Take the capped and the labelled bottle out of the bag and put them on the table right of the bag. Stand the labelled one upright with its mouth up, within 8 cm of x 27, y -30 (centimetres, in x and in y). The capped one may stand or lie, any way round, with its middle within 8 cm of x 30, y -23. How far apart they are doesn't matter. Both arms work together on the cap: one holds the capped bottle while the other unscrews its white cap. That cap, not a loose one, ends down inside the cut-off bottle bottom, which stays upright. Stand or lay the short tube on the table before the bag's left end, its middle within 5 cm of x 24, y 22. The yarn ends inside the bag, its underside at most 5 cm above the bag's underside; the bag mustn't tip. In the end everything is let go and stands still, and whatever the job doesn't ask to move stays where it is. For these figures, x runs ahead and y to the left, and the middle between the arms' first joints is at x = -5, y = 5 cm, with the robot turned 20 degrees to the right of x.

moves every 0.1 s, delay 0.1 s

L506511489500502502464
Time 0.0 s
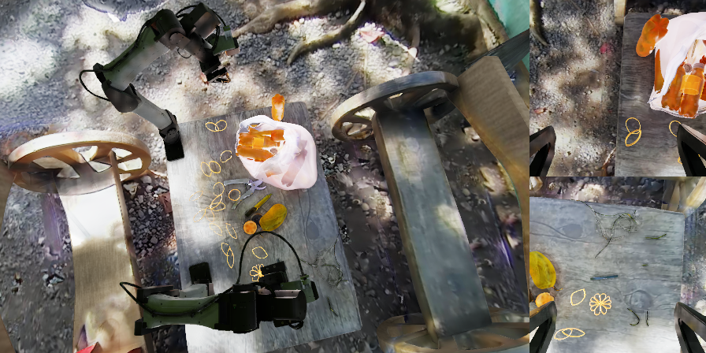C574 R518714234545588513527500404098 L468713405546588513528500404098

L512522478500505504464
L520538463499508505483
L523545455499508506500
L524551449499508508500
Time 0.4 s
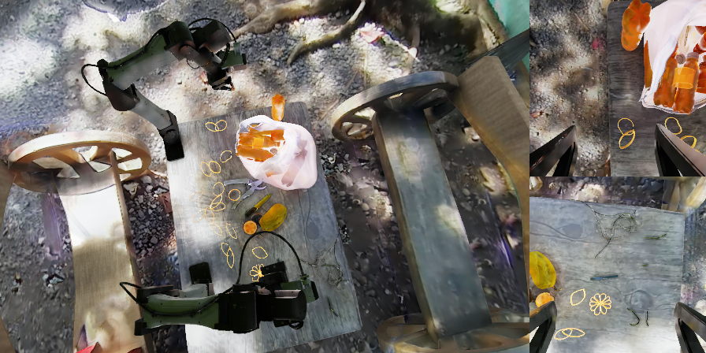C574 R518714234545588513527500404098 L475726393541591506515500401062

L526552448500507508500
L527556450500507509500
L527559450500506510500
L525553454500506509500
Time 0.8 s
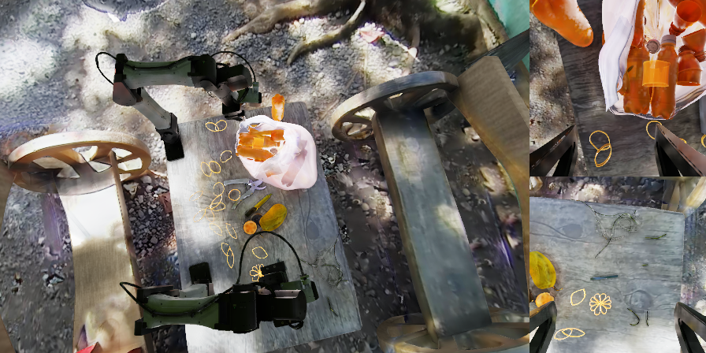C574 R518714234545588513527500404098 L484744374533594500500500400062

L523548457500505508500
L517535469500503506500
L512526477500502504500
L507513489
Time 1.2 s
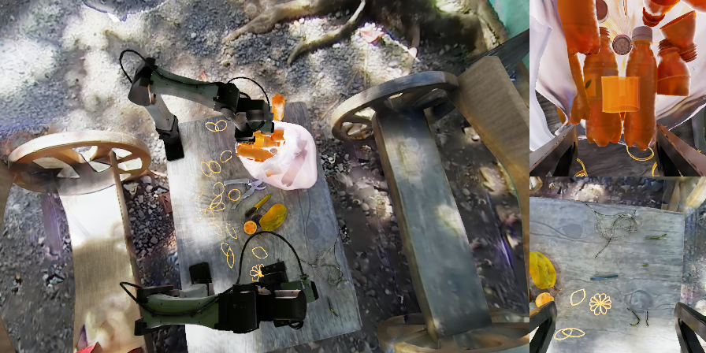C574 R518714234545588513527500404098 L490758362524597497492499400062

L505505495
L503501498
L503501498
L503501498
L503501498
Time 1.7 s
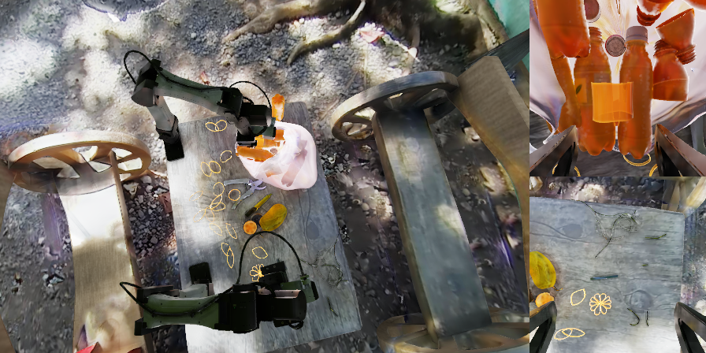C574 R518714234545588513527500404098 L491759361524597497492499400062

L502501499
hold
hold
hold
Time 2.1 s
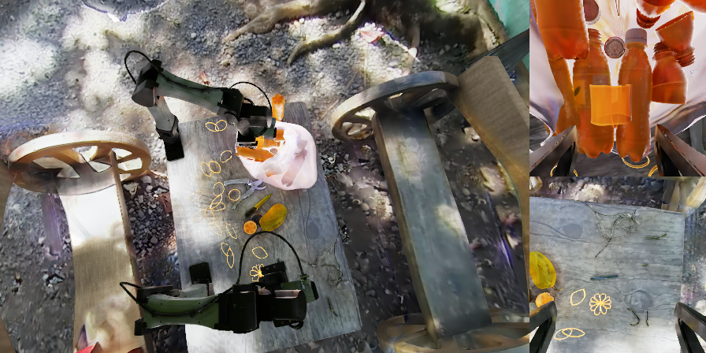C574 R518714234545588513527500404098 L491760361524597497493499400062

hold
L505515502
L509530504
L505537505
L501535505501500504500
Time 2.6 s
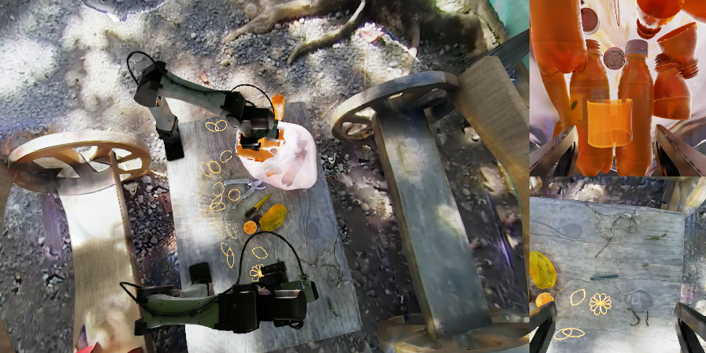C574 R518714234545588513527500404098 L494767360526597497493499400062

L500519504
L499508504
L499502504
L499501504
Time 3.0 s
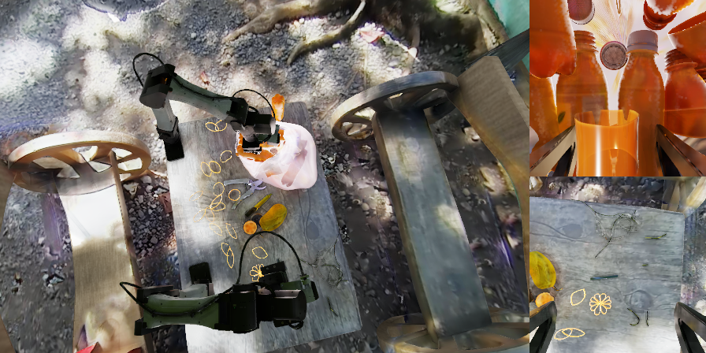C574 R518714234545588513527500404098 L495771360524597498493499400062

L499501504
L499501504
L500501504
L500500502
hold
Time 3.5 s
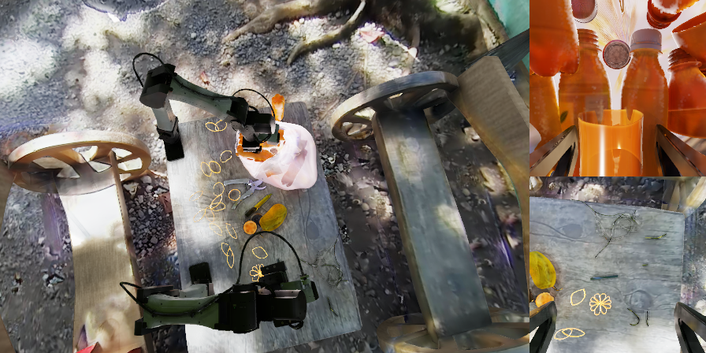C574 R518714234545588513527500404098 L495772361524597498493500400062

hold
hold
L500500500500500500494
L500500500500500500494
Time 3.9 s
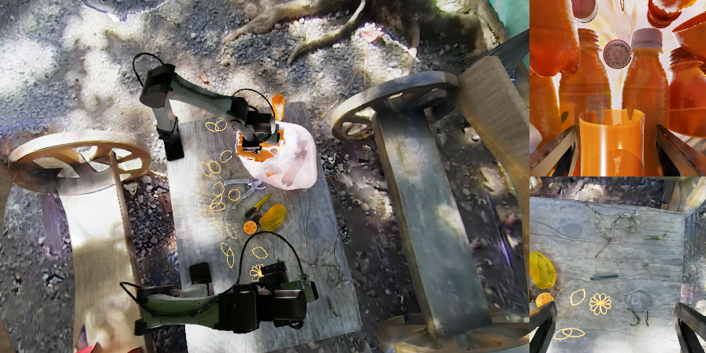C574 R518714234545588513527500404098 L494772361524597498493500400059

L500500500500500500488
L500500500500500500488
L500500500500500500488
L500500500500500500488
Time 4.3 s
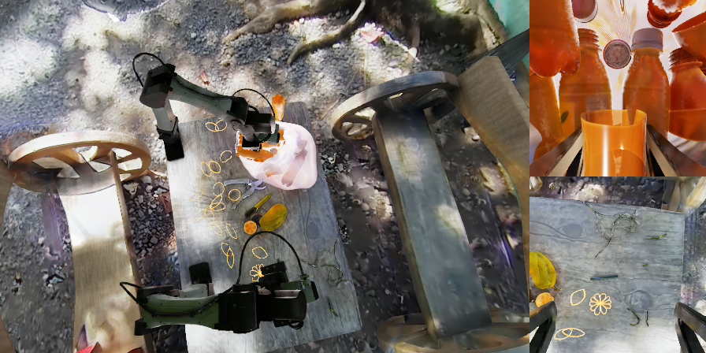C574 R518714234545588513527500404098 L494772361524597498493500400045

L500500500500500500488
L500500500500500500494
L500500500500500500494
L500500500500500500494
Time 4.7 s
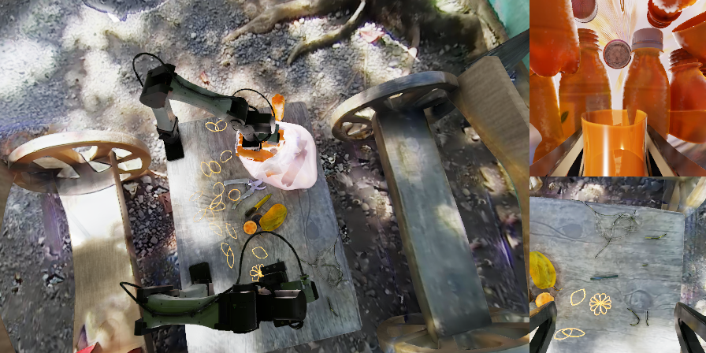C574 R518714234545588513527500404098 L494772361524597498493500400045

L500500500500500500504
L502493500
L503486500
L497475502499500499500
L495463503499500496500
L472458510499500492500
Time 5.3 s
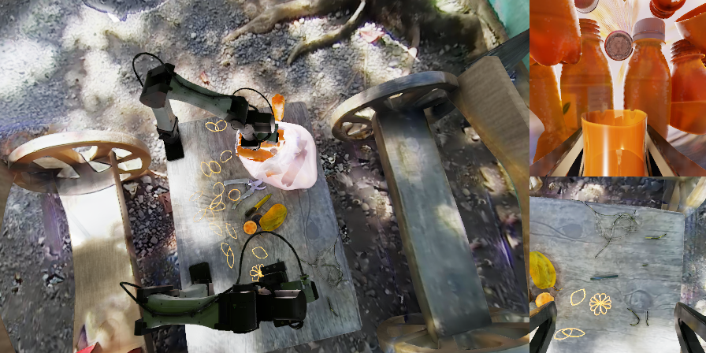C574 R518714234545588513527500404098 L491770362520598499493500400045

L453453516498500488500
L435472524498500487500
L431495527498500488500
L445529524499501490500
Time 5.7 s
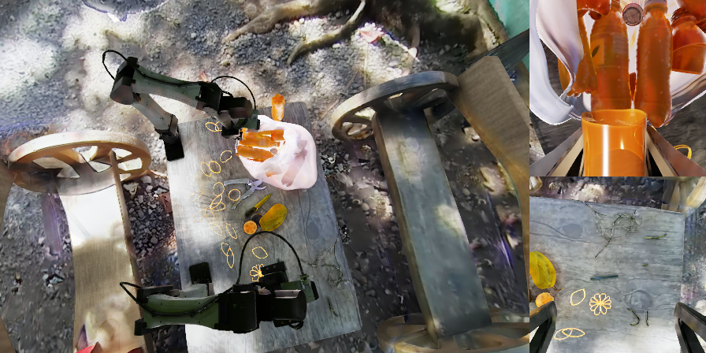C574 R518714234545588513527500404098 L472761371533595499496501400045

L463548517498503491500
L479553507498504496500
L488547499498505500500
L497530494498504500500
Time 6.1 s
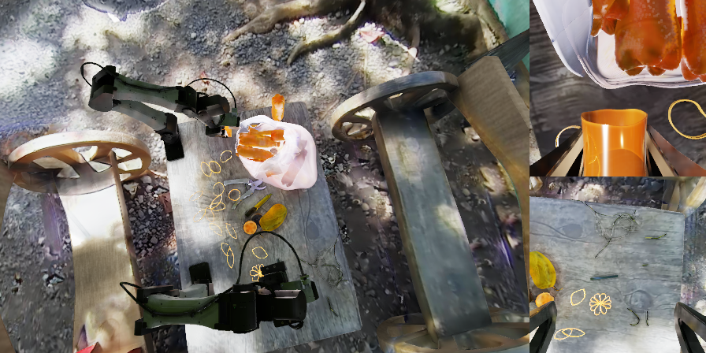C574 R518714234545588513527500404098 L463777376541591500496502400045

L497521495498503501500
L498511495497502501500
L500504495497502500500
L501500495497501500500
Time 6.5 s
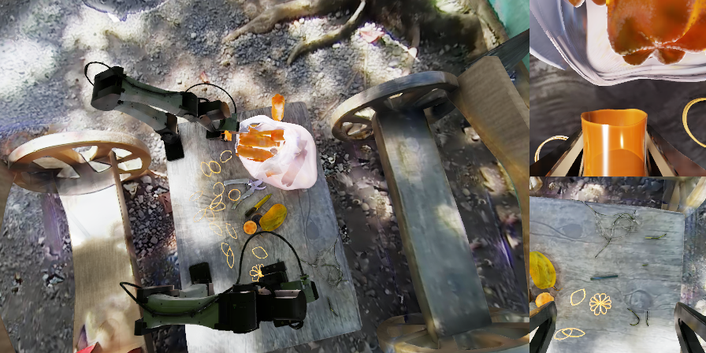C574 R518714234545588513527500404098 L463783376540592499494502400045

L500500495
L500500495
L500500495
L500500495
L500500496
L500500497
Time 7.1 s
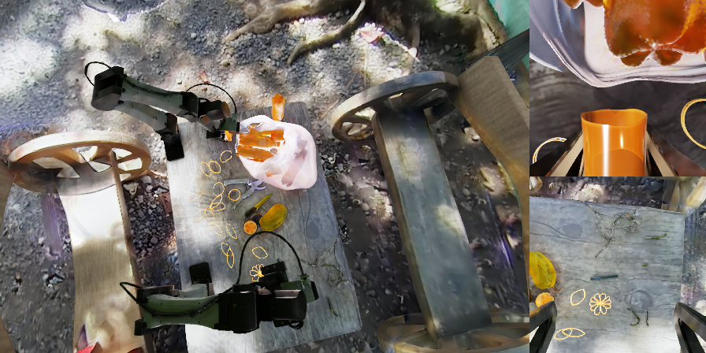C574 R518714234545588513527500404098 L463783375540592498494500400045

L500500498
hold
hold
hold
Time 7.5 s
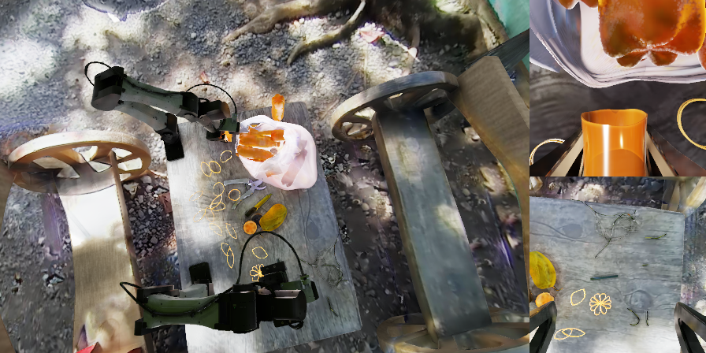C574 R518714234545588513527500404098 L463783375540592497494500400045

L500500500500500500516
L500500500500500500516
L500499500500500500510
L500499501
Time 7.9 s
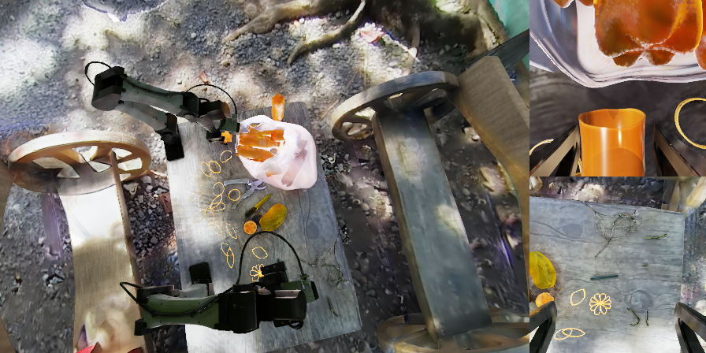C574 R518714234545588513527500404098 L463783374540592496493498400060

L500499502
L500499502
L501490502
L502480502
L511459498500500502500
L524439495498501502500
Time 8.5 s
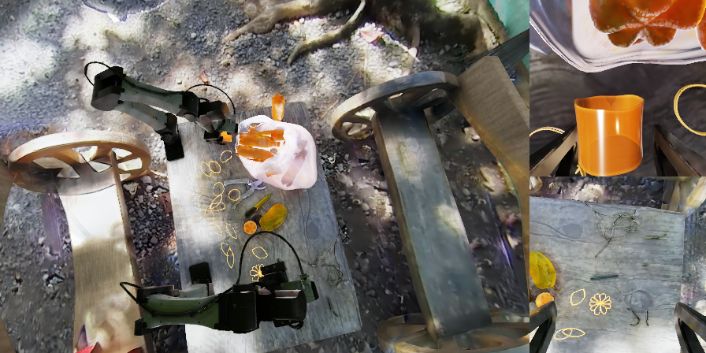C574 R518714234545588513527500404098 L459780374533594495493497400060

L544438482493502511500
L555447468488503520500
L561475458487503520500
L557501455487502518500
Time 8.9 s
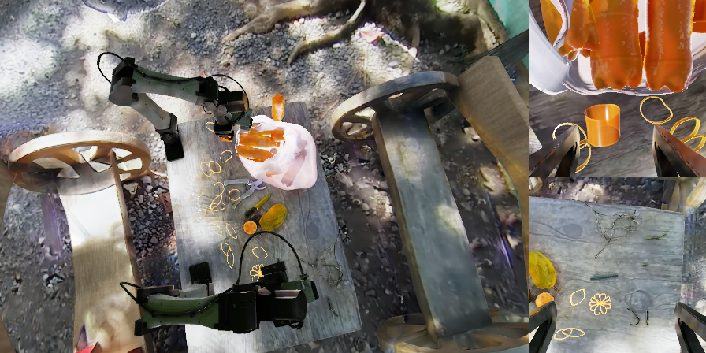C574 R518714234545588513527500404098 L475764368512598487492488401060

L540509463490501513500
L529509471492500509500
L517501481495499503500
L511496488497499500500
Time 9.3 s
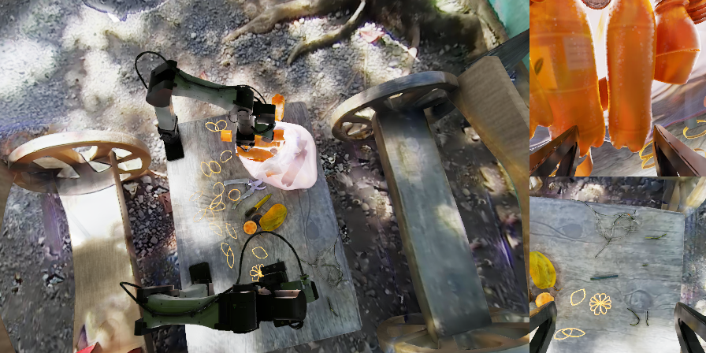C574 R518714234545588513527500404098 L485769359498598480493479402060

L506495492
L505495494
L505496494
L505496494
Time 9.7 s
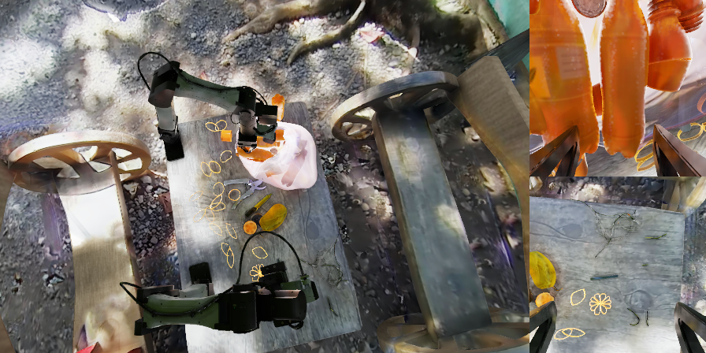C574 R518714234545588513527500404098 L485768359498598479494479402060

L503497496
L501499498
hold
hold
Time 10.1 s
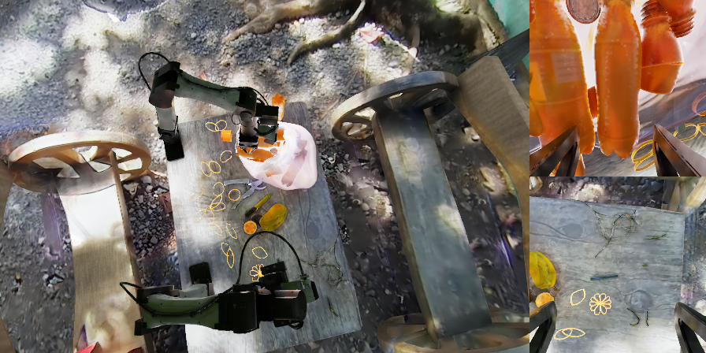C574 R518714234545588513527500404098 L486768357499598478494478403060

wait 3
L499511497500501500487
L498523493500502500487
L496529493500502501494
L490531495500501504500
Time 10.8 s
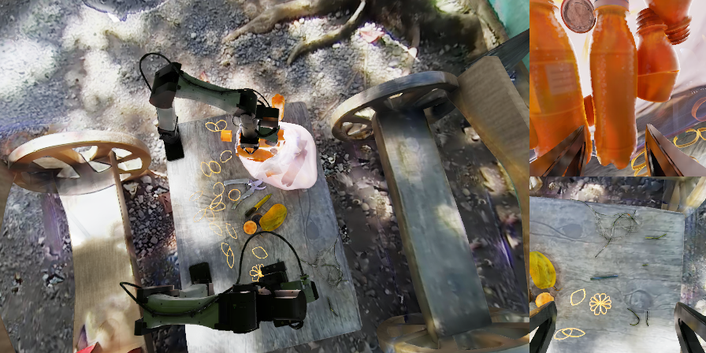C574 R518714234545588513527500404098 L488771355500597478491478403047

L491527497500500503500
L492523497
L492517499
L492512500
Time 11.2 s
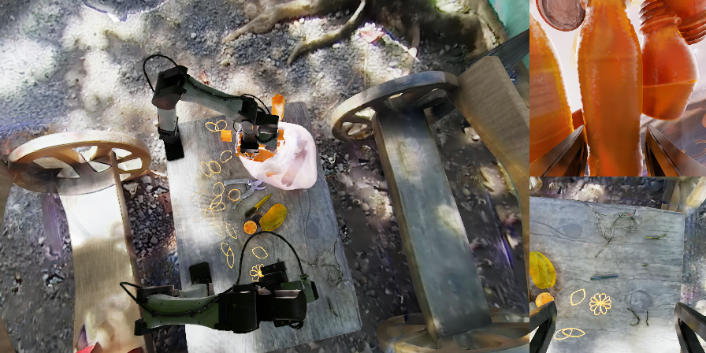C574 R518714234545588513527500404098 L487777354499597478491478403047

L493509501
L493509501
L493509501
L493508501
L494506502
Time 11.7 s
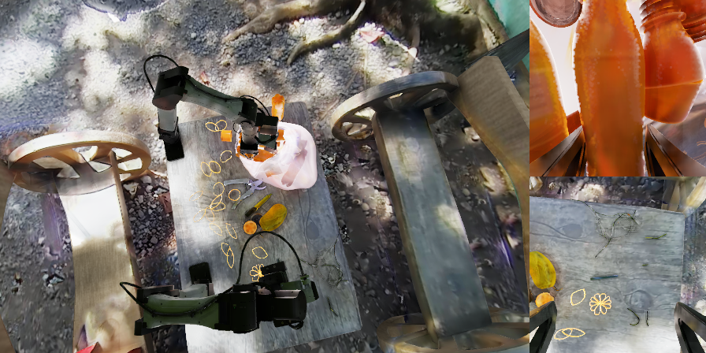C574 R518714234545588513527500404098 L486778354499597477491477403047

L496504502
L499502502
hold
hold
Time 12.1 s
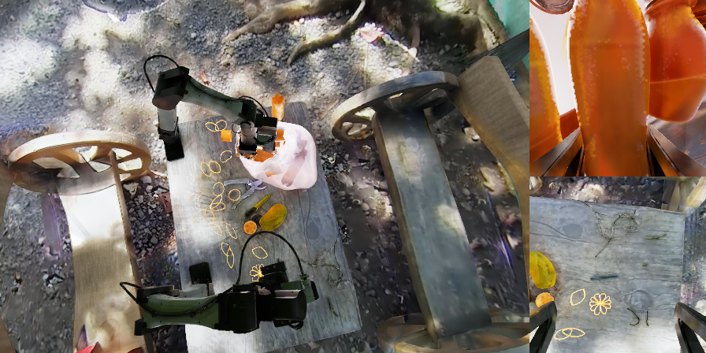C574 R518714234545588513527500404098 L485779354498597477492477403047

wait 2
R500502505503500502478 L500500501501500500460
R499504510505501503478 L500500501501500500460
R498508519510502506489 L503499502501499497460
R497510527514502508500 L505498502500499495460
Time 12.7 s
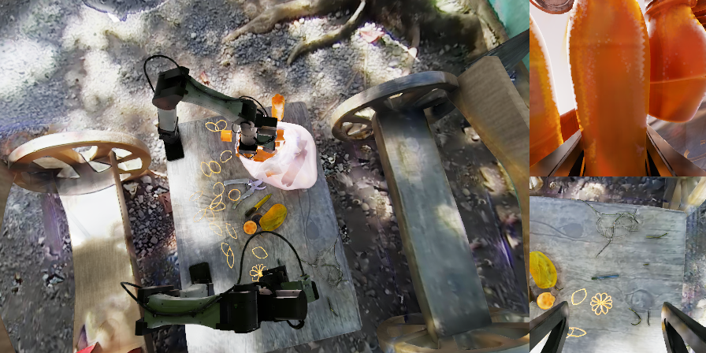C574 R518714235544589514526503403077 L485779354498597477492477403043

R496515536518503511500 L505496502500498493460
R495517541521503513500 L506495501499498492490
R493517544522504515500 L506493501499498490490
R493515546523505515500 L506491502499499489490
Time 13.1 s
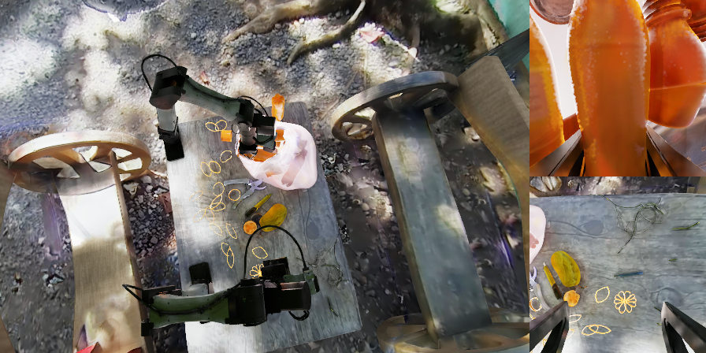C574 R517719245534590528522521405077 L487779354505597476491477403043

R491513546523505516500 L506490502499499488490
R489512546523506518500 L506488502499499488490
R486511545522506520500 L506487503499499488490
R485511545522506521500 L506485503499498487490
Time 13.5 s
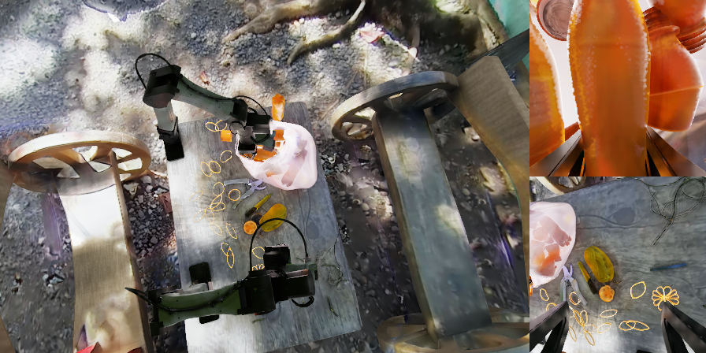C574 R514724257521587544511543410077 L489779354516596475489477403043

R483509543521506522500 L506483504499498487490
R482508542520506523500 L506481504499498487490
R480506541519505524500 L505477505499498491490
R479505540518505525500 L503474507500498494490
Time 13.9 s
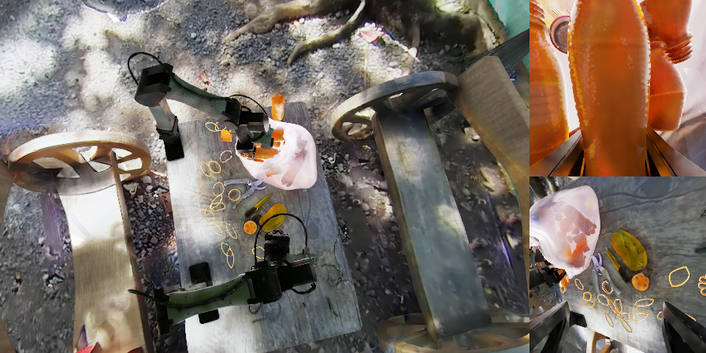C574 R509728268506581558495559419077 L490776354527593474487477403043

R478504538516505526500 L502468508500499498490
R477503537516505527500 L504462507500500499490
R476502535514504528500 L504451505500503497490
R475501534514504529500 L500445503499506496490
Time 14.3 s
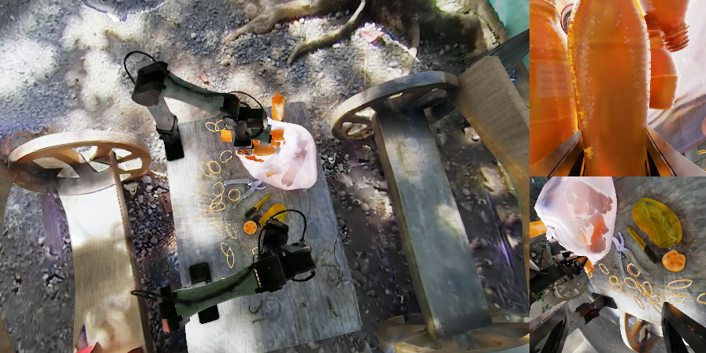C574 R503730278490572569476565428077 L487771356520595476490477403043

R475500532512504529500 L481441499499510490490
R474499530512504529500 L468438494497514485490
R474499530510503528500 L460445479495529477490
R474500531510503527500 L456460465494544474490
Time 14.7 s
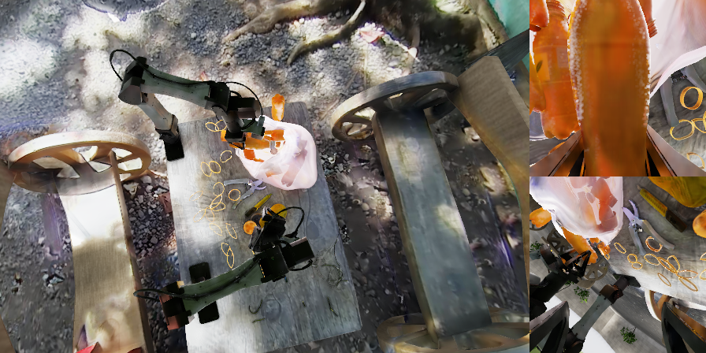C574 R496731286476561576456563436077 L478754356528592473478479405043

R477502530508502523500 L472480443495556474490
R478504527506502519500 L491489428495561472490
R481504524504501514500 L505497426496554477490
R482504522502501511500 L508503432498545482490
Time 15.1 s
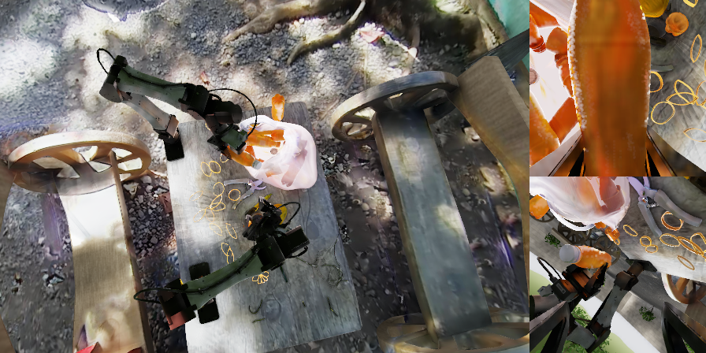C574 R492735295469552580446559440077 L475750337532582453427490432043

R483502519501500508500 L508502449498533487490
R484502516501500507500 L507496461497525489490
R486500512501500505500 L506487476496516491490
R488499509501500504500 L505482483496511493490
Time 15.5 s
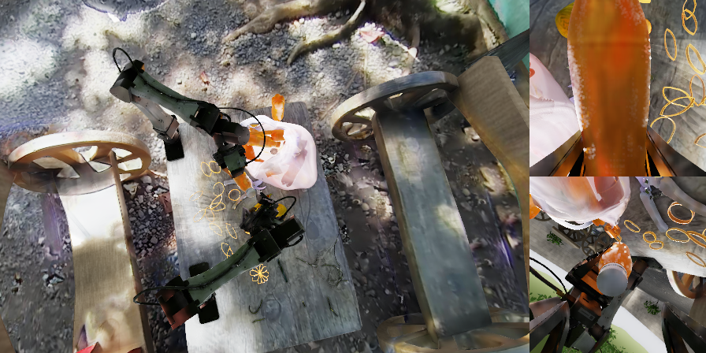C574 R489738301466550580443556441077 L477756325525581446411496454043

R490496505 L503481488496507494490
R491495503 L503481489496506495490
R492494502 L502483490496505496490
R492494501 L502483491496505496490
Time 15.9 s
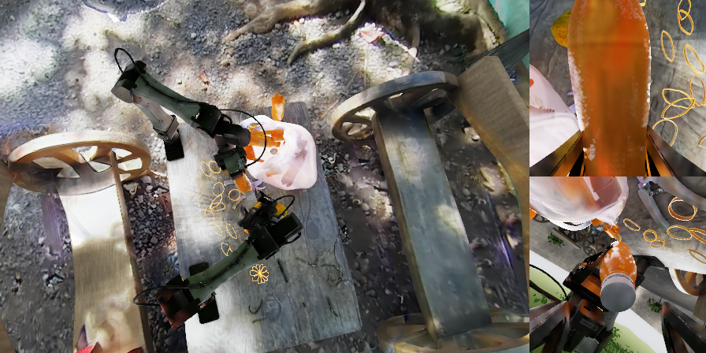C574 R489738302466550580441554441077 L477754324525580445410498456043

R492494501 L501487493497504497490
R493494501 L499492495498503498490
R494494502 L499496498
R497496501 L499498500
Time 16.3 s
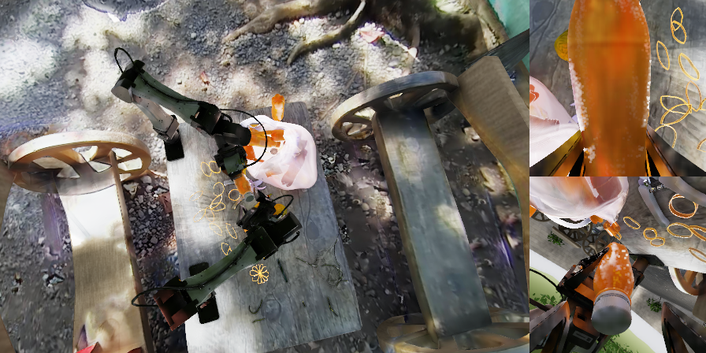C574 R487737302466549580442555441077 L478751322525578442408499460043

R498498501 L500498500
L500498501
hold
hold
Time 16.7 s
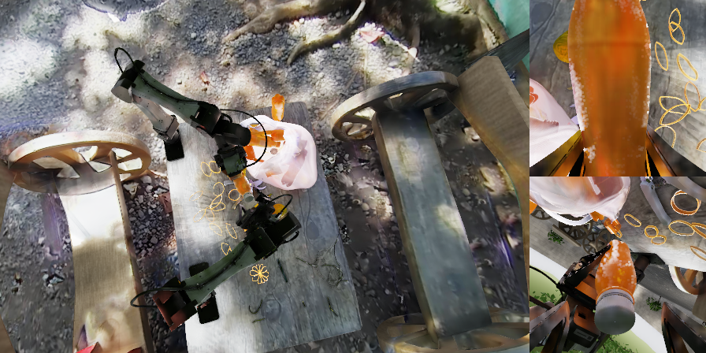C574 R487737302465549580442556441077 L478751322525577442408499460043

hold
hold
hold
hold
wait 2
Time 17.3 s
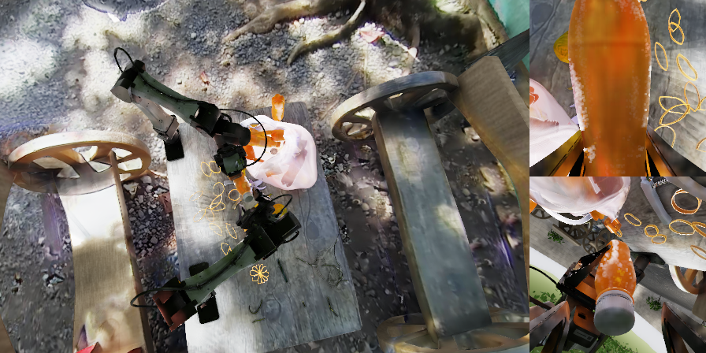C574 R487737302465548580442556441077 L478751322525577442408500460043

hold
hold
R501500499500501500460
R502500498500501501460
R502499498500501501460
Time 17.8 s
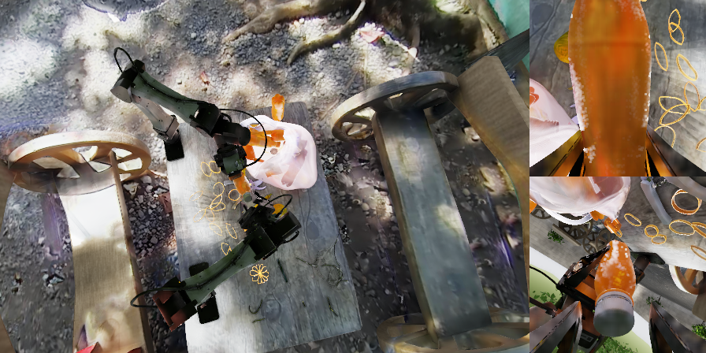C574 R487737302465548580441556441038 L478751322525577442408500460043

R502499498500501501462
R502499498500501501471
R502499498500501501472
R502499498504495491472
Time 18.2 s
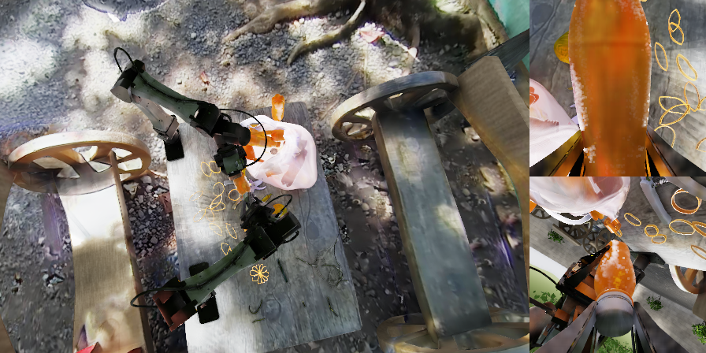C574 R487737302465548580441556441029 L478751322525577442408500460043

R502499498508489481490
R502499498515479464490
R502499498520471451490
R503499498524466441490
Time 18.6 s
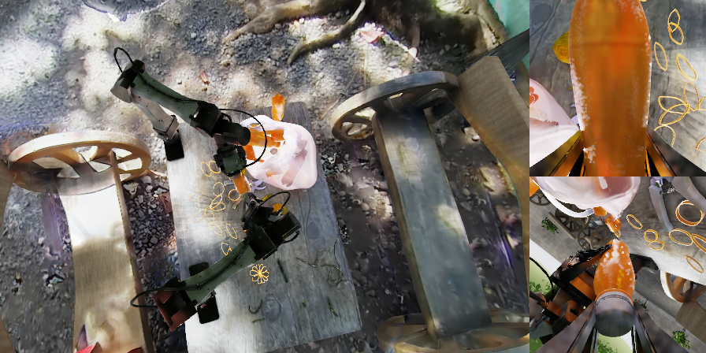C574 R486737302464548580466573441029 L477751322524577442408499461043

R504499498527463436490
R504498498528462434490
R504498498528461433490
R504498497528461432490
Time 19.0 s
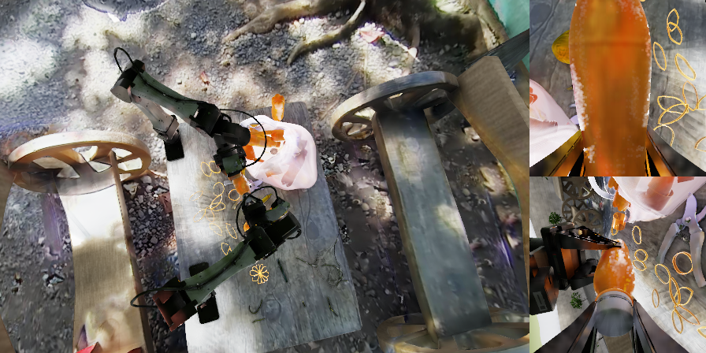C574 R486736302464548580535587464029 L477751322524577442408499461042

R505497497528461432490
R505497497529461432490
R505497497529461431490
R505496497528461433490
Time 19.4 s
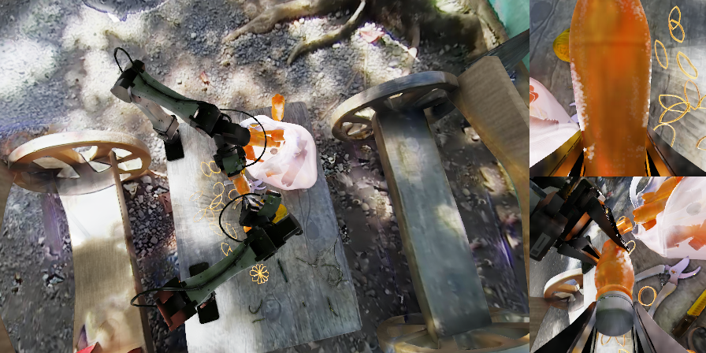C574 R487736301465548581586550508029 L477751322525578443408500460042

R504496496527462434490 L500499498
R509491487521469445490
R513488478516476455490
R509503474501483461490 L515501494503499499490
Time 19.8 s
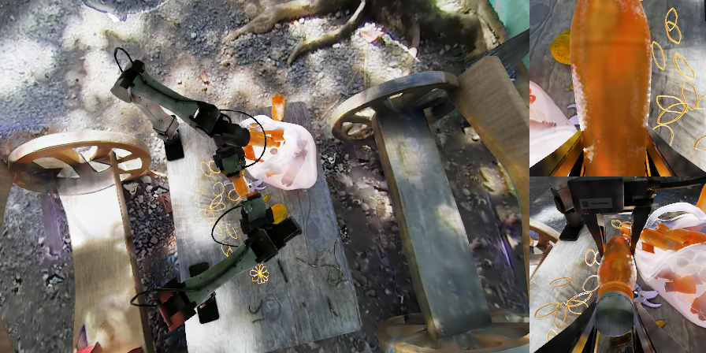C574 R486734297464549579590498543029 L477750321524577441408500462042

R503521475488487461490 L527503488507498498490
R499536474477492461490 L546505477513499496490
R493549472469495464490 L557505467516500495490
R499564474464499466490 L563506462519501494490
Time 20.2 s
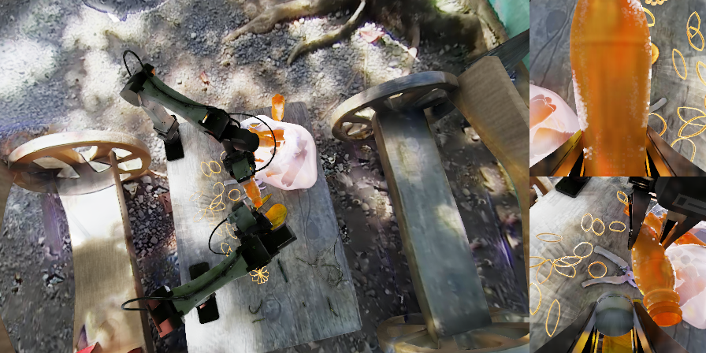C574 R483741291477569568578471556029 L491748314530580447408508461042

R507570475463502466490 L565515466523500494490
R515570478464504469490 L567524472524500493490
R519567480466506472490 L568530476524501492490
R521552483473507477490 L565543486523501493490
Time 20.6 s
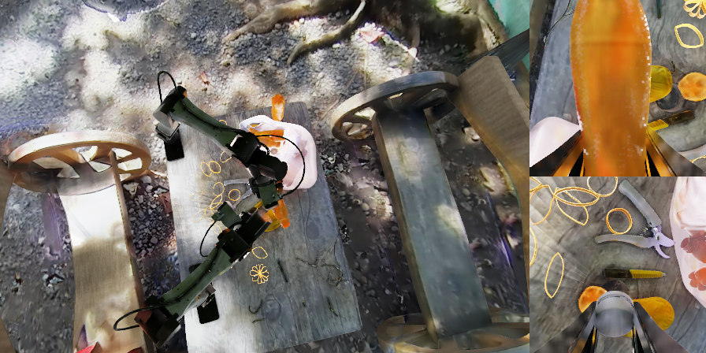C574 R482761288501590544564466569029 L515751301535586463409521463042

R519542484478507482490 L563553493521501494490
R515525486485507488490 L552562500519501496490
R511514490490505493490 L544565504516502498490
R509507493494504496490 L528559508513502500490
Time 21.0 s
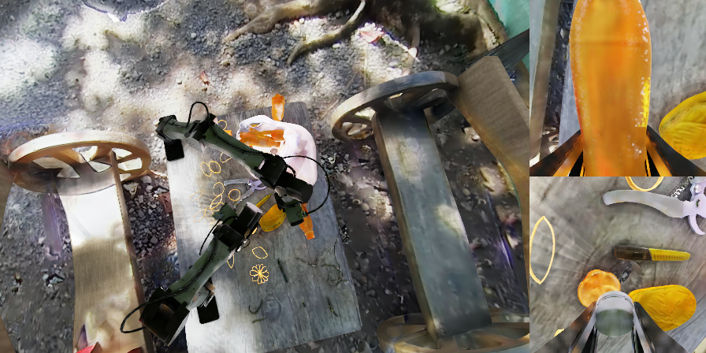C574 R485770285515594529562468571029 L534766296541588475411532467042

R507506495495503497490 L518552512509501501490
R505506496496502498490 L510539513507501501490
R505506497496502499490 L505533511506501501490
R503505498497501499490 L498533511507501504490
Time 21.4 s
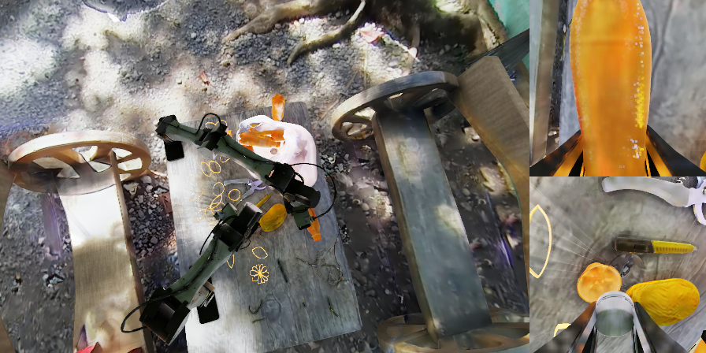C574 R487771284517595527563469571029 L540773296544586476412536468042

R502502499 L494533511507501505490
L494529511507500505490
L494529511507500505490
L495525511506500505490
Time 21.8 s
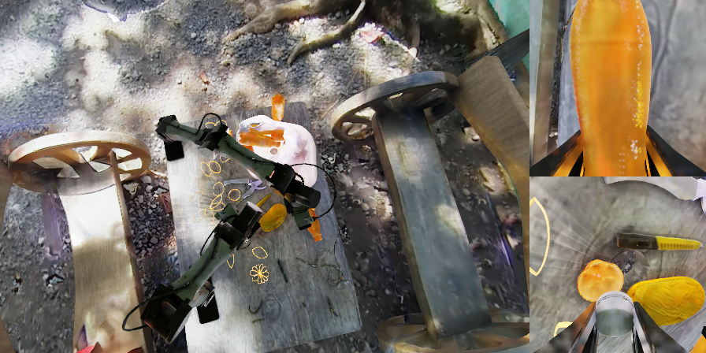C574 R487772283518595525563469571029 L540775297544587476412536469042

L494525510506500505490
L495524510506500505490
L495521508505500504490
L497513505503500502490
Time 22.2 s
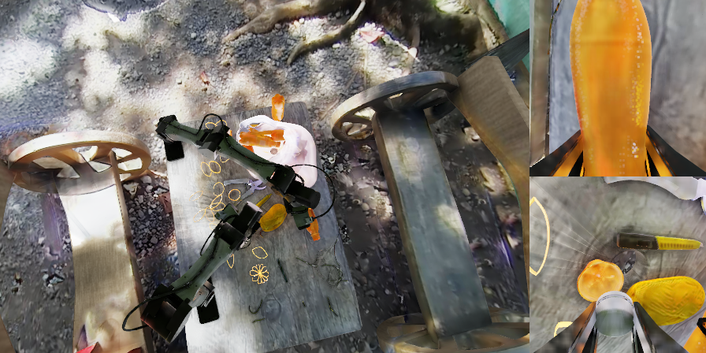C574 R487772283518595525563469571029 L539781299540589480411534471042

L499503502
L502496499
L502495498
L502495498
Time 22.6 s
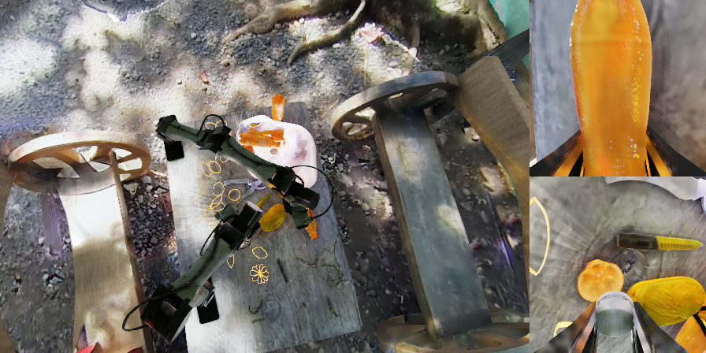C574 R487772283518595525563470571029 L538783300539590482410533471042

L502495498
L502495499
L502495499
L502496499
L502496499
L501496499
L501496500
L501496500
R494496495 L501496499500500500518
R488492490 L501496499500500500518
R491504494 L497489500500500500515
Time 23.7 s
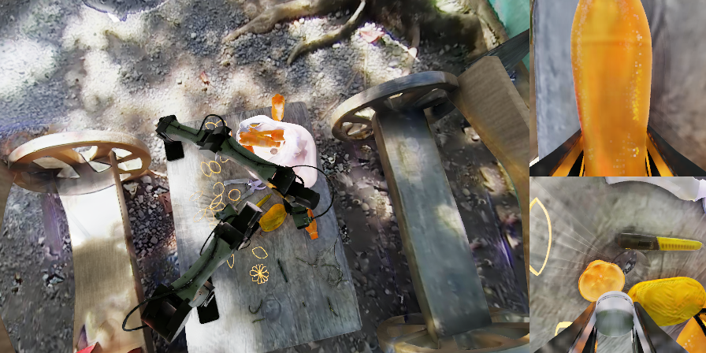C574 R486772282517596524563471572029 L539780299541589481411535471059

R499519500 L490489503
R500527500 L480478505500499502500
R498527496497500502490 L472463507
R497516495 L458444511495494499500
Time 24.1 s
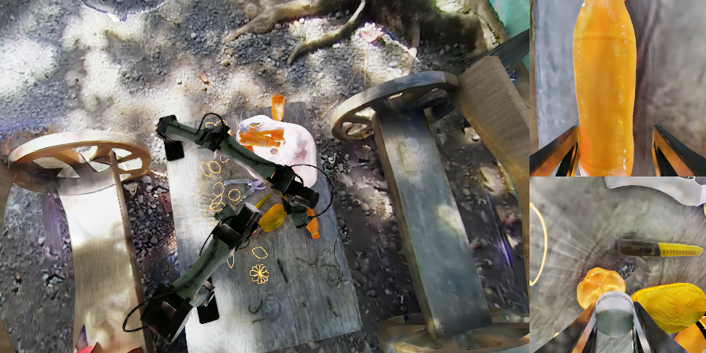C574 R486776284519595527562468571029 L535779302538591483410532471059

R497510495 L447435514492489498500
R497506495 L440434518490485498500
R497506495 L436438517490483499500
R497506495 L435452524489480500500
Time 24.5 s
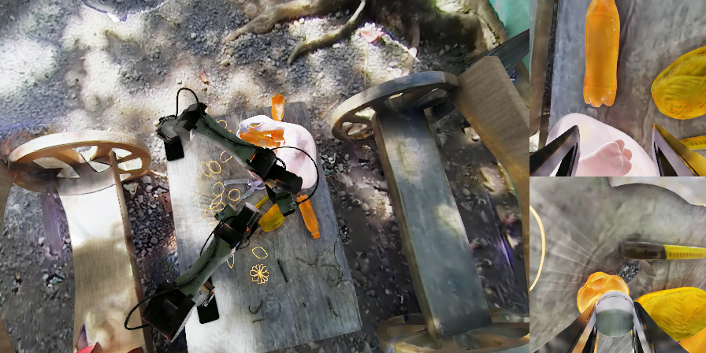C574 R486777284519595527562468571029 L519758309542589481415532459059

R497506495 L436463533487477500500
R498505496 L441477547486473500500
R499503498 L446486556484470501500
L449494562483468501500
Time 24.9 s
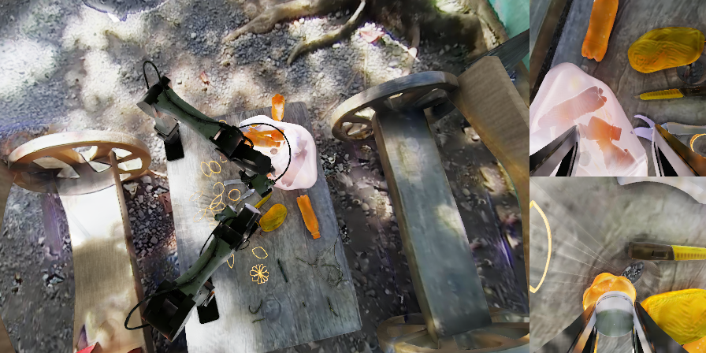C574 R486778283518595525562469572029 L498748322548585480427527437059

L453499568483467502500
L454505568482466501500
L456510566481466501500
L462526563480465502500
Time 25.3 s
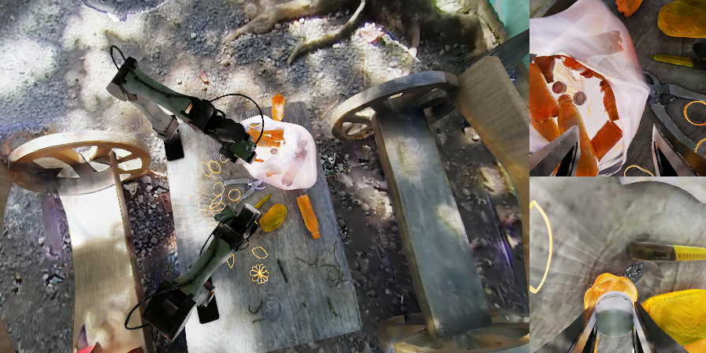C574 R486779283518595525562469572029 L484747347556581486455516412059

L468538558479466502500
L476550546480470503500
L481553535481474503500
L486544521484481504500
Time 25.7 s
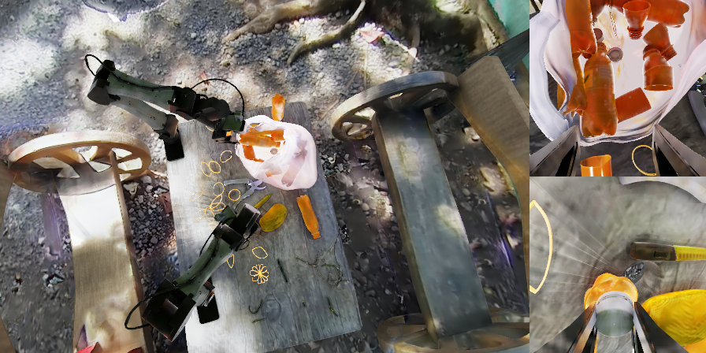C574 R486779283518595525562469572029 L478759366563577493490500401059

L487535513487486504500
L492520503491493502500
L493512498494497502500
L494508495495499502500
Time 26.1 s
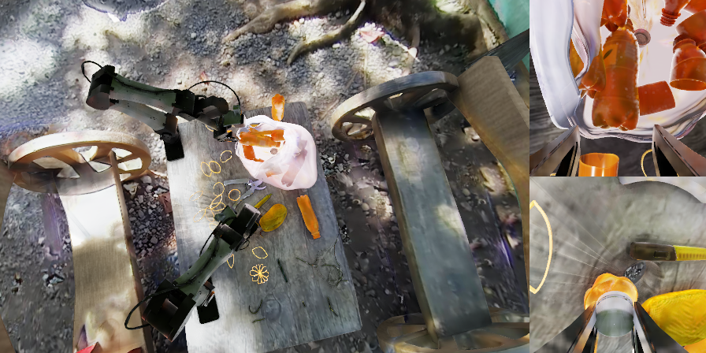C574 R486779283518595525562469572029 L476766371562578495502492400059

L495507496496500502500
L495506496496500502500
L495506496497500502500
L495505497
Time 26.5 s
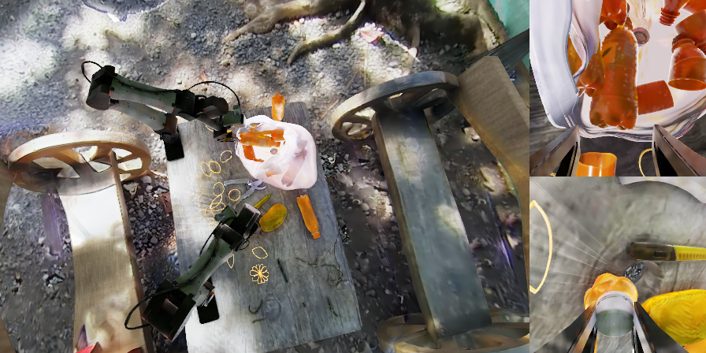C574 R486779283518595525562469572029 L475767370562578493502490401059

L497504498
L498502498
hold
hold
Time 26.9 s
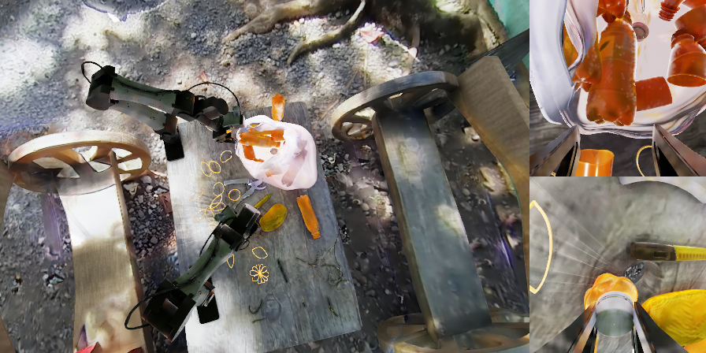C574 R486779283518595525562469572029 L474768370561579493503488401059

hold
R501499500500500500514 L507510501500502500500
R501500500500500500510 L515520503500504500500
R501493501500501500508 L516526502501504502500
R502487502 L512526501501504503500
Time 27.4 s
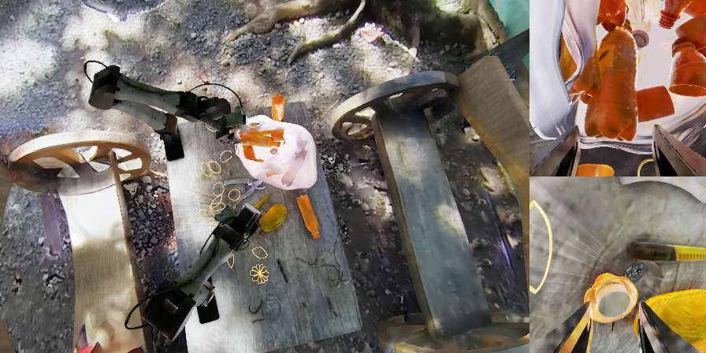C574 R485779283518595525562469572039 L478771370563577491502487401059

R502470502 L510520500501503502500
R505453506503500498500 L509517500
R508448510506500496500 L504513501
R508453510507500495500 L501508501
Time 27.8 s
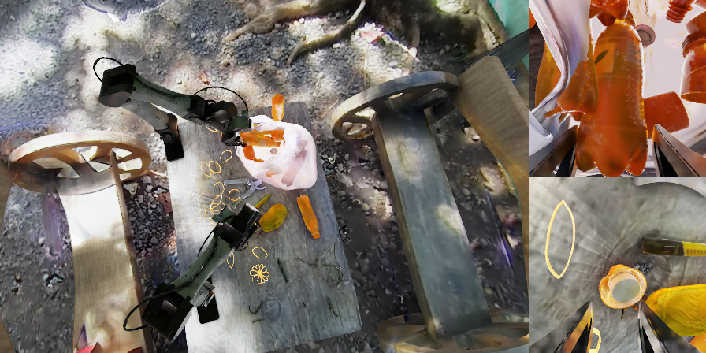C574 R484771281515597521563475573039 L482777369562578490500487401059

R506468508505501497500 L500504501
R505479506504501497500 L501503501
R505483506504500497500 L501503501
R505485506504500497500 L501503501
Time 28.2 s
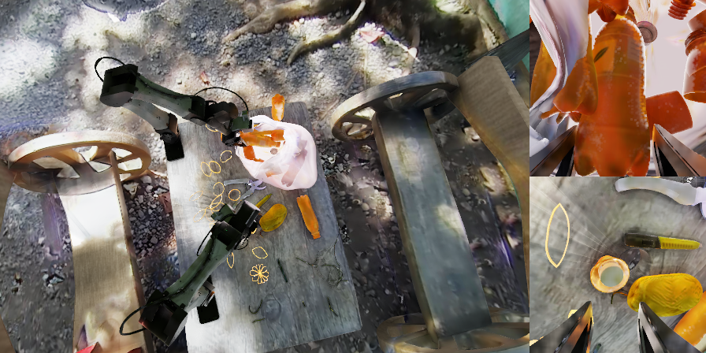C574 R484767282515596522563473573039 L482778369561578490500487401059

R505485506504500497500 L500502501
R505485506504500497500
R504487504504501498500
R502491502
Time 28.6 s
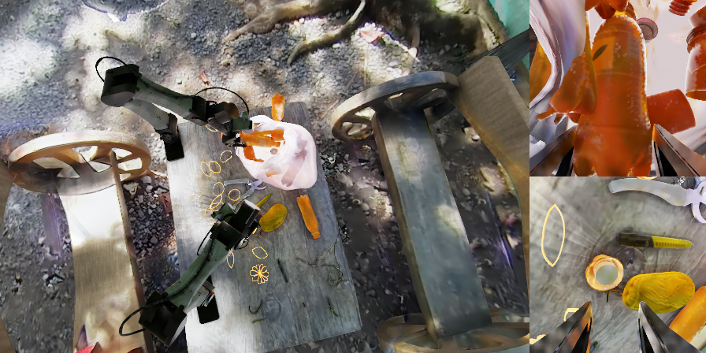C574 R485764283517595524563470572039 L482778369561579490499488401059

R501496501
hold
hold
hold
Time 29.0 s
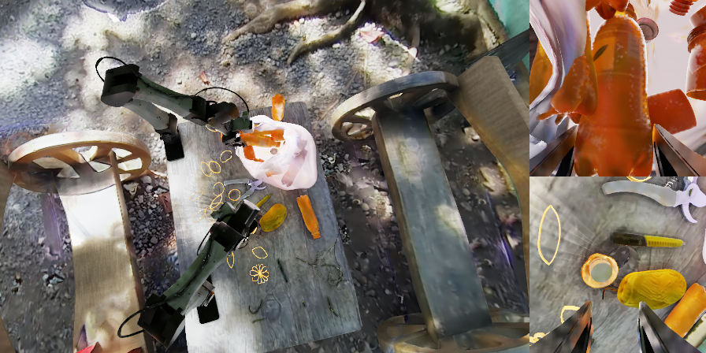C574 R486763283518595525562469572039 L482778370561579490499488401059

hold
R499498501502505505533 L501500500500500500460
R498496503504510510533 L501500500500500500460
R497493505508519519517 L500500500501500500460
R496492508510525526500 L500500501501500500460
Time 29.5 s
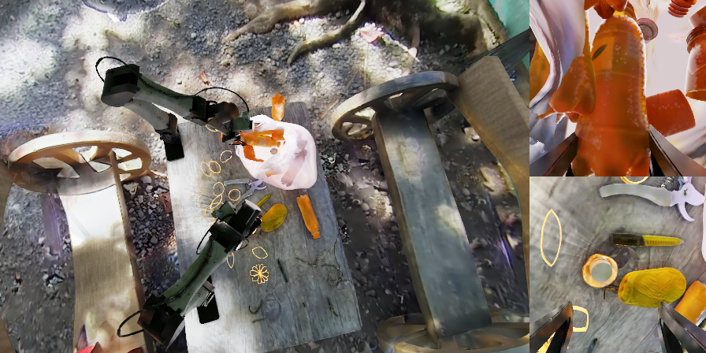C574 R486761283514595527570471566071 L482778370561579490499488401046

R495490510512530532500 L501494501501500500460
R493488513513533535500 L501488500
R493484514514534537500 L493482499
R493481515514535538500 L486477498
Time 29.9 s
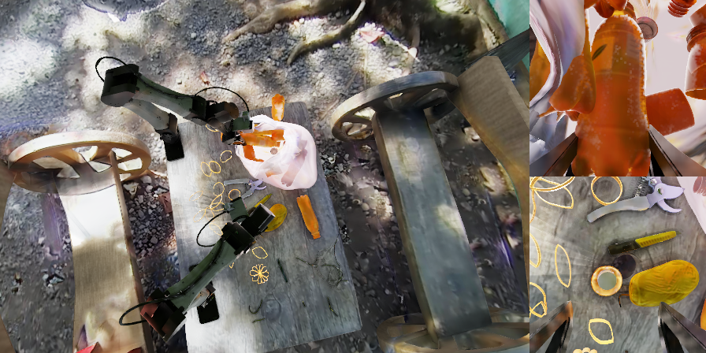C574 R486756285495593536593491536071 L480778370559580490499488401046

R496477515514534539500 L478470496500502495490
R497475515513534540500 L474465495499503492490
R501472514513533541500 L465456485497514485490
R502469514513532542500 L458451475496525480490
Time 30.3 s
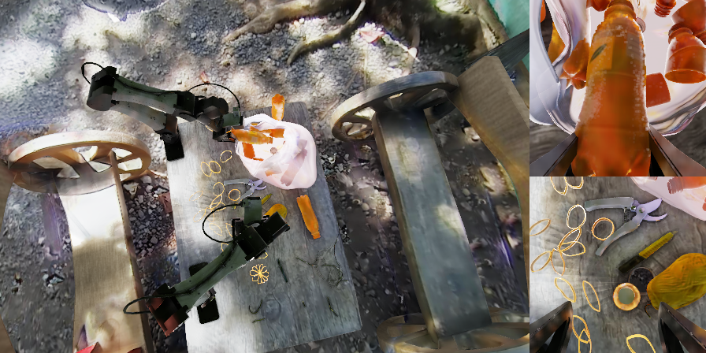C574 R487748287479583552597524502071 L471767369564576488496488401046

R506466513513531543500 L474453452494535474490
R508464512514530543500 L493459434493541471490
R511461511514529543500 L506473419493544473490
R513459509514527544500 L510482413494544475490
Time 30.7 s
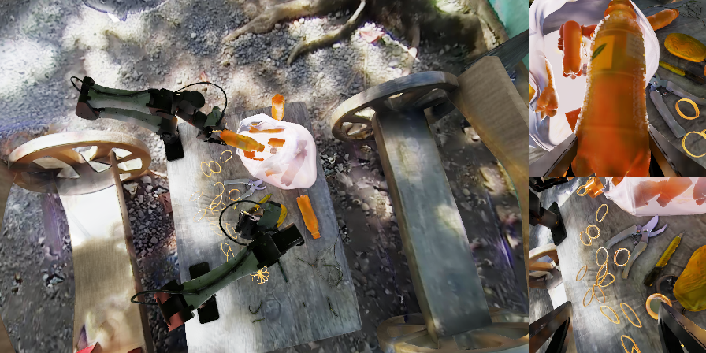C574 R490737289469565569576560477071 L469749352577547458456492411046

R511464514514524541500 L509490420495539480490
R508470519513522538500 L506498429497535484490
R498485525509515529500 L501500447498527488490
R487499526505509524500 L498500459499522491490
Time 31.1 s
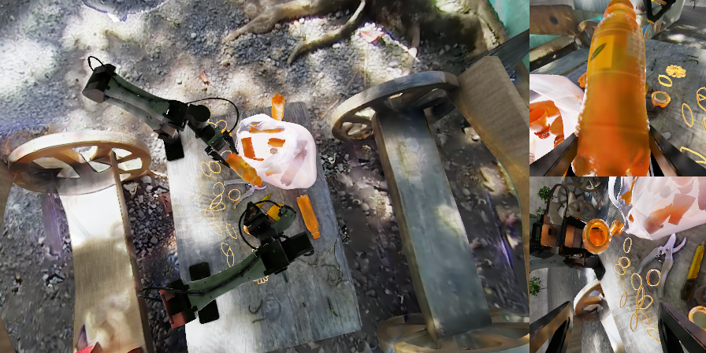C574 R496727294471545584549582472071 L477746329565527429426502433046

R478508521501504519500 L494499475500514495490
R476511517499502516500 L493498485500509498490
R483509509498501512500 L494493491499505498490
R486508503498501510500 L496493492499504498490
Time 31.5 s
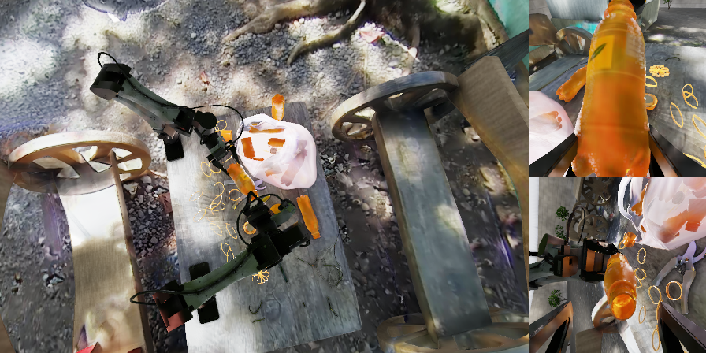C574 R493728300470541586540588473071 L476747325559526424420504439046

R490508501499500507500 L496493493499504498490
R490507500499499505500 L496493493499504498490
R491507501500498504500 L498493495499503498490
R491507501500498503500 L499493496
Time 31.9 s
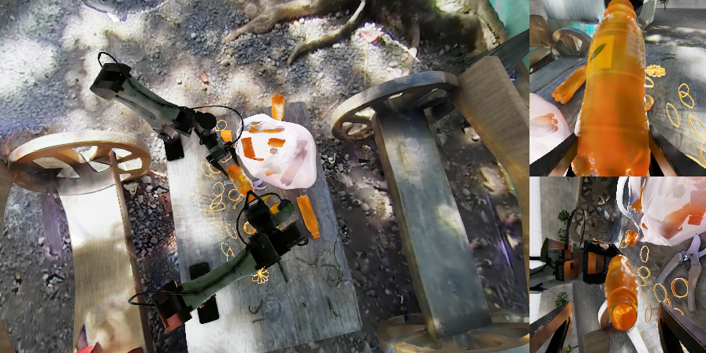C574 R492728300470540586536589471071 L475747324557526422419504442046

R492505500500498503500 L500494498
R495502500 L501494499
R497500500 L502494500
R498501500 L502495500
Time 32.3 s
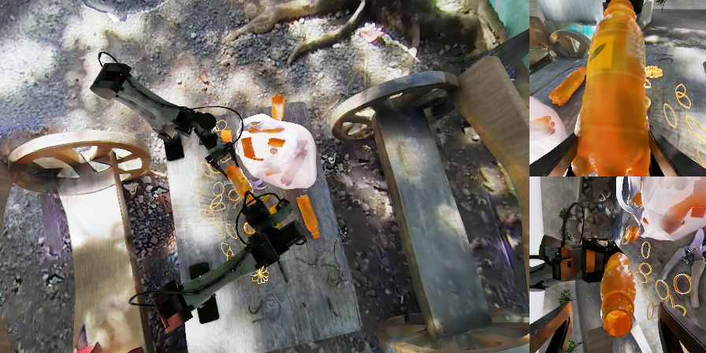C574 R490730300468540586534590471072 L475746323557525421418504442046

L501497500
hold
hold
hold
R499499499499501499460
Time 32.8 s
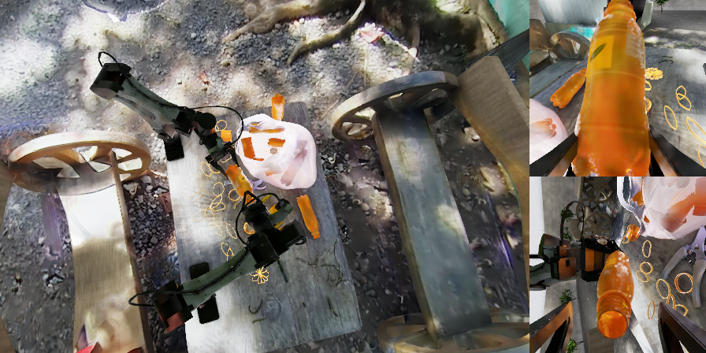C574 R490730300467539586534590472072 L475746323557525421418505443046

R497498499498502499460
R498499499498502499460
R501500499498502500468
R502502500498502500476
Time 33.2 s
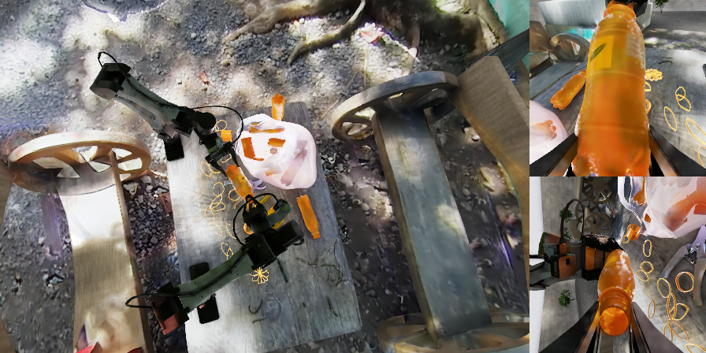C574 R489729300468540586534589471024 L475745323557524421418505443046

R502502500498502500478 L501502501
R502502500498502500478 L501502501
R502502500498501500478 L501502501
R502502500 L501502501
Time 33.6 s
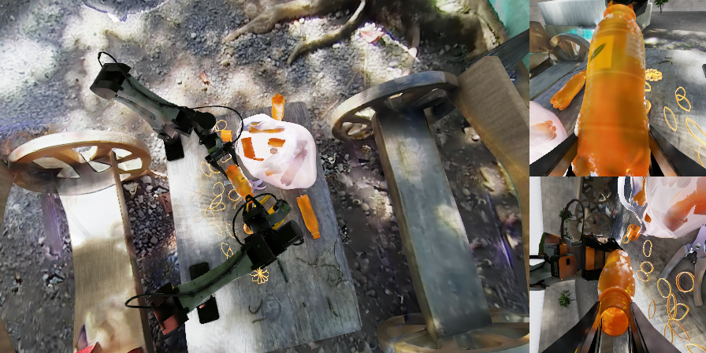C574 R489729300468540586534589471023 L475745323556524421418505443046

R502502500 L501502501
R502502500 L501502501
R502502500 L501502501
R502502500 L501502501
R502502500
R502502500
R502501500
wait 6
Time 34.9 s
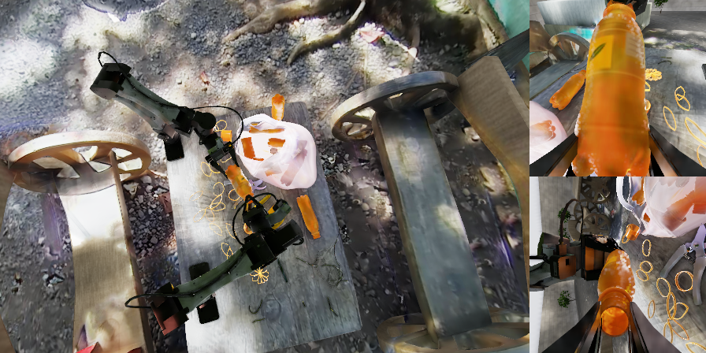C574 R489729300469541586534589470023 L475745323556524421418505443046

hold
L500500500500499500540
L500500500500499500540
L500500500500500500536
R498495501503499500490 L498500499500501500506
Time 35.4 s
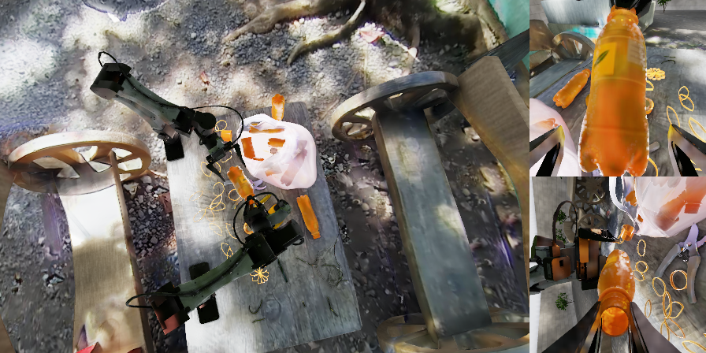C574 R490731299470544585534588466023 L476746323558524422419505441087

R498494501504499500490 L498500499
R498495501504499500490 L498500499
R497495501503499501490 L498500499
R497496500 L498500499
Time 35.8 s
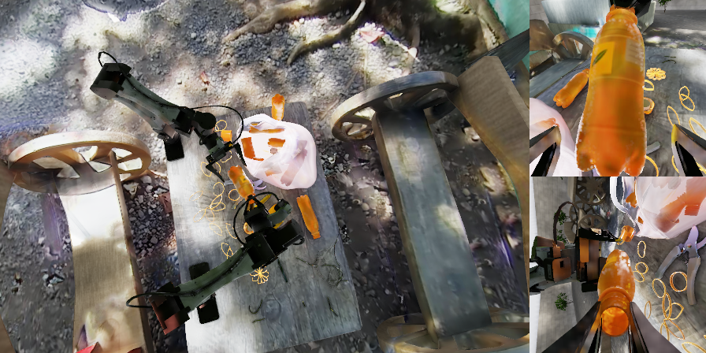C574 R490730300470543585534588468023 L476746323558524422419505441090

R506498492496501498490 L493497506503505500500
R515499484489502495490 L488494514506508499500
R534498473479504488490 L503490498515519494500
R551502465472505481490 L520487477523530488500
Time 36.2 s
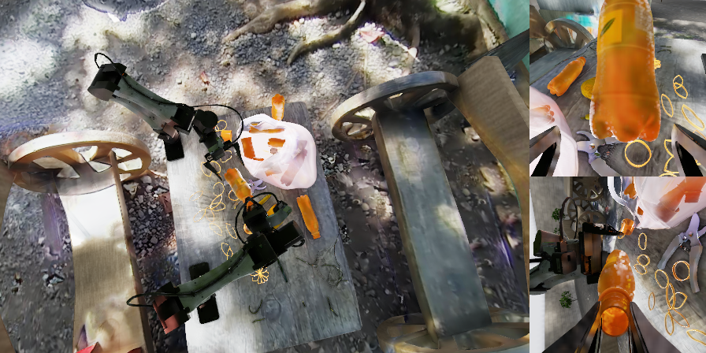C574 R491727296469550581529586459023 L473747326552534421416504446090

R560507458466505477490 L532490462529538485500
R561511453462504476490 L533501459531542484500
R563514449459504477490 L536503457530545481500
R563516446457505478490 L541508457529546479500
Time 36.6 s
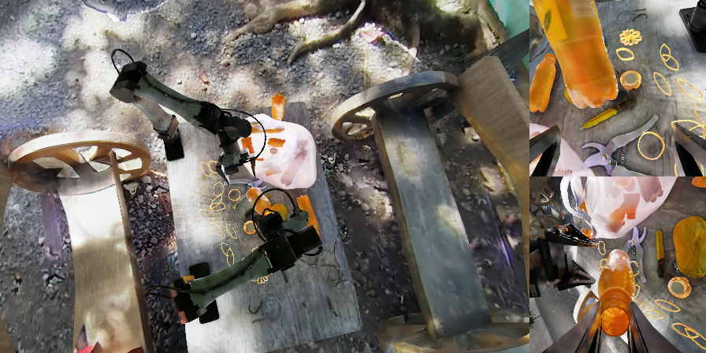C574 R507726285484577561540562432023 L484748314520561423402514486090

R568524448456506479490 L548525461530545479500
R571530450456507481490 L553539465531544480500
R565537456460507485490 L552547472528540482500
R556539461464507488490 L549548477526536484500
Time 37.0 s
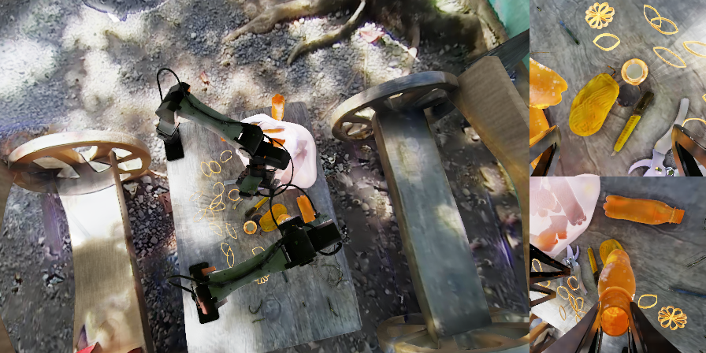C574 R527733274503596529544525414023 L500757301496582442409520536090

R538534470474505491490 L537538486520528487500
R524527477483503493490 L529529490514521488500
R510517483489502496490 L517517497508513492500
R502514485491502500490 L509510500505508495500
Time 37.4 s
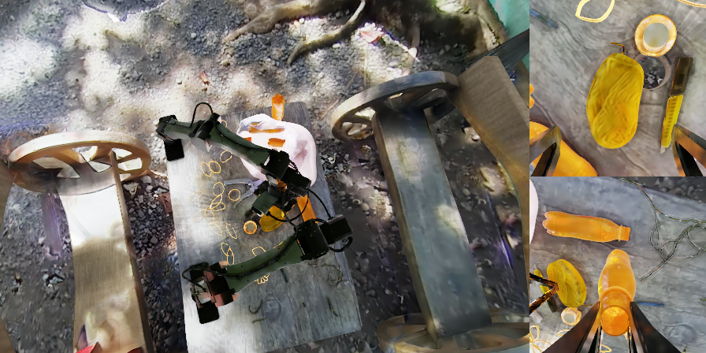C574 R536742269511599513543507410023 L510766296493591458422521559090

R501507488493502499490 L502508501503504498500
R501505490494501499490 L500508501502502500500
R501505490495501500490 L498510501502502502500
R500504491495501500490 L497510501502501502500
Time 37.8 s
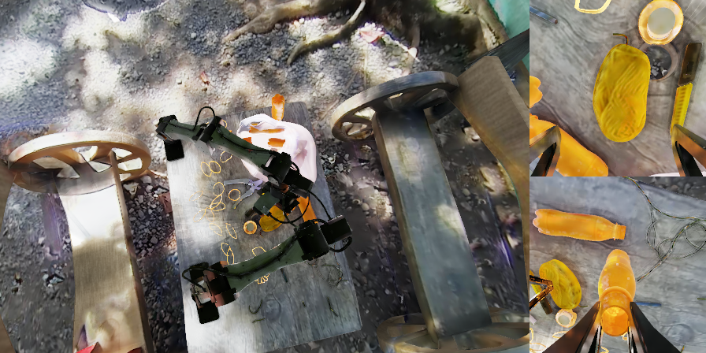C574 R536743269511599510542505410023 L511766297494591460425522562090

R500504492496501500490 L498509500
R500503494497501500490 L498507500
R500501496 L497506500
R501499498 L498506501
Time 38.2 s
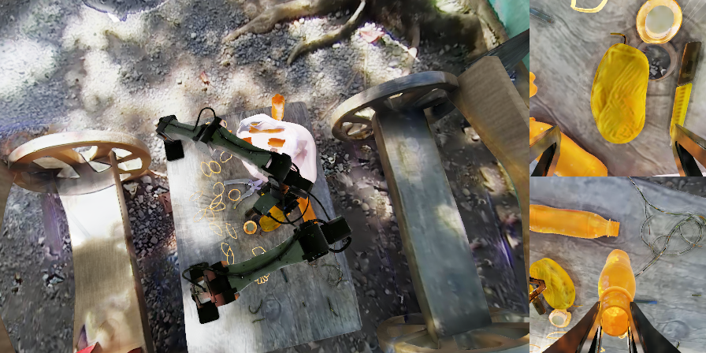C574 R536744267511599507542501409023 L510767297493592461425521563090

L498505501
L498504501
hold
hold
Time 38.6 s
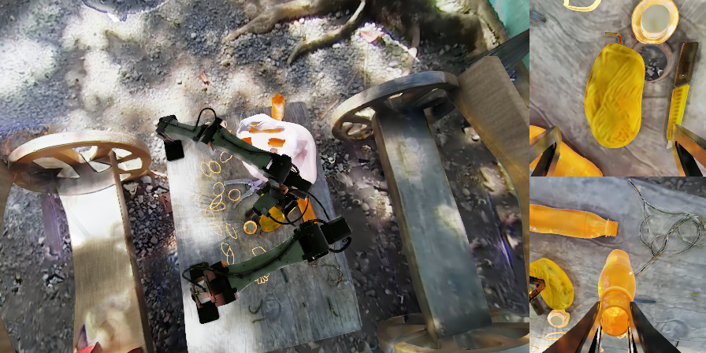C574 R536744267511599506542501409023 L509769297491592462425519563090

L501498499
L501498499
L501498499
L501498499
L501498499
L501498500
L501498500
L501498499
R499504500 L501511494500503500495
R499508500501500501490 L500523488500507500495
R498511499 L500532485500508500500
R498510500 L498534484499508500500
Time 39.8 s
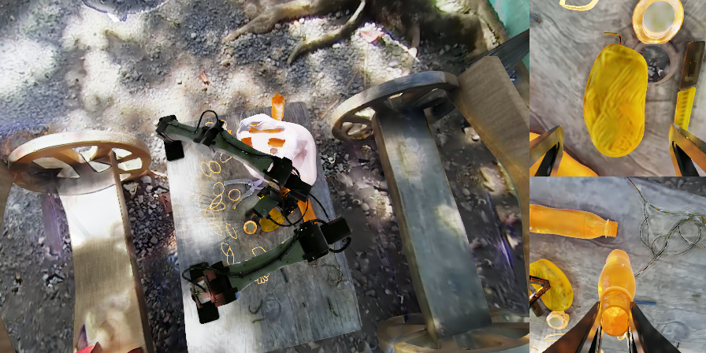C574 R537746267511599506542501409023 L510775294490592463427518566085

R498505500 L498525488499505499500
L495521492
L494515497
L496507500
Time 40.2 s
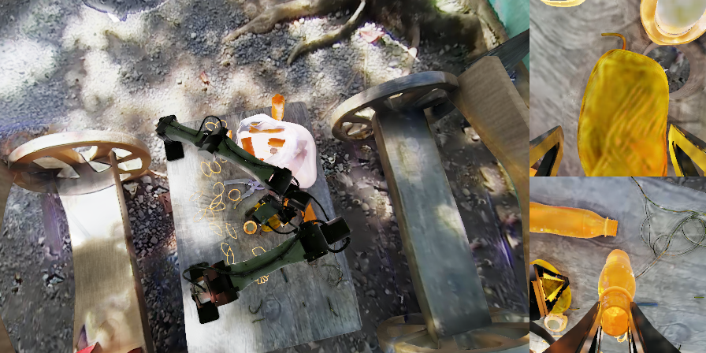C574 R536748267510599506542501409023 L510782290490592462430521569085

L497503501
L498504502
L498503502
L498503502
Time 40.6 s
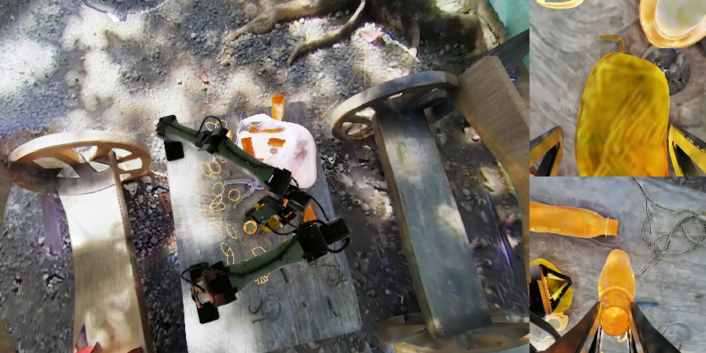C574 R536747267511599507542502409023 L509782290490592462430521569085

L498503501
L498502501
hold
hold
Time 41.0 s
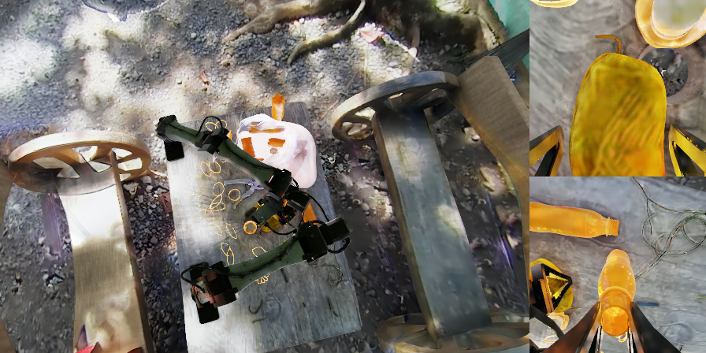C574 R536747267510599507542502409023 L509783291489592463430519569085

hold
hold
R501501500500500500540 L500499500499500500460
R501501500500500500540 L500499500499500500460
R500501500500500500529 L500498500500500500460
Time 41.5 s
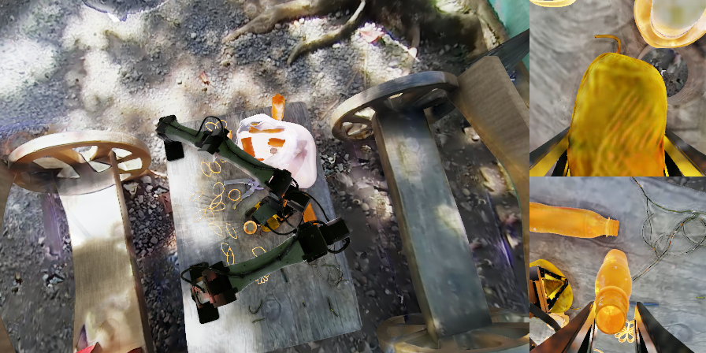C574 R536747267511599507542502409060 L509783291489592463430520569058

L500498500500500500460
L500497499500500500460
L501497499499500500460
L501497499
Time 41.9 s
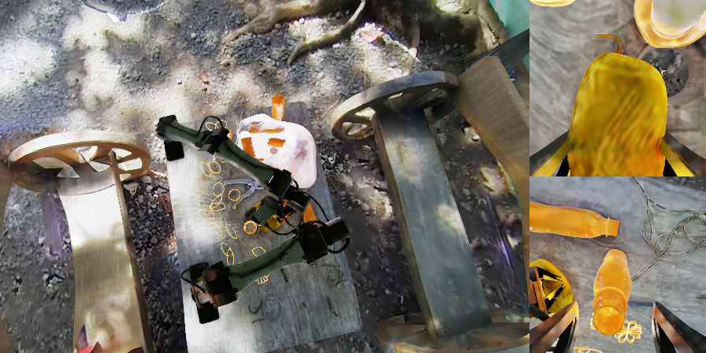C574 R536748267510599507542502409062 L509783291489592462430520569058

L501497499
L500498499
R501492500 L500489499
R502483501 L501480500
R493470497502500495500 L495466506499491500490
R488462495505500489500 L489460513498483500490
R470460487507500483500 L470453531499464504490
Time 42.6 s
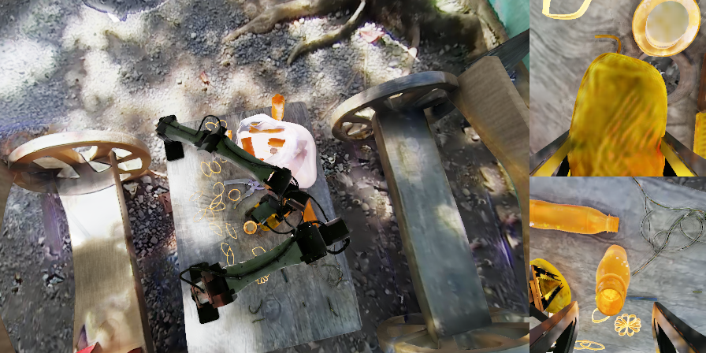C574 R534741266514599509542502409062 L506779292487592462427517566058

R458459481509500479500 L461439542497449503490
R460470482507500483500 L457440558497436505490
R471481486505500488500 L460452568498430508490
R488497494502500496500 L465473578499427511490
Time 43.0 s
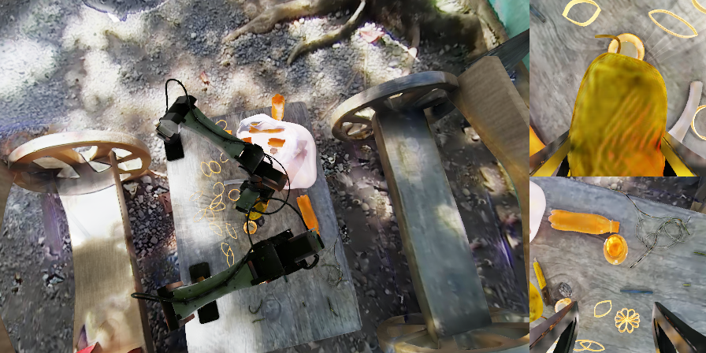C574 R521727260538591519542502409062 L490760306506589456404518523058

R497507498 L470487583499426512490
R502508501 L472492586499426511490
R502506501 L474491587499427509490
R502505501 L483492587499426507490
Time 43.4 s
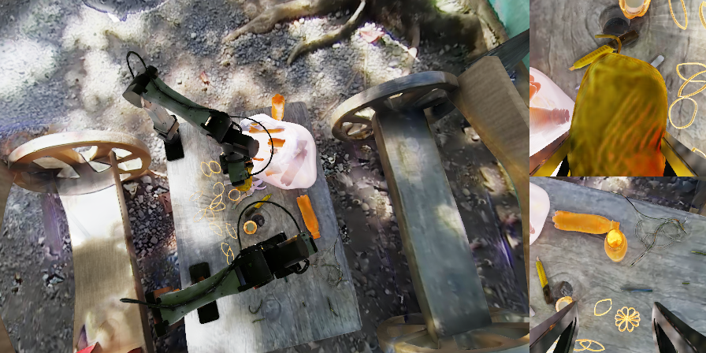C574 R519727259538590520542502409062 L478756331523591465411506455058

R502505501 L490495589500425507490
R502505500 L521504576500431507490
R502505500 L547511562501439506490
R502505500 L551525542501455504490
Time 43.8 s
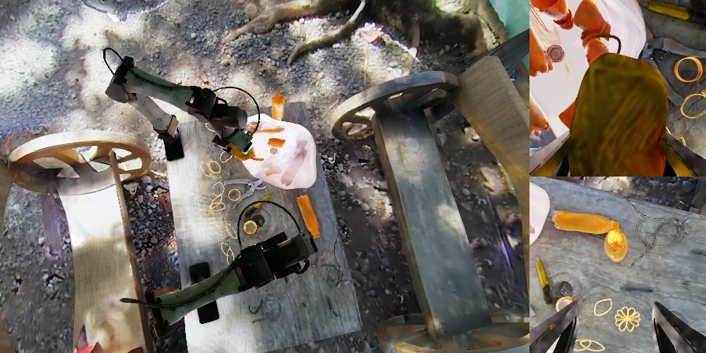C574 R519727259538591519542502409062 L480756354531594483458498409058

R501503501 L545531529502468500490
L524535519502480499490
L512540515503487500490
L500540514504491502490
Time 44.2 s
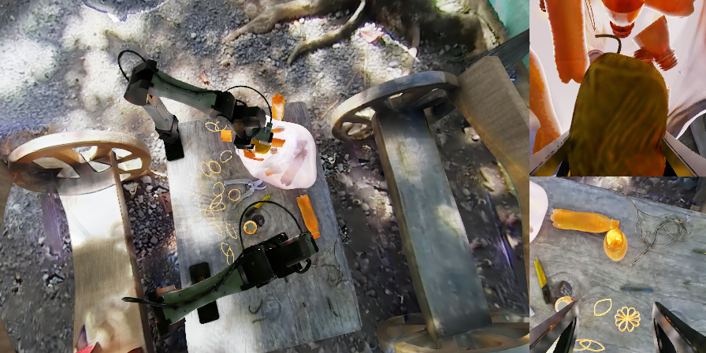C574 R520728259537591519542502409062 L493766357535593488479496402058

L497536513504493502490
L497529513504494501490
L498525513504494501490
L497519513505494501490
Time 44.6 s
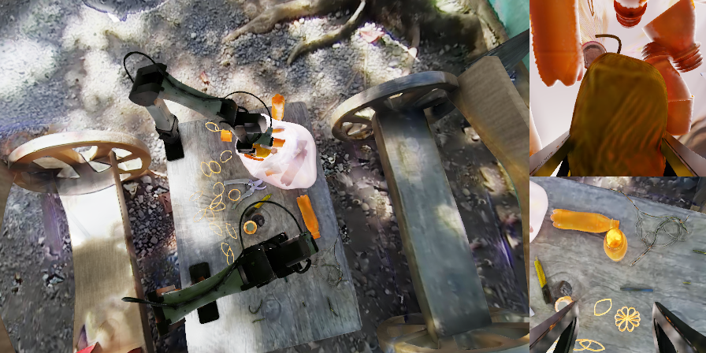C574 R520728259537591519542502409062 L492775358534593489480495402058

L497512513505495501490
L497508512504495501490
L498507511504495501490
L498507511504495501490
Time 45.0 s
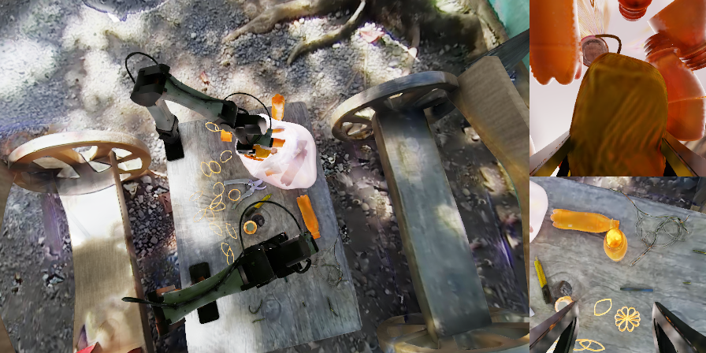C574 R520728259537591519542502409062 L492777358534593489481496402058

L498507511504495501490
L499506510503496500490
L500503508503497500490
L500501504
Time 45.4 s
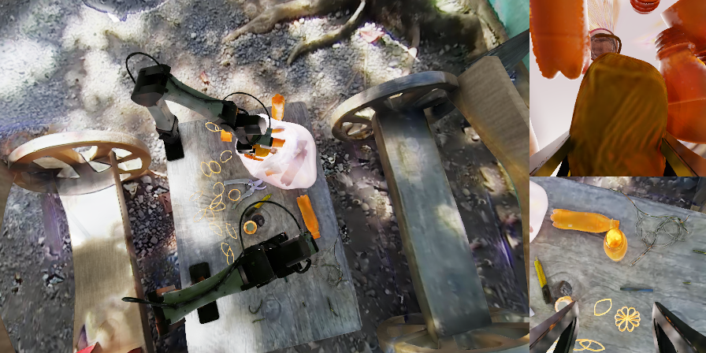C574 R520728259537591519542502409062 L492778360534594493484498401058

hold
hold
hold
hold
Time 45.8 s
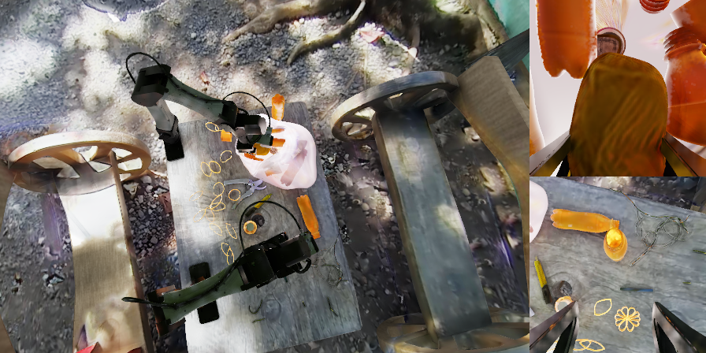C574 R520728259537591519542502409062 L492778361534594495486500401058

hold
L500500499499500500519
L500500499499500500519
L500500499499501500516
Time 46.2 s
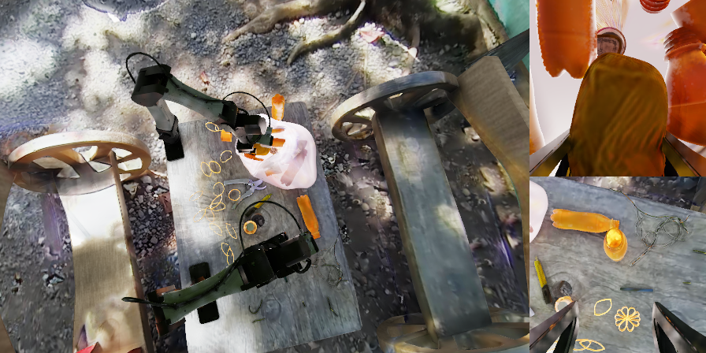C574 R520728259537591519542502409062 L492778361534594495486500401067

hold
hold
hold
L501494500
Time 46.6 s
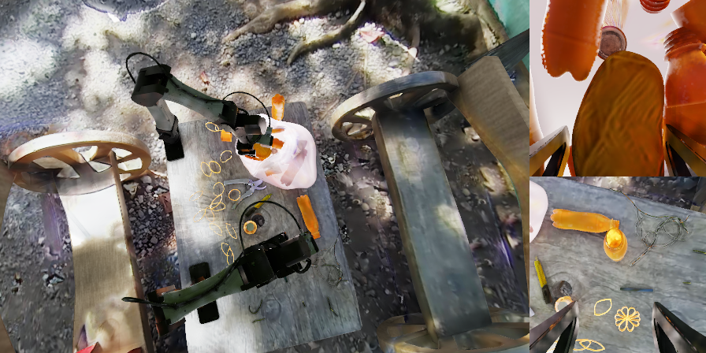C574 R520728259537591519542502409062 L492778361534594495486500401076

L502488499
L503479499
L507469498
L509453497499500495500
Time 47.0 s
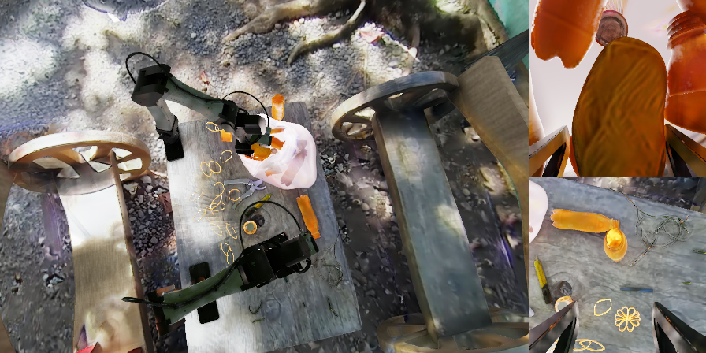C574 R520728259537591519542502409062 L490777362529596496486500401076

L505441497499500494500
L497423499499500492500
L488413502498501491500
L482417506498500491500
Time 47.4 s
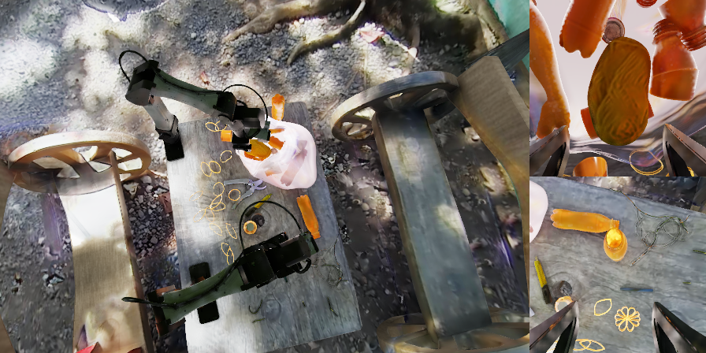C574 R520728259537591519542502409062 L485760362526596496486500401076

L481426509498501491500
L485445508499501493500
L489457505499502493500
L496471501499502494500
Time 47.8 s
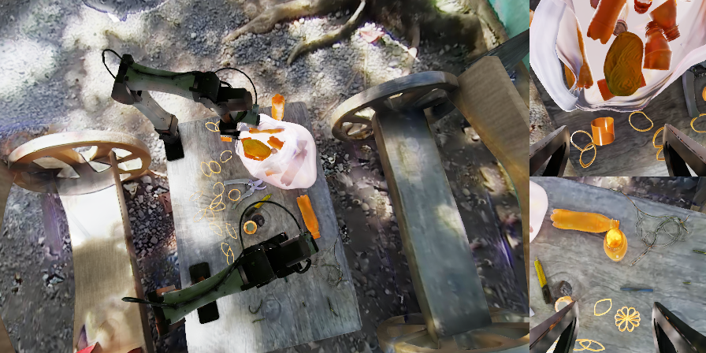C574 R520728259537591519542502409062 L479744365530595496487500401076

L499479500499502495500
L501484498499502495500
L501485499499502496500
L501486498499502496500
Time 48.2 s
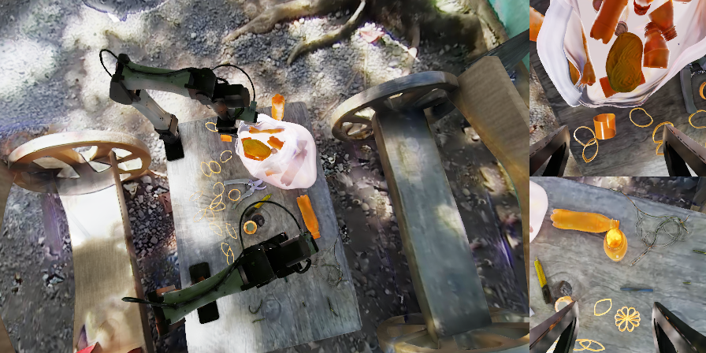C574 R520728259537591519542502409062 L478742366530595496487500401076

L501486498499502496500
L501488498499501496500
L500492499499501497500
L500496499
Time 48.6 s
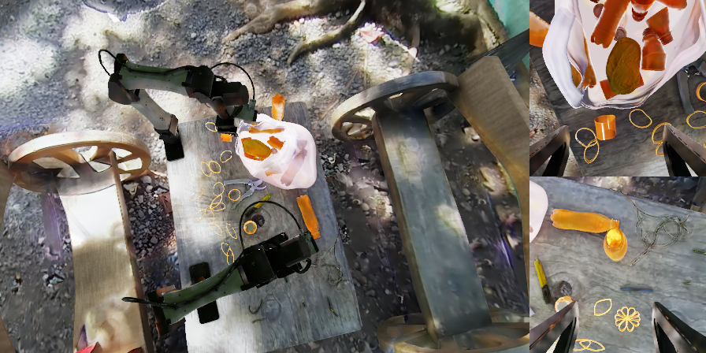C574 R520728259537591519542502409062 L478739366534594495486500401076

hold
hold
hold
hold
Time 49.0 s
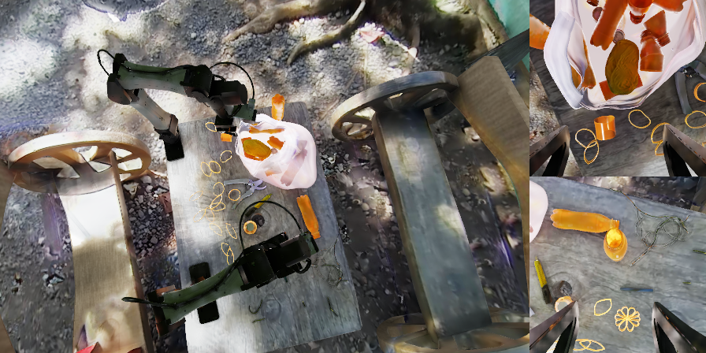C574 R520728259537591519542502409062 L478738365534594495485500401076

hold
hold
hold
hold
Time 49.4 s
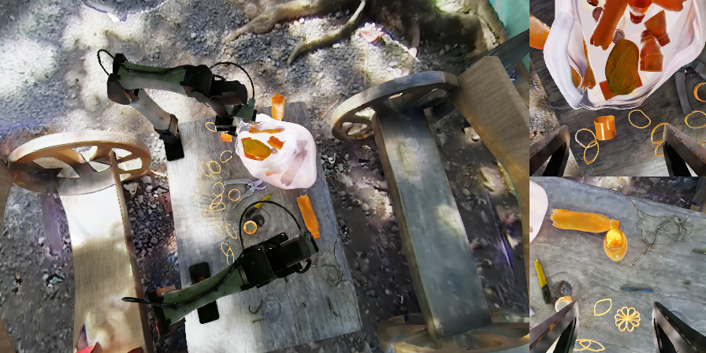C574 R520728259537591519542502409062 L478738365534594495485500401076

hold
hold
hold
hold
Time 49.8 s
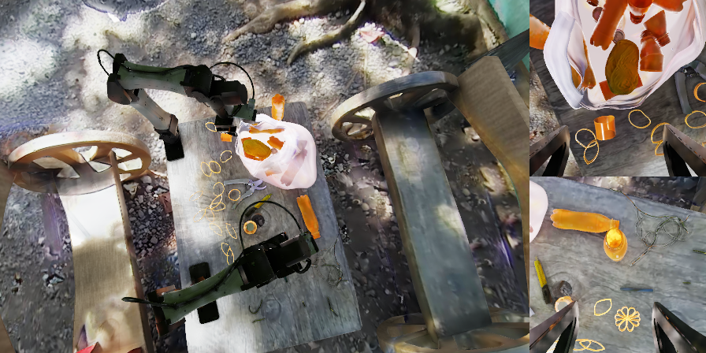C574 R520728259537591519542502409062 L478738365534594495485500401076

hold
hold
hold
hold
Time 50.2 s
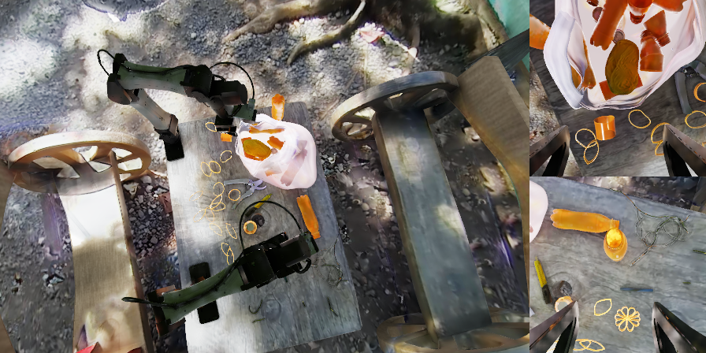C574 R520728259537591519542502409062 L478738365534594495485500401076

done
